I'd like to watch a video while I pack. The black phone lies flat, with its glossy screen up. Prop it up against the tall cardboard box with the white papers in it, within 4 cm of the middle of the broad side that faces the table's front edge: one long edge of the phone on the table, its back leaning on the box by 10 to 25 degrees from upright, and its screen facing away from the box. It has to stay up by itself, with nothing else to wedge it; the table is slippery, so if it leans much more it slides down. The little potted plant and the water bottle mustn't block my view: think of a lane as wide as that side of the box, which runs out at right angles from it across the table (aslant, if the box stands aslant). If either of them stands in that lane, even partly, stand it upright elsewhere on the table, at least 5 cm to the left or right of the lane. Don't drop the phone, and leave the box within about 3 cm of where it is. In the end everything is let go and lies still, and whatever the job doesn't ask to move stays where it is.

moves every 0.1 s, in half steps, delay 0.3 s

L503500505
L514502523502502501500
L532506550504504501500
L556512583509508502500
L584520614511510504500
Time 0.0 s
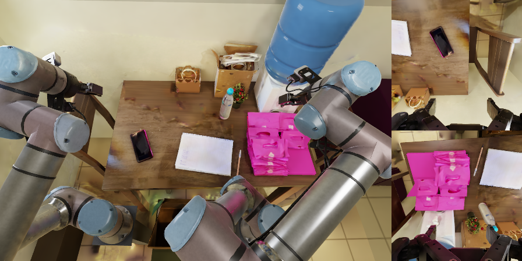C558 R590651374500589545400498504088 L406646379504587550400502504088

L613530642515512503500
L643542662517514504500
L673554675519516504500
L641546637515514503500
L664558638517516502500
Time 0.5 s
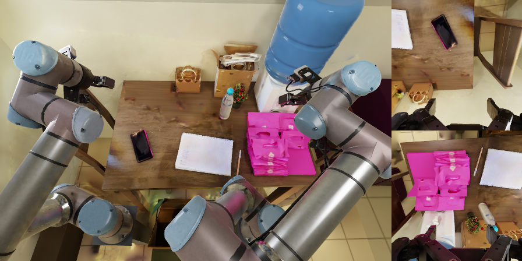C558 R590651374500589545400498504088 L416647392505584553400501508088

L690572636521516501500
L726590640523518501500
L688576608518516500500
L708590599520516497500
L727604584522518497500
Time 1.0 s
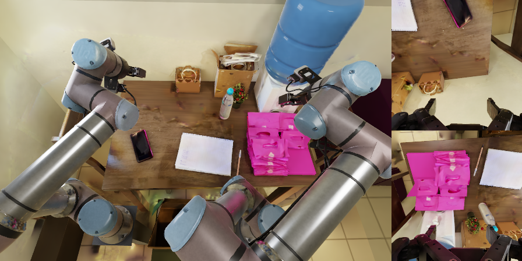C558 R590651374500589545400498504088 L437654413508580560401498516088

L683586562518514498500
L705604551519516495500
L720618535521516495500
L678596522515514494500
L695612508517514494500
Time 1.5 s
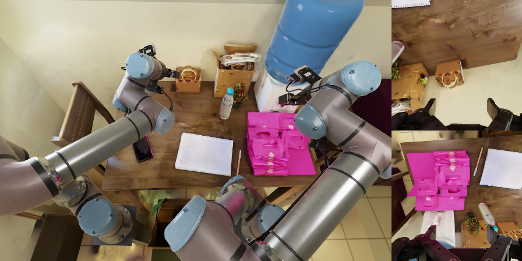C558 R590651374500589545400498504088 L472668431515572568403497525088

L700622492519516492500
L712636475521516491500
L667610475517514492500
L662612462515512492500
L651612450514512491500
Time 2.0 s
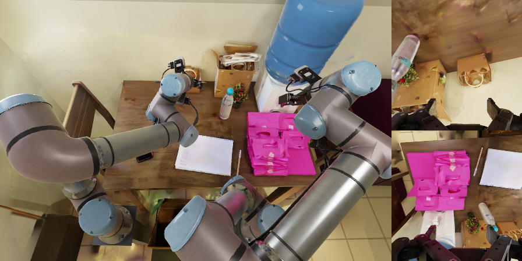C558 R590651374500589545400498504088 L501684434523565573405497532088

L646616441514512491500
L635612436514512491500
L615602438512512491500
L592584444511510493500
L564562458507506494500
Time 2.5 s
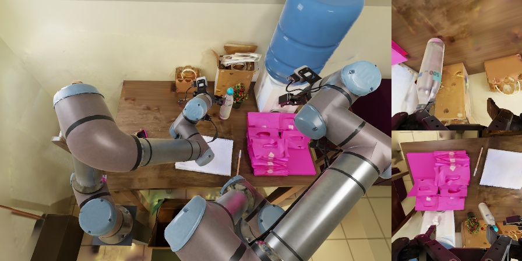C558 R590651374500589545400498504088 L527702428531557576408498538088

L541542472503504497500
L523526482
L510514491
L505508495
L501506498
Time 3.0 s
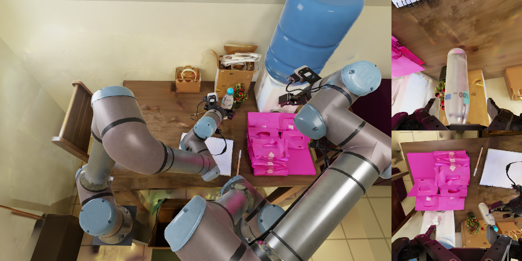C558 R590651374500589545400498504088 L539713421536552577409500542088

L500504498
hold
hold
hold
hold
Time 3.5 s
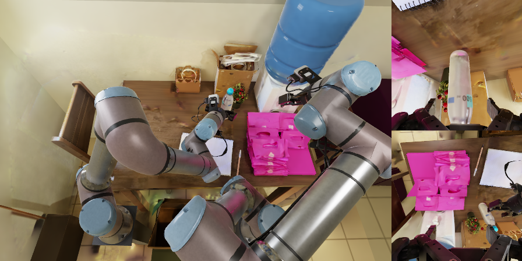C558 R590651374500589545400498504088 L541714420537552577410500543088

hold
L505504511
L511510520
L515516529
L518518535
L519520539
L516518535
L516520535
L516520533
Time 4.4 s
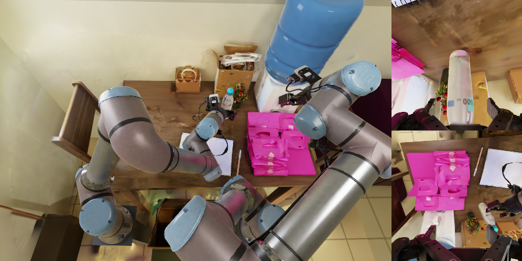C558 R590651374500589545400498504088 L542716423536552577410500543088

L516520533
L516518531
L515516529
L513516528
L512514526
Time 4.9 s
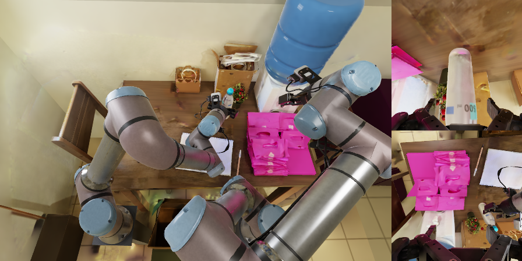C558 R590651374500589545400498504088 L544720428536552577410500543088

L509512522
L508508519
L508506515
L507504511
L504502507500500500460
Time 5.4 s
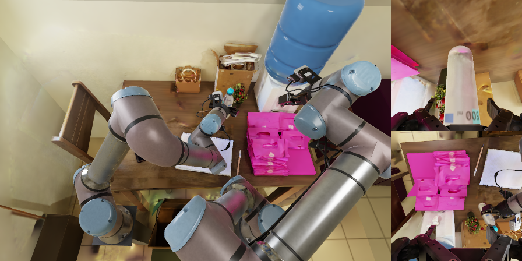C558 R590651374500589545400498504088 L546722431536552577410500543088

L503500505500500500460
L501498504500500500460
hold
L500498500500500500460
L500498500500500500460
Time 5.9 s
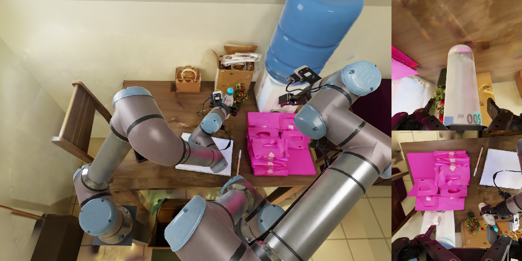C558 R590651374500589545400498504088 L547723433536552577410500543084

L500498498500500500460
L500498498500500500460
L500486498500500500460
L500474500
L500462502
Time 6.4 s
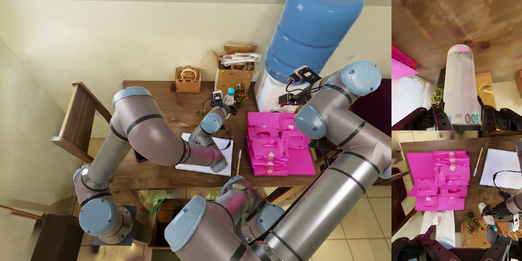C558 R590651374500589545400498504088 L547723433536552577410500543053

L500460502
L500468502
L500476502
L500486502
L500490502
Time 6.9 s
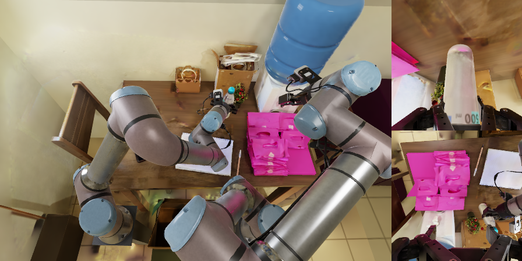C558 R590651374500589545400498504088 L547720433536552577410499543052

L500494502
L500496500
hold
hold
hold
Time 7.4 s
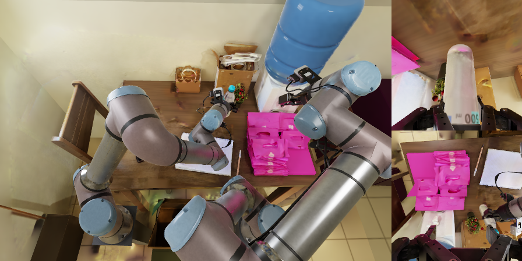C558 R590651374500589545400498504088 L547717433536552577410500543052

hold
L451504520500490500490
L324508564498464500490
L146512603496428501490
L169510594496432501490
L235508568498446500490
L140508551498428500490
L218506533500444500490
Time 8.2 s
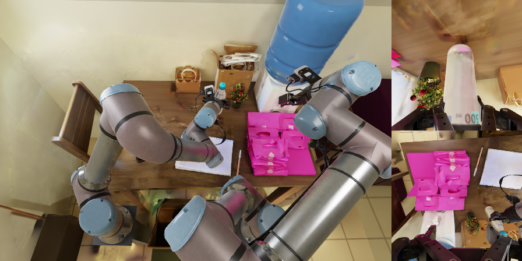C558 R590651374500589545400498504088 L536718438530552580406500535052

L275506522500454500490
L182504501502436500490
L248504495500450500490
L171502472502434501490
L247500473502450501490
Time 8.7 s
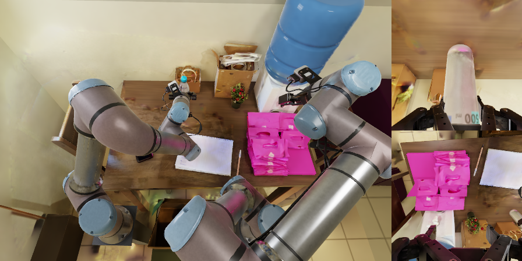C558 R590651374500589545400498504088 L487719448501553585400500502052

L268500464502452501490
L341500471502468501490
L398500479500480502490
L443500487500488502490
L471500492500494500490
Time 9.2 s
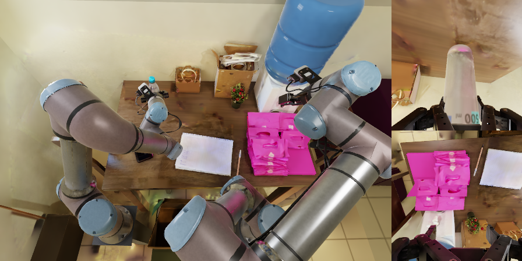C558 R590651374500589545400498504088 L446719446478552582404500474052

L485502497
L491502498
L496502499
hold
hold
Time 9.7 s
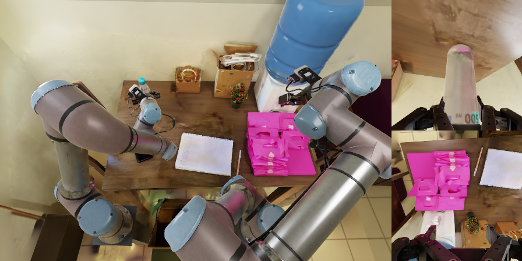C558 R590651374500589545400498504088 L434719443470551580406500465052

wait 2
L502510501
L502522501
L502524501
L502524501
L502518500
L500514500
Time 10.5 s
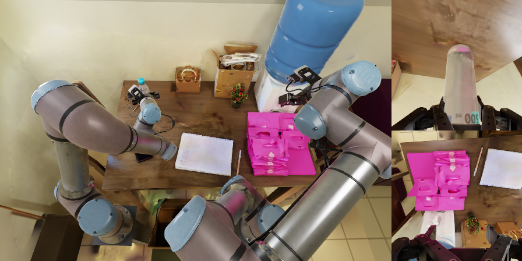C558 R590651374500589545400498504088 L433720443470552580406500465052

L500510500500500502536
L500508500500500502536
L500506500499500502536
L502504500498500500536
L502504500498500500535
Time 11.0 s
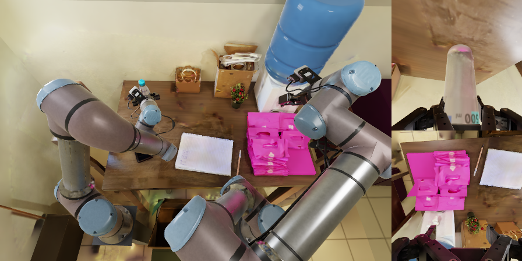C558 R590651374500589545400498504088 L433722443470552580406500465052

L502504500500500500520
L506496490500500500505
L508488482
L510482473
L512474464
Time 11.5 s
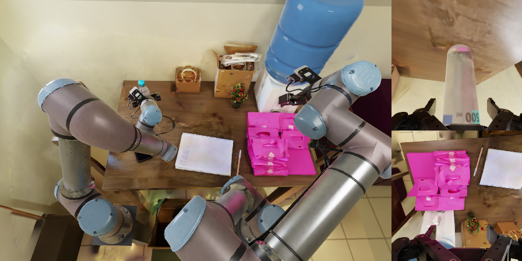C558 R590651374500589545400498504088 L433723443469552580407499464088

L514472462
L512474464
L512474462
L512474462
L512474462
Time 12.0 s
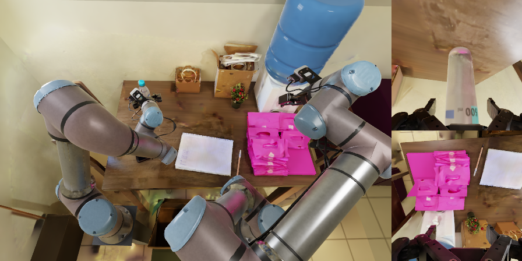C558 R590651374500589545400498504088 L435720439469552580406499465088

L513472460
L513472460
L512474462
L508480471
L504486483
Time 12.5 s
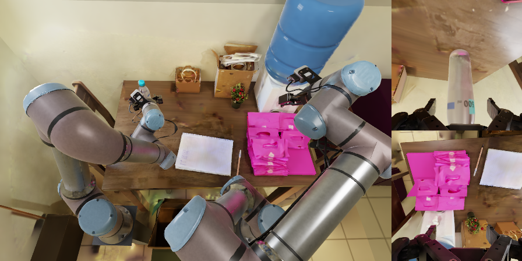C558 R590651374500589545400498504088 L437717434469552580406499465088

L502490489
L501494494
L499496496
L500496498
hold
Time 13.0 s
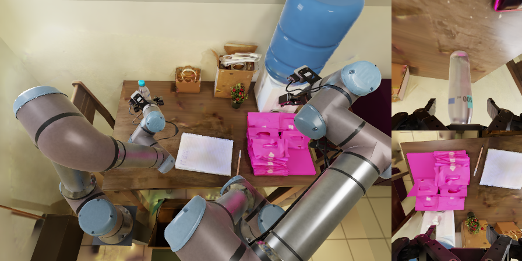C558 R590651374500589545400498504088 L439715430469552580406499465088

hold
hold
hold
hold
hold
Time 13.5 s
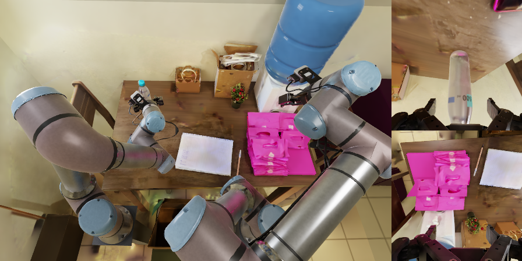C558 R590651374500589545400498504088 L439714430469552580407500465088

L518502508500504500500
L570504527500510500500
L648510554498522499500
L742518577498536499500
L715518567498532499500
L782528572498540499500
L715524550500530500500
L785534548500540500500
L721528532500530500500
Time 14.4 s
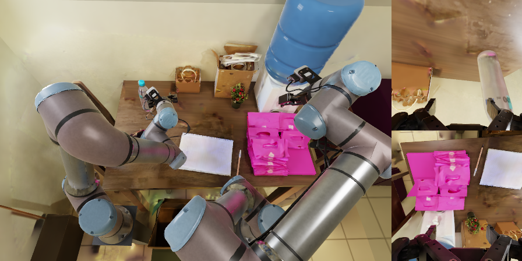C558 R590651374500589545400498504088 L461715437479552583403500475088

L789542525500540500500
L723534515500532500500
L784548503500540500500
L717538498500532500500
L761550484500538500500
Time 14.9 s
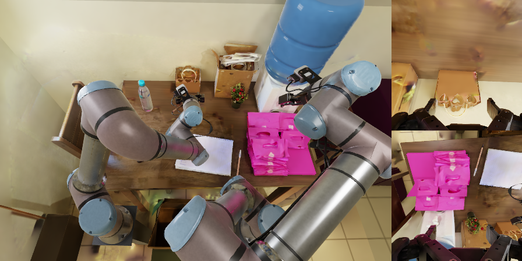C558 R590651374500589545400498504088 L498719444494552585400500493088

L697540483500530500500
L723548470500532500500
L717550463502532500500
L689544464502528500500
L637534472502520500500
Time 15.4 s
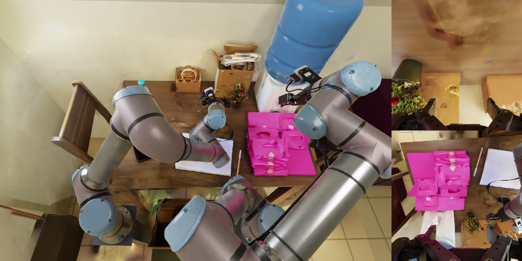C558 R590651374500589545400498504088 L534725444510552585401500511088

L586522480500514500500
L547514489500508500500
L523508495
L512506497
L508504498
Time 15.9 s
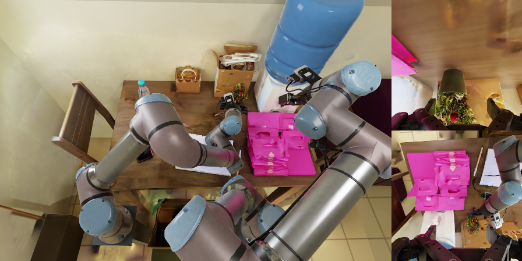C558 R590651374500589545400498504088 L559731440520552583403500524088

L504504499
hold
hold
hold
hold
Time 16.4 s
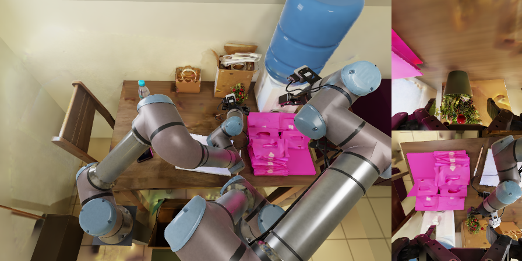C558 R590651374500589545400498504088 L561731439522552583403500525088

hold
L502506508
L506514517
L510520526
L512524534
L513528536
L512526534
L511524537
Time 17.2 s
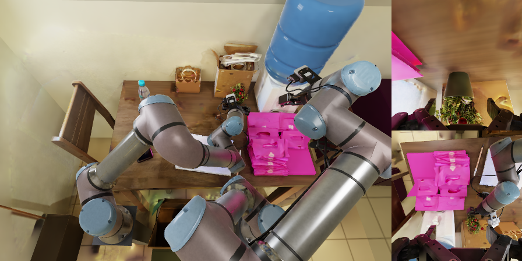C558 R590651374500589545400498504088 L562733441522552583403500525088

L511522538
L510522541
L510522541
L509520539
L509520537
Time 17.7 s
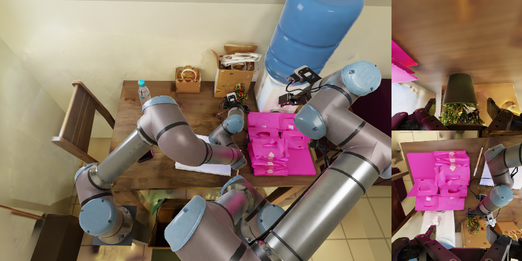C558 R590651374500589545400498504088 L564737446522552583403500525088

L508518533
L507516529
L504512524
L502510518
L501508514
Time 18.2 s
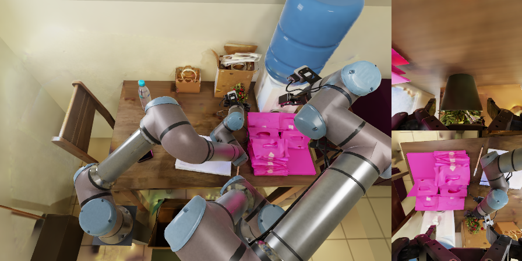C558 R590651374500589545400498504088 L565740451522552583403500525088

L501506512
L500504508500500500460
L499502506500500500460
L499502504500500500460
L499500502
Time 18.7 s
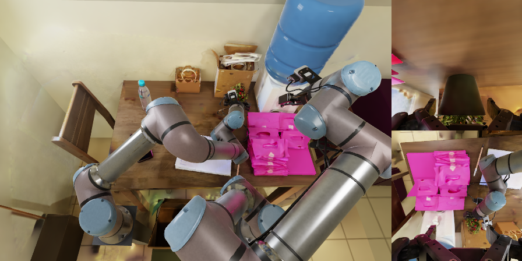C558 R590651374500589545400498504088 L566741454522552583403500525088

L500500500500500500460
L500498500500500500460
L498500499500500502460
L498498499500500502460
L497488495500500502460
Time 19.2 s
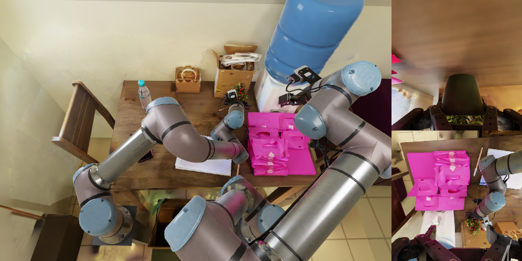C558 R590651374500589545400498504088 L566741455522551583403500525060

L496476491
L497464488
L499454486
L499460488
L500470492
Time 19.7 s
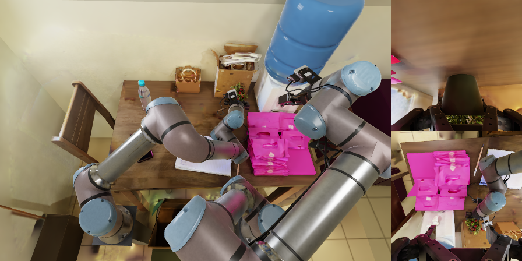C558 R590651374500589545400498504088 L566741454521552583403500525060

L501480494
L499486496
L500490498
L500492498
L501494498
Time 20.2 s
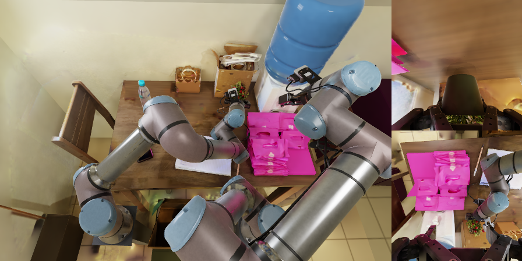C558 R590651374500589545400498504088 L565737453521552583403499525060

L501496498
hold
hold
hold
hold
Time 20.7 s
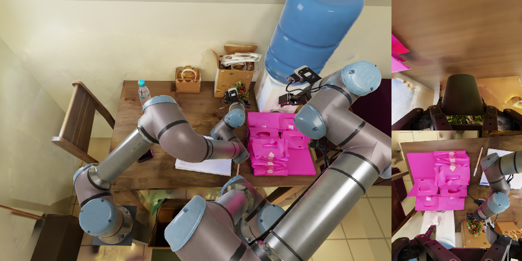C558 R590651374500589545400498504088 L565735453521551583403499525060

hold
L488502501500498500490
L452506499498492500490
L399510497498484499490
L336512491498474499490
L272516482498466499490
L219516465498460499490
L269512470498468500490
L241508456498464500490
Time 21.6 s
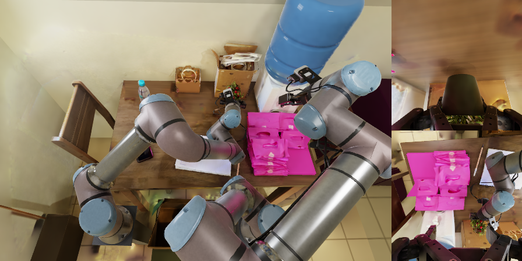C558 R590651374500589545400498504088 L555736452517552584402500520060

L219504441500462500490
L273502451500468500490
L251498435502466500490
L244494426502466500490
L299494438502474500490
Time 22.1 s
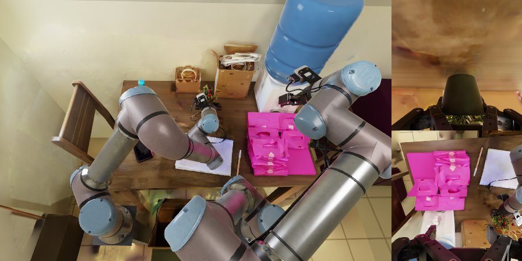C558 R590651374500589545400498504088 L517738446501553585400500501060

L298492434502474500490
L321490437502476501490
L352490446502480501490
L394492461502486501490
L435496476502492500490
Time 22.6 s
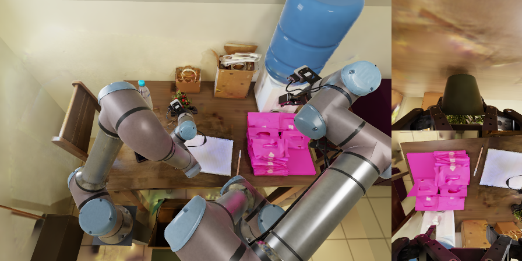C558 R590651374500589545400498504088 L483738437487553584401500485060

L464498488
L482498494
L491500498
L496500499
hold
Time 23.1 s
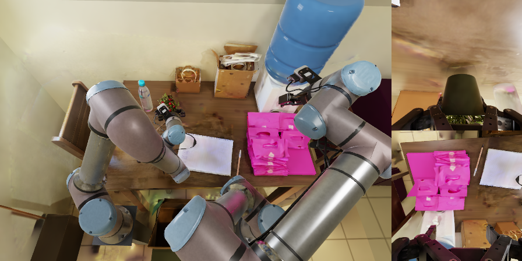C558 R590651374500589545400498504088 L468737431482552584402500479060

hold
hold
hold
hold
L500512502
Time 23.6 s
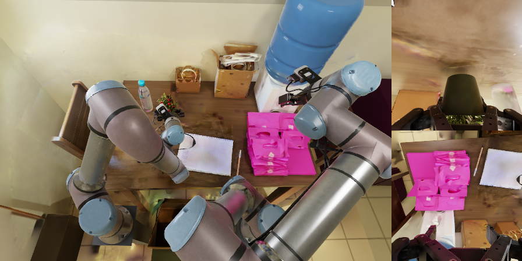C558 R590651374500589545400498504088 L467737431481552584402500478060

L500524502
L500526500
L502524500
L502518500
L502514500
L502512500
L502508500500500500529
L502506500500500500529
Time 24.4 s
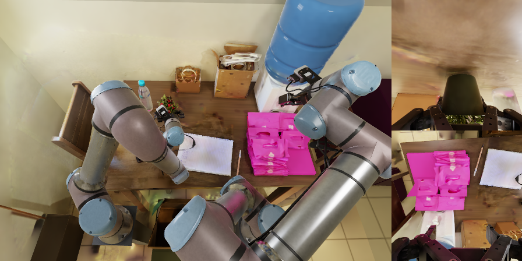C558 R590651374500589545400498504088 L467740431481552584402500478060

L502504500500500500529
L502502501500500500529
L502502501500500500528
L502502500500500500514
L504496489
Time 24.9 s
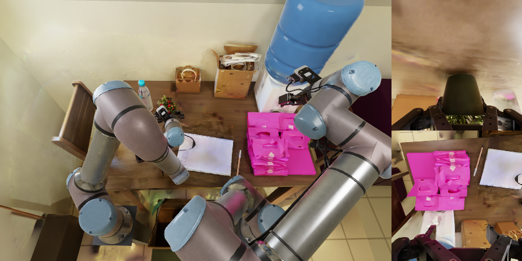C558 R590651374500589545400498504088 L467741431481552584402500478067

L506490480
L505484470
L506476464
L507474461
L506476464
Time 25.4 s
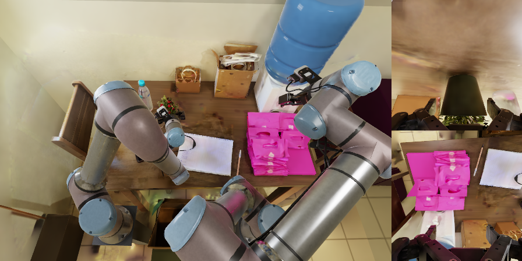C558 R590651374500589545400498504088 L467741430481552584402500478088

L508476463
L507476461
L507474461
L507474459
L507472459
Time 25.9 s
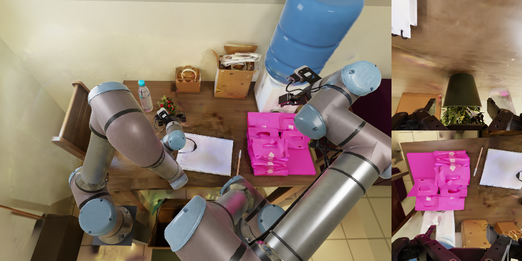C558 R590651374500589545400498504088 L468738425481552584402500478088

L506476464
L504482472
L502488481
L500492490
L499496494
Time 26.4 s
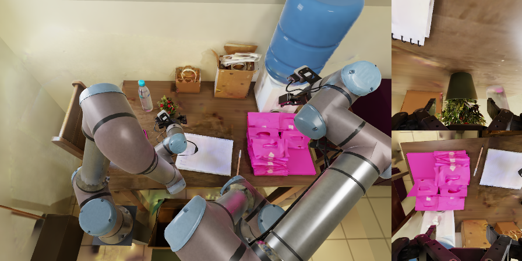C558 R590651374500589545400498504088 L470734419481552584402500478088

L500496498
hold
hold
hold
hold
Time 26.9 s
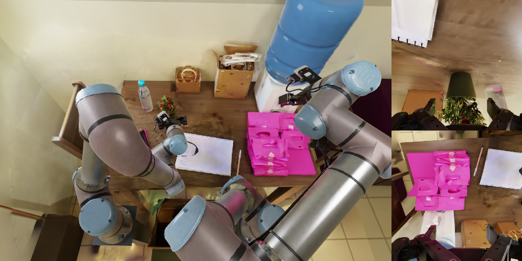C558 R590651374500589545400498504088 L470733417481551584402500478088

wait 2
L499496502500500498500
L497480507498496490500
L493456514496490476500
L487424522493484461500
L480388527493476444500
L465352527492470430500
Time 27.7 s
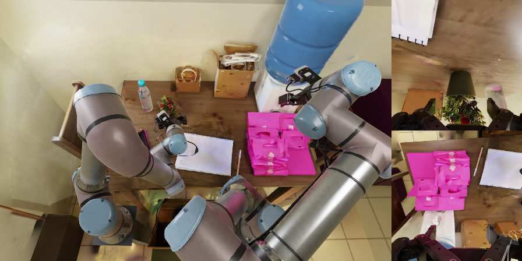C558 R590651374500589545400498504088 L470732417482552583403501478088

L450316522491464418500
L428282509491460408500
L407256491489458402500
L423304485492466422500
L407294464493466419500
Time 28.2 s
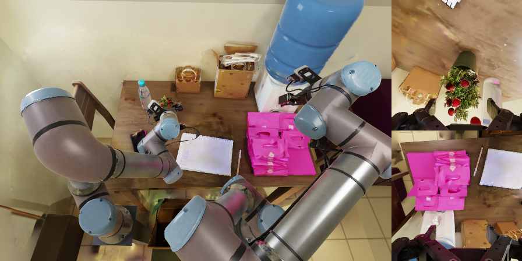C558 R590651374500589545400498504088 L467718421487559580409524467088

L393286439493466419500
L411330445495474435500
L397314421496472431500
L388312399496472429500
L378306374495470425500
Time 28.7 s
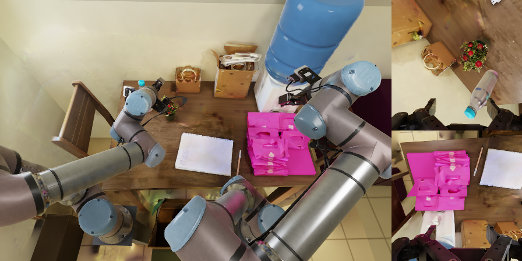C558 R590651374500589545400498504088 L453682418501566575439560448088

L404348395497478441500
L408360386497478443500
L416378386498482449500
L425394390498484455500
L442416409498488464500
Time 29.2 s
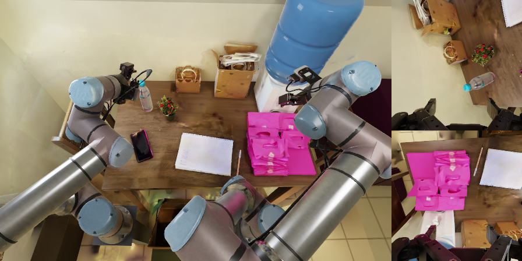C558 R590651374500589545400498504088 L438657405513565575469574441088

L461444437498492476500
L477466462499496486500
L489482480500498492500
L496490491
L499494496
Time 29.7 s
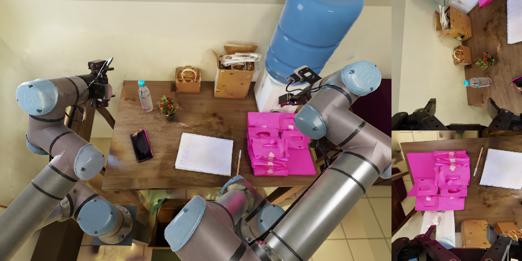C558 R590651374500589545400498504088 L427642390521562576492578438088

hold
hold
hold
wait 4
R499502504
R491504514499498502500
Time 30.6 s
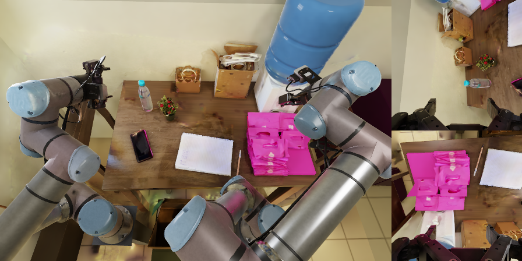C558 R590651374500589545400498504088 L426639387523561576496578438088

R481510531495496505500
R467518553492492508500
R448526576488488511500
R425540600484486512500
R397554621480482513500
R364572637476480512500
R325592648474478510500
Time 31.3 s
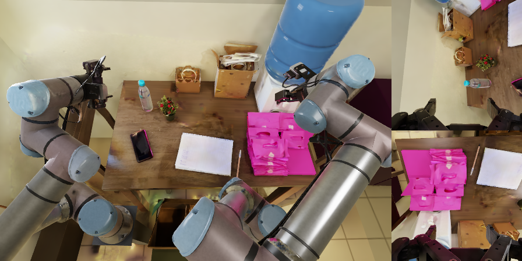C558 R586653380496590543400495501088 L426639387523561576496578438088

R352576615479482507500
R321594614479482505500
R283612610476480504500
R321594585482484502500
R276616579479482499500
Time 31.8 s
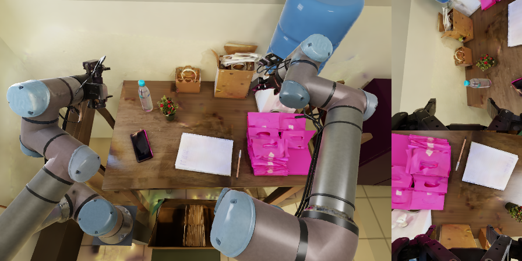C558 R567663399486594531401488492088 L426639387523561576495578438088

R329590552483486498500
R281616545481484496500
R232646530480482492500
R274622518484486493500
R232648497483482490500
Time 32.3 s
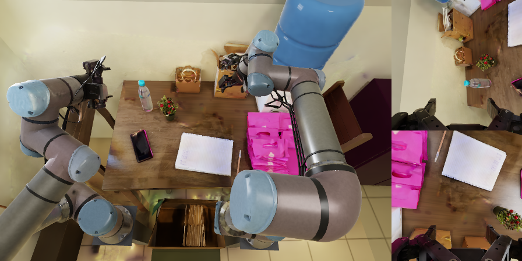C558 R538678412483597519402486485088 L426639387523561576495578438088

R300612489488488493500
R259640464487484489500
R318606467490488492500
R276636439489486488500
R332604449492490492500
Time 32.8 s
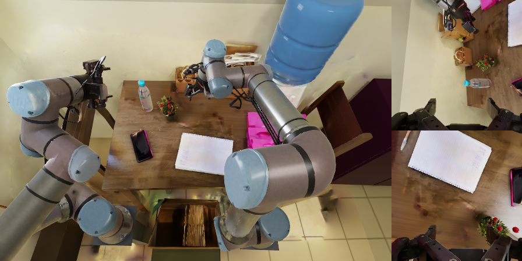C558 R503698415486599509403488478088 L426639387523561576495578438088

R296632420493488489500
R276652394493486487500
R318626407495488489500
R311636386495486487500
R321636376497486486500
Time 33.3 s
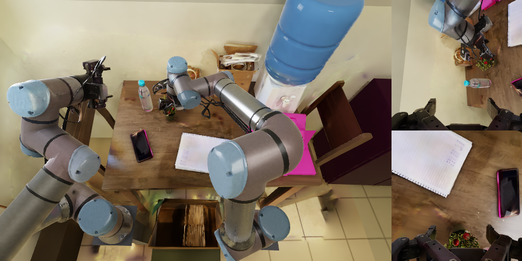C558 R473716407491600503404492472088 L426639387523561576495578438088

R364606400498490490500
R373604396498490490500
R394590406498492492500
R416574423499494494500
R442552446
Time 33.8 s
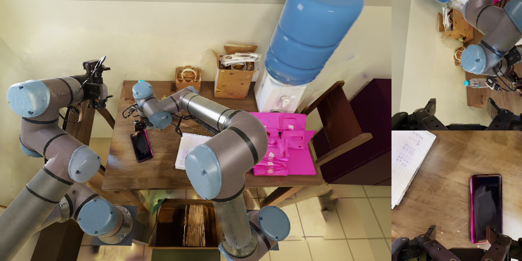C558 R445736391497600500406497466088 L426639387523561576495578438088

R466532467
R482516484
R490508492
R495504497
hold
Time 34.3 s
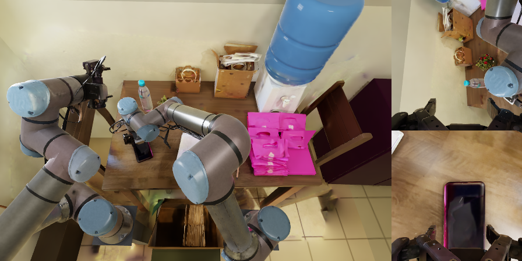C558 R434745380500600500407500463088 L426639387523561576495578438088

hold
R503498503
R503496503
R503496503
R503498503
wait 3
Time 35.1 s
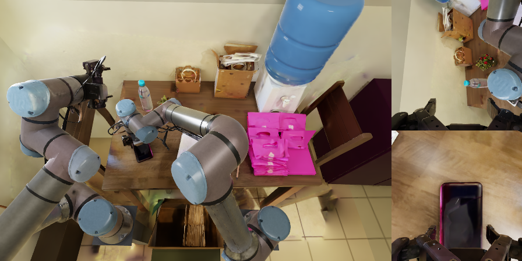C558 R433747379500600500407500463088 L426639387523561576495578438088

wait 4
R498508499
R496516499
R496522501
R494526501
R496526501
R498526500
R498524500
R500522498
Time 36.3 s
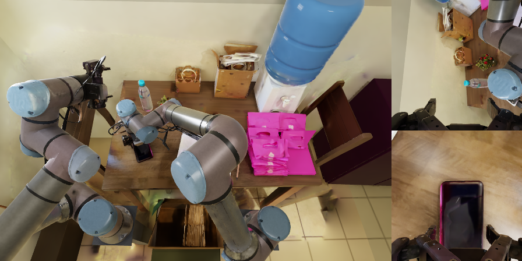C558 R432748380500600500407500463088 L426639387523561576495578438088

R500518498
R500516498
R500514498
R500514498
R500512500
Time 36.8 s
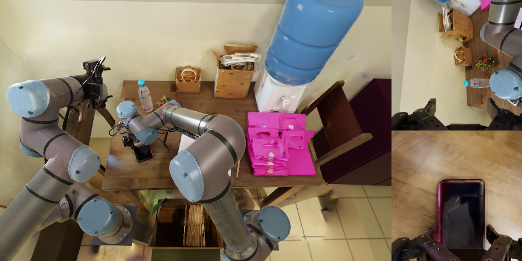C558 R432751380500600500407500463088 L426639387523561576495578438088

R500510500
R502508500
R502506500
R502506500500498500460
R501504498500498500460
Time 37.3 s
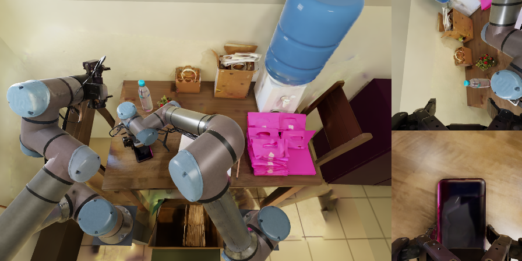C558 R432752380500600500407500463088 L426639387523561576495578438088

R500502500500498500460
hold
R500500500500500500460
R500500500500500500460
R500488500500500500460
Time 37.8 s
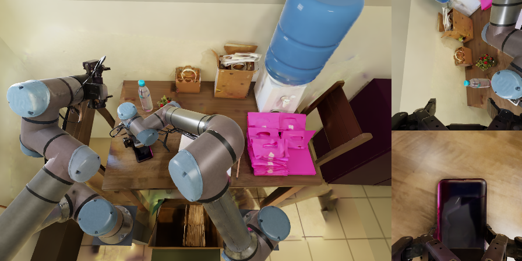C558 R432752380500600500407500462081 L426639387523561576495578438088

R500476500500500500460
R500468500
R500470500
R499474502
R499482502
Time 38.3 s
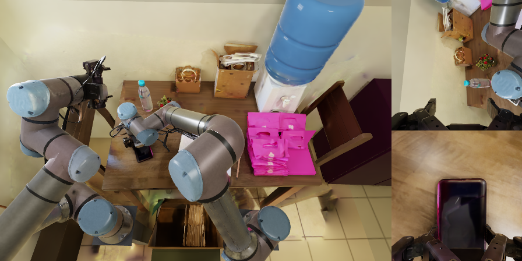C558 R432752380500600500408500462080 L426639387523561576495578438088

R499486502
R499490502
R499492502
R498494500
hold
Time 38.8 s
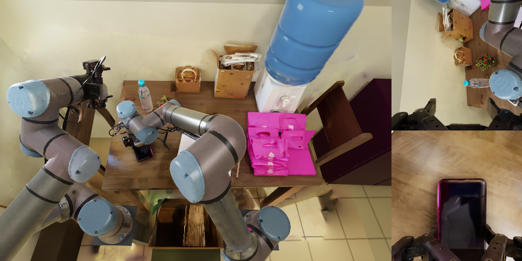C558 R432749380500600499408500462080 L426639387523561576495578438088

hold
hold
hold
hold
R502500501502498500490
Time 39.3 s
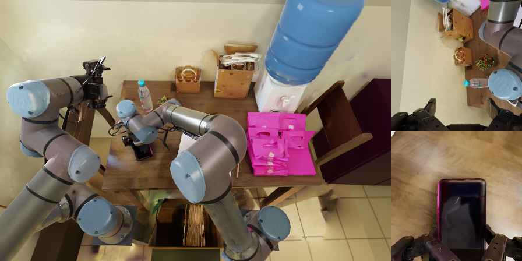C558 R432748380500600500408500462080 L426639387523561576495578438088

R507494504506494499490
R517484510510484500490
R529472518518474500490
R541456525527464500490
R554442530533454499490
R568430535540446497490
R580418537545440491490
R593406536551434488490
R604396533556432483490
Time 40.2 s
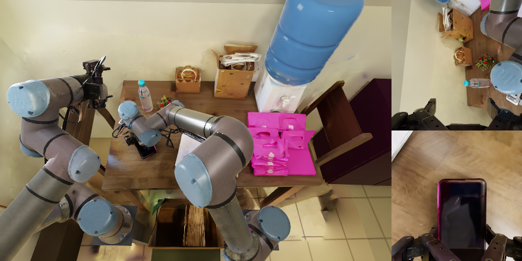C558 R436743383499599510414504449080 L426639387523561576495578438088

R615388526558432476490
R624382520559432472490
R630380513560436465490
R636380503559440462490
R638382494556446458490
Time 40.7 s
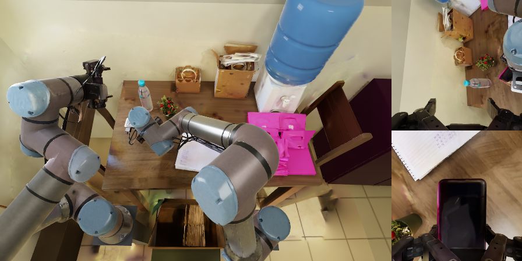C558 R450729388497593536436526427080 L426639387523561576495578438088

R638388486554452457490
R635394481549458456490
R627404474545466457490
R617416473540472460490
R602430472533478466490
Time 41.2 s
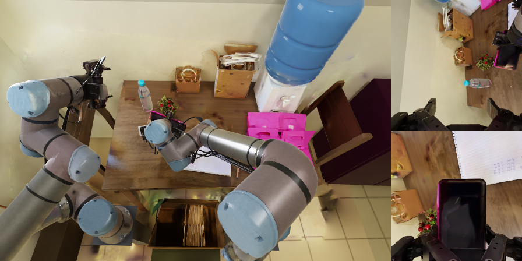C558 R470711388499579561468558425080 L426639387523561576495578438088

R585444476526484471490
R563460481518488479490
R542474488511494485490
R525486492506496492490
R514494497503498495490
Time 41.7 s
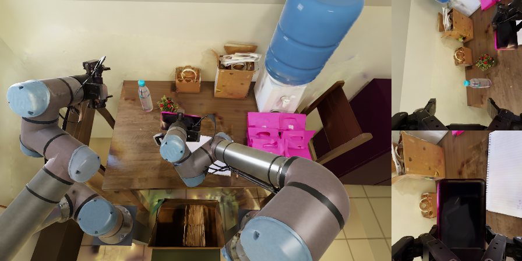C558 R486699385503565576492576435080 L426639387523561576495578438088

R508498498
R504500499
hold
hold
hold
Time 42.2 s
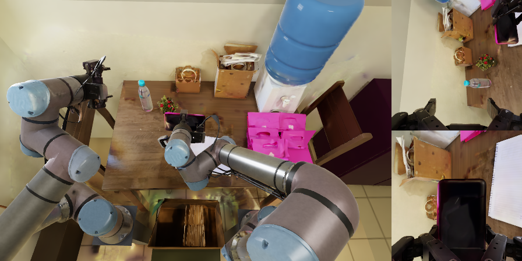C558 R490696383504562578497578438080 L426639387523561576495578438088

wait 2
L507508503496502501500
L526532506484506502500
L554566512464512504500
L583606513441516503500
L609644509418520503500
L628674501395522498500
L639692488377520494500
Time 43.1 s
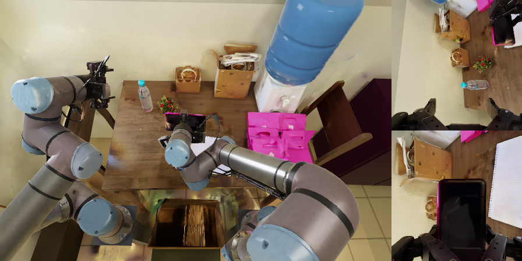C558 R490696383504562578497578438080 L428641388524564573494576435088

L642694475363514487500
L640684465354504483500
L635664462351494477500
L626638468355484476500
L614612479365476476500
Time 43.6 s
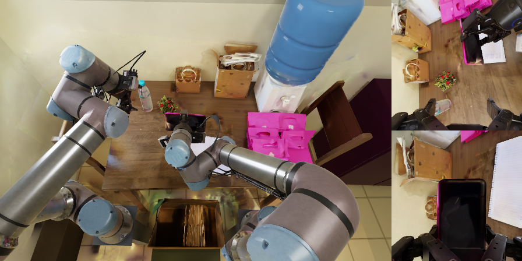C558 R490696383504562578497578438080 L448668388530592524485530406088

L600586495380472479500
L581566506401472482500
L560546511427476488500
L540528511453482493500
L523516509472488496500
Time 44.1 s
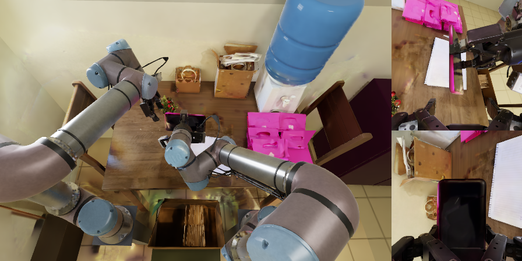C558 R490696383504562578497578438080 L465688383541584464490466407088

L512508506485494497500
L505504503492496500500
hold
hold
hold
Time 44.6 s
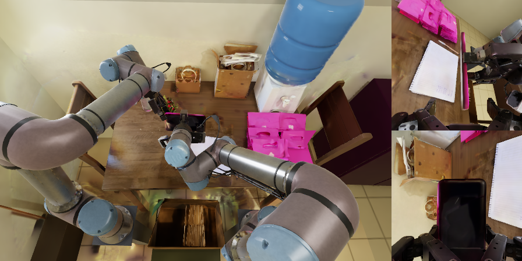C558 R490696383504562578497578438080 L472693385549568446496440420088

hold
hold
hold
L497496497504502499460
L495494495504502499460
L492490492504500499460
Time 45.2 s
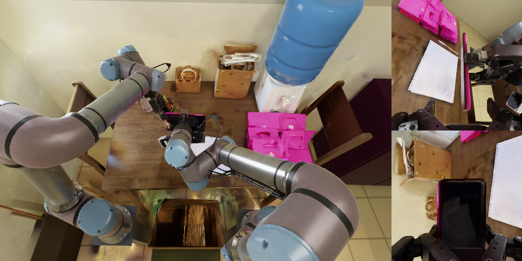C558 R490696383504562578497578438080 L473693385550567445497438422088

L491488490504500499490
L492490492504500499460
L495494495502500500460
L497496497502500500460
L498498499502500500460
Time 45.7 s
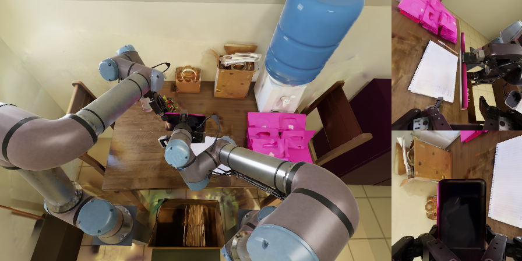C558 R490696383504562578497578438080 L472692384550567445496439421058

L500498498502500500460
L500500498500500500467
L500500498500500500481
L500500498500500500490
L500500498500500500490
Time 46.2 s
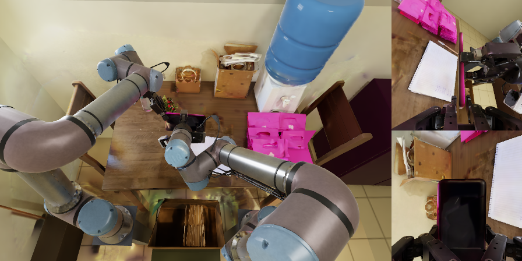C558 R490696383504562578497578438080 L471692384550568446496440420015

L500500500500500500490
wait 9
L500502500
hold
hold
hold
hold
R500500500500500500514
R500500500500500500508
R500500500500500500508
R500500500500500500508
R500494492500500500508
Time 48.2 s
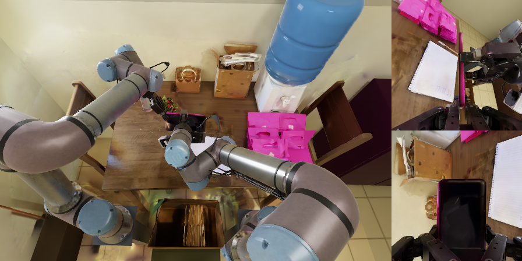C558 R490696383504562578497578438080 L471691384550568446496440420010

R499490486
R499490486
R499492488
R500496492
R499498494
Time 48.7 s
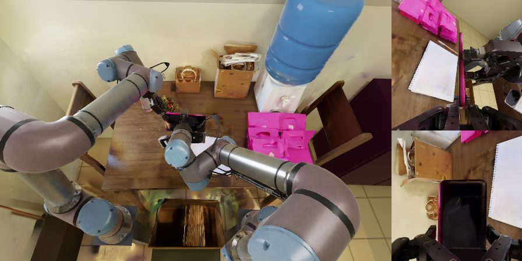C558 R491696383504562578497579438088 L471692384550568446496440420010

hold
hold
hold
hold
hold
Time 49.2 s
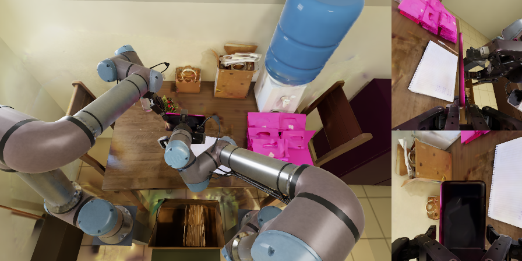C558 R490695382504562578497579438088 L471692384550568446496440420010

hold
R509492494
R529470477
R557446454
R583430433
R592426421
R582440429
R559460447
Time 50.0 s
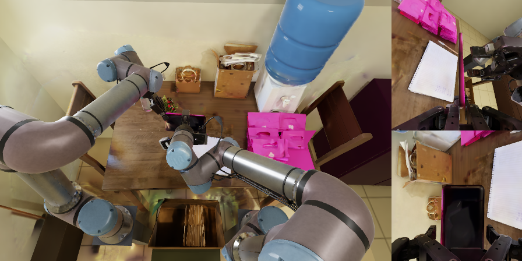C558 R493692379504562578497578438088 L471692383550568446496440420010

R537476467
R521488483
R511494493
R505498497
hold
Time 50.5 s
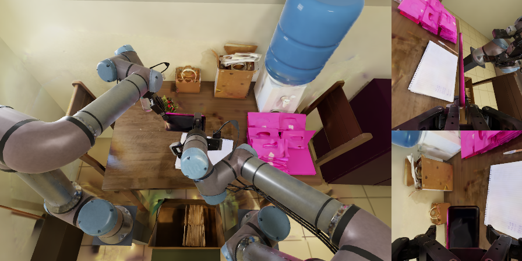C558 R503684370504562578497578438088 L471692383550568446496440420010

hold
hold
hold
hold
L510506518502500500490
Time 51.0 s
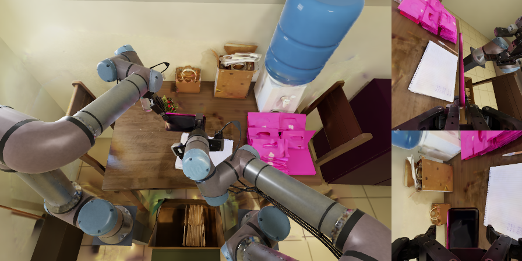C558 R505683369504562578497578438088 L471692384550568446496440420010

L539524571510502500490
L583552643523504501490
L636590721537506502490
L621580693533504502490
L658610736542504503490
L621588675531502501490
L658616711539502499490
L623592658531502499490
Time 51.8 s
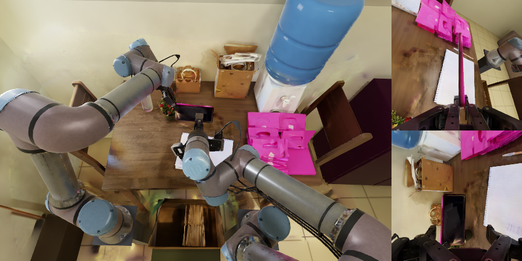C558 R505683369504562578497578438088 L482698402549573453495448414010

L657618687536500498490
L621594638528500498490
L645612653532498497490
L645616645532498495490
L630604624530498495490
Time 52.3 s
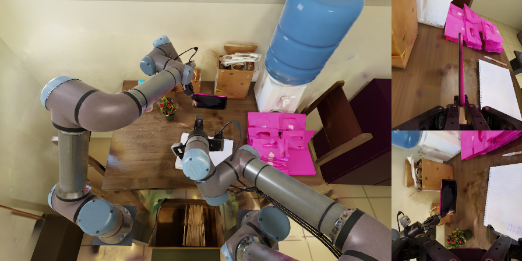C558 R505683369504562578497578438088 L504714433549581468494467406010

L595578589521498495490
L560550554514500497490
L533530527506500499490
L517516512
L509510504
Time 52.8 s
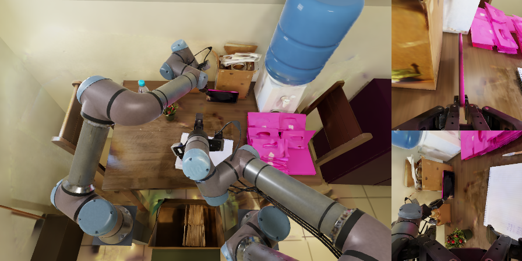C558 R505683369504562578497578438088 L523729453551584481494481402010

L504506501
L502504500
hold
hold
hold
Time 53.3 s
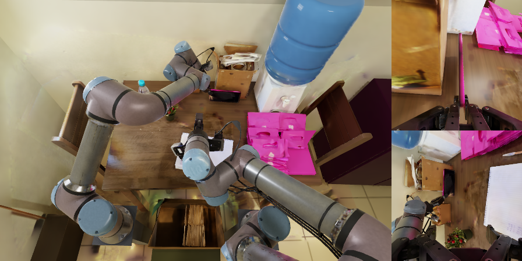C558 R505683369504562578497578438088 L526732455551584483494483402010

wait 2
L501502504
L504506507
L507510511
L507512513
L507512513501500498490
L507510513
L507510513
L507508511
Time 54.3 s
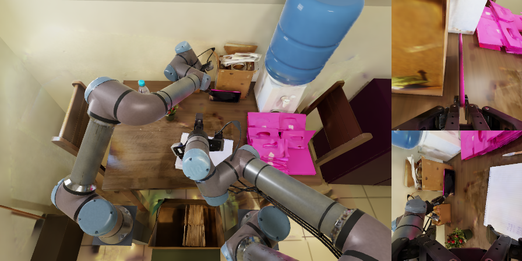C558 R505683369504562578497578438088 L527733456551584483494483402010

L507506511
L504506509
L504504509
L504504509
L504504507
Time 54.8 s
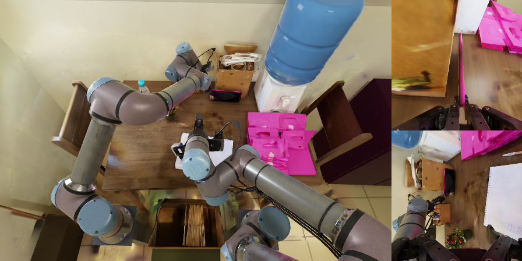C558 R505683369504562578497578438088 L528734458552584483494484402010

L504506507
L501504506
L503506505
L503506503
L503506503
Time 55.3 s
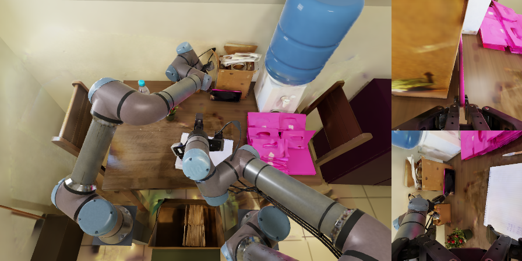C558 R505683369504562578497578438088 L529735459552584483494484401010

L503506503
L505506503
L505506503
L504504501
L504502501
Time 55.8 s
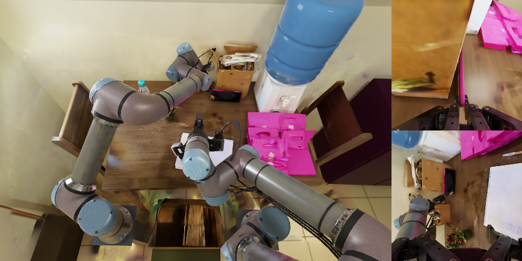C558 R505683369504562578497578438088 L529736459552584483494484401010

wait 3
L502502501
L503502503
L503502503500500498522
L501502504500500498522
L500500502500500498522
L499500502500500500522
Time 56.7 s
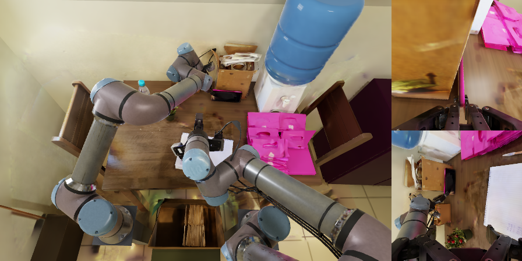C558 R505683369504562578497578438088 L530736460552584483494484401010

L499500502500500500520
hold
hold
hold
hold
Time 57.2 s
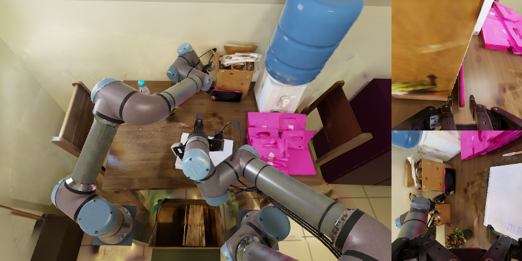C558 R505683369504562578497578438088 L531737460553583483494484402032

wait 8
L494488501
L486478503
L481470505
L477458507
L476452510
L476452510
L478456501500500498540
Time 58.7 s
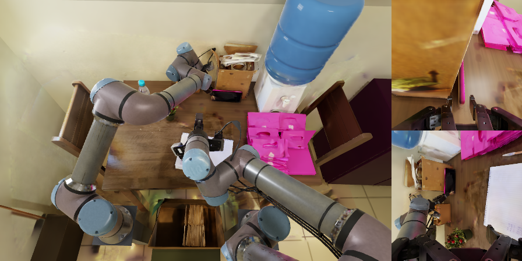C558 R505683369504562578497578438088 L529736460552583483494483402032

L482462492500500498540
L484468483500500500540
L487476478500500500540
L489480478500500500540
L489482480500500500533
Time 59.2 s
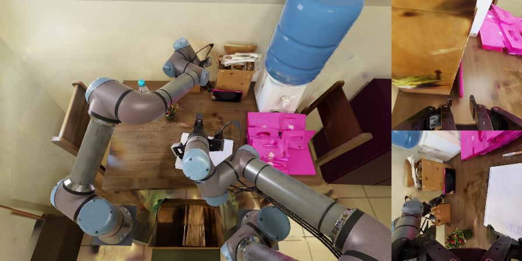C558 R505683369504562578497578438088 L526730461553583483494483402036

L492484481502500500518
L492484483502500500515
L494486483502500500512
L494486485
L497488486
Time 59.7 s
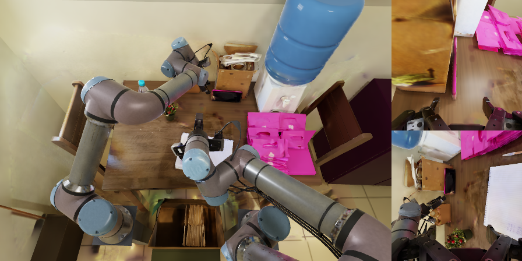C558 R505683369504562578497578438088 L524728458552583482494483402080

L497488486
L497490488
L498490490
L498490490
L498490492
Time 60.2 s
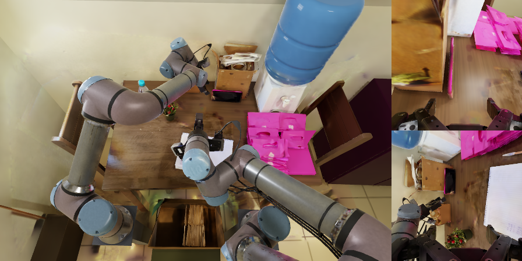C558 R505683369504562578497578438088 L523726456552583483494484402088

L498490492
L498490492
L498492492
L498492492
L498492492
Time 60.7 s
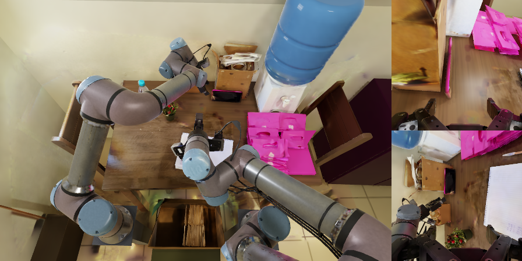C558 R505683369504562578497578438088 L522726455552583483494484402088

L498490492
L498490492
L498490492
L499492494
L499494496
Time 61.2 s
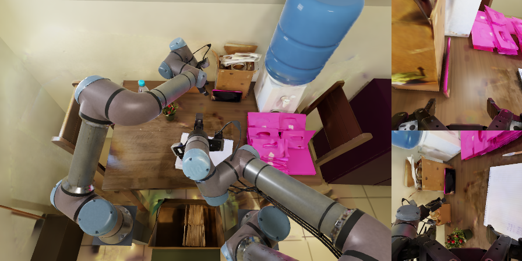C558 R505683369504562578497578438088 L522725454552583483494484402088

L500494498
L500494498
L500494498
L500496498
hold
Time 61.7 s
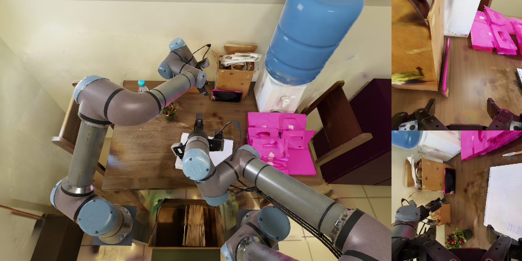C558 R505683369504562578497578438088 L522725453553583483494484402088

hold
hold
hold
R508504506500500500460
R513508511500500500460
R520510514498500500460
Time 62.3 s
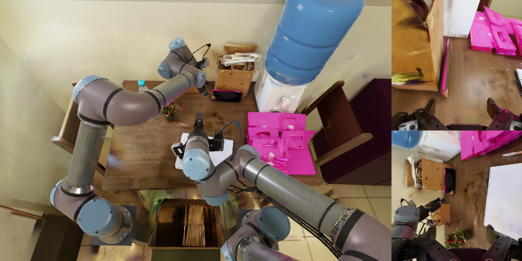C558 R505683369504562578497578438088 L521724453553583483494484401088

R522512515
R522512515498500500460
R522510515498500500460
R518508514498500500460
R517508512498500500460
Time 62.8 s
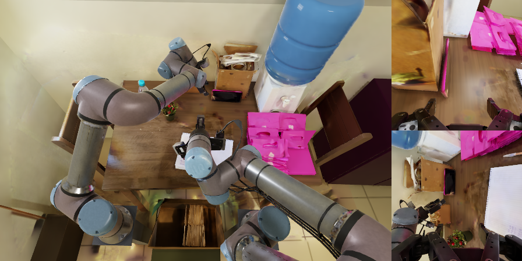C558 R507684370504562578497578438057 L521724453553583483494484401088

R515506511498500500460
R514506509498500500466
R512506509498500500481
R512506509498500499492
R512506507498500499494
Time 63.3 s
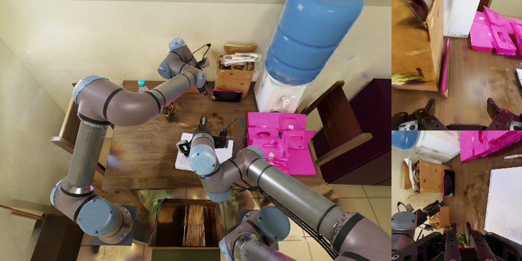C558 R509685372504563577497578437019 L521724453553583483494484401088

R510504508
R510504506
R510504506
R507504504
R507504504
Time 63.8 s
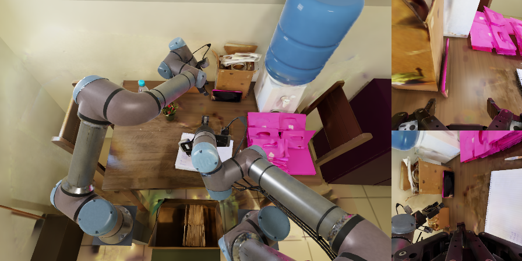C558 R511686374504564577497577436001 L522724453553583483494484401088

R507504504
R507504504
R507504504
R507502504
R507502504
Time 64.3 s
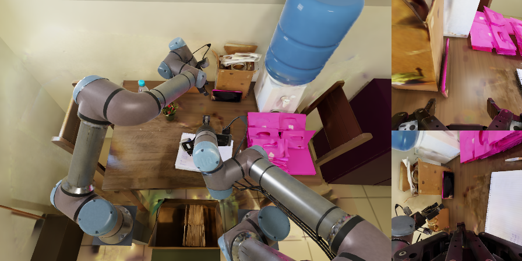C558 R512687375504564576497577436001 L522724453553583483494484401088

R507502504
R507502504
R505502503
R505502503
hold
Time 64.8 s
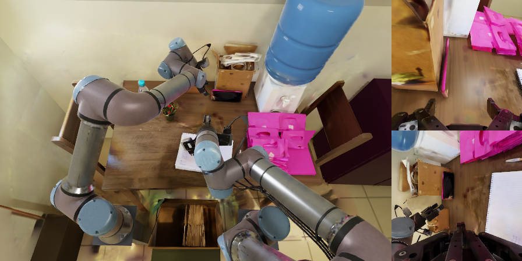C558 R513687375504564576497577436001 L522724453553583483494484401088

hold
hold
R500502510498500500500
R500512543
R503526592494500499500
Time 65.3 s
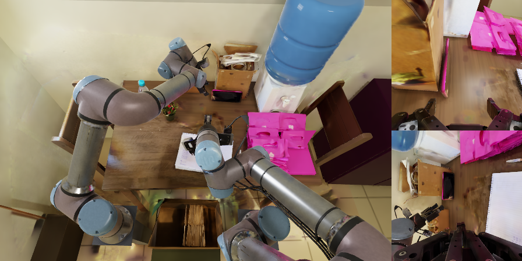C558 R514688376504564576497577436001 L522724453553583483494484401088

R513544653492500500500
R533570710489502498500
R560598757490502500500
R556586711492502500500
R586610728492500500500
R617634736492500502500
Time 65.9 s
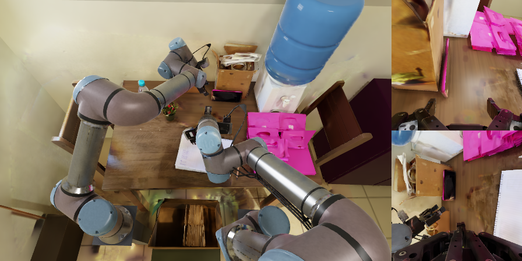C558 R515693392505567574497574433001 L522724453553583483494484401088

R601610688
R630632694
R648646685
R622620642
R634626633
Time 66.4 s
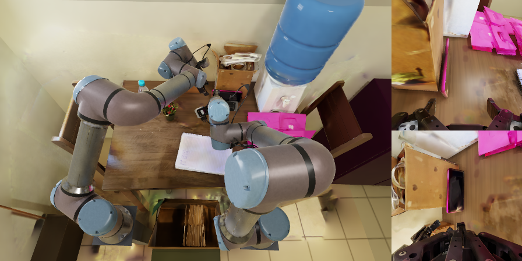C558 R526707423505570571497571430001 L522724453553583483494484401088

R626618610
R606600586
R578572560
R547544534
R525524519
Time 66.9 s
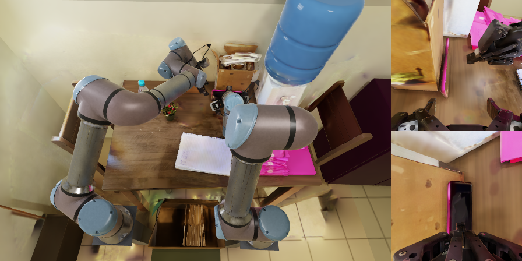C558 R546726447504571571496571429001 L522724453553583483494484401088

R512510509
R505504505
R503502503
hold
hold
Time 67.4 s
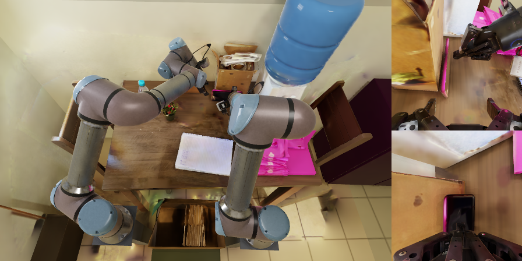C558 R555735454504571571496571429001 L522724453553583483494484401088

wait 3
R499500502
R499500506
R498498511
R499500513
R499500513
R499500513
R501500512
R500500510
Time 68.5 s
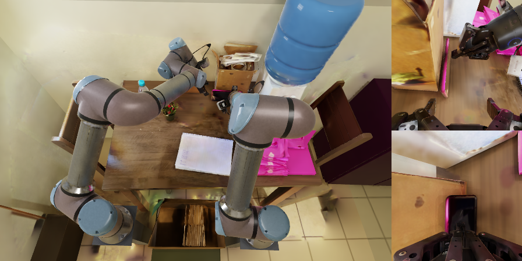C558 R555735455504571571496571430001 L522724453553583483494484401088

R500500508
R500502508
R499502506
R499502506
R499502506
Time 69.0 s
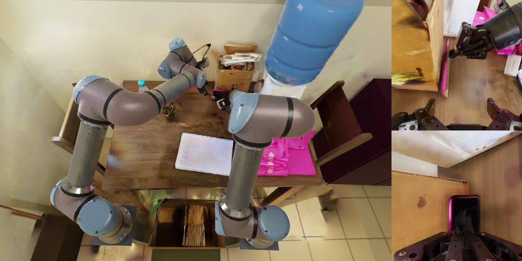C558 R555735457504571571496571430001 L522724453553583483494484401088

R500502508
R500502508
R500502508
R500500508
R499500506
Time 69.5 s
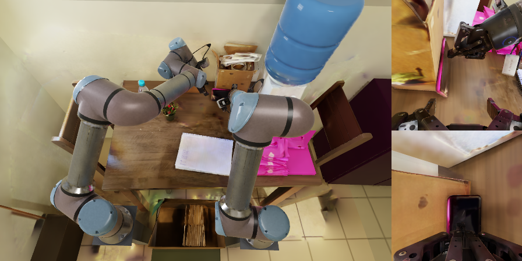C558 R556735458504571571496571430001 L522724453553583483494484401088

R499500504
hold
hold
hold
hold
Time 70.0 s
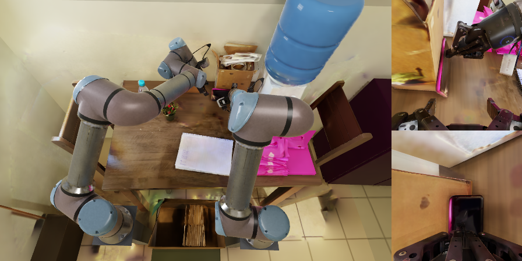C558 R556735459504571571496571430001 L522724453553583483494484401088

hold
R500496490
R499490478
R499486467
R499478461
R499478461
R499478461500500500540
R500478463500500500540
R500478463500500500540
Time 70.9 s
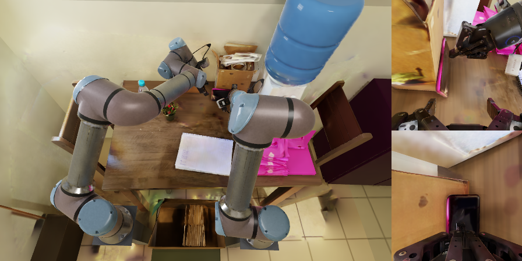C558 R555734456504571570496570429001 L522724453553583483494484401088

R498480466500500500540
R499480467500500500540
R499482469500500500540
R500484473500500500540
R500484475500500500540
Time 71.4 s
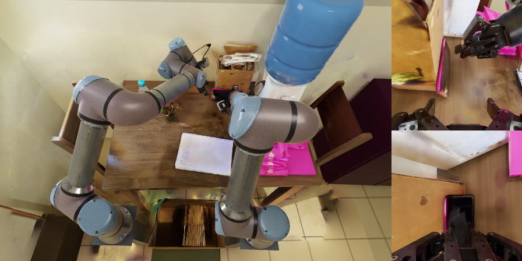C558 R555731451504571570496570429031 L522724453553583483494484401088

R501486477500500500540
R501488479500500500534
R500490482500500500518
R500490484502500500508
R501490485502500500506
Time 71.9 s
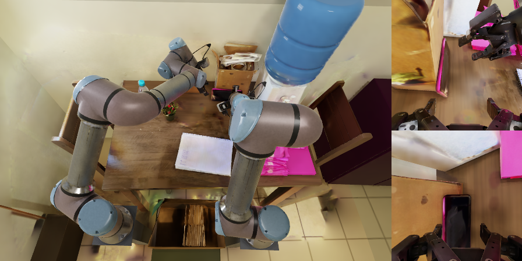C558 R554729447504571570496570429070 L522724453553583483494484401088

R501490487
R501490487
R502490489
R502492489
R502492491
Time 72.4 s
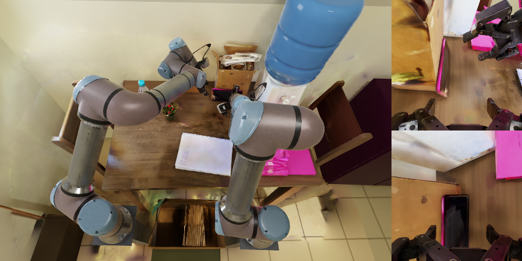C558 R554728445504571570496570429088 L522724453553583483494484401088

R500492492
R500492492
R500492492
R500492492
R500494492
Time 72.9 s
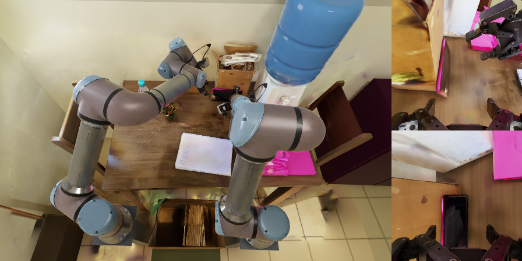C558 R554727443504571570496570429088 L522724453553583483494484401088

R500494492
R500494492
R500494492
R500494492
R501494494
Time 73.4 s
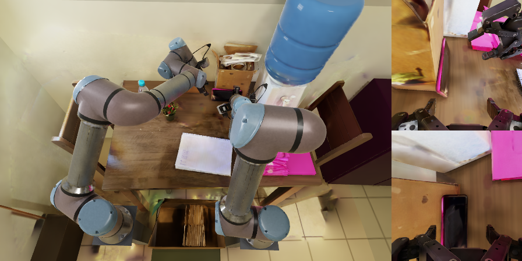C558 R554726442505571570496571429088 L522724453553583483494484401088

R501496496
R501496498
R501498498
hold
hold
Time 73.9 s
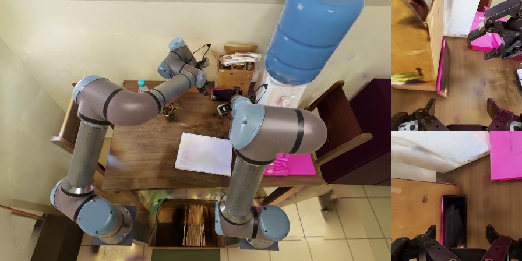C558 R554726441505571570496571429088 L522724453553583483494484401088

hold
hold
hold
hold
hold
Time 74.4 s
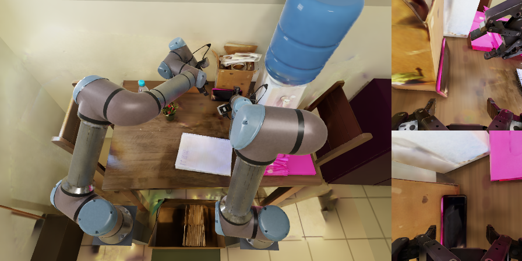C558 R554726441505571570496571429088 L522724453553583483494484401088

hold
hold
hold
hold
hold
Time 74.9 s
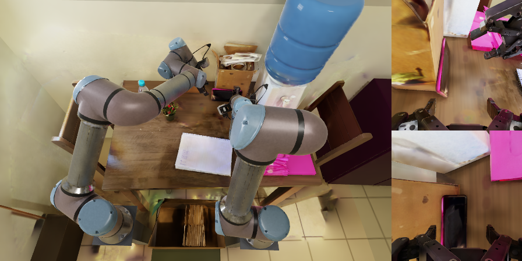C558 R554725441505571571496571429088 L522724453553583483494484401088

done
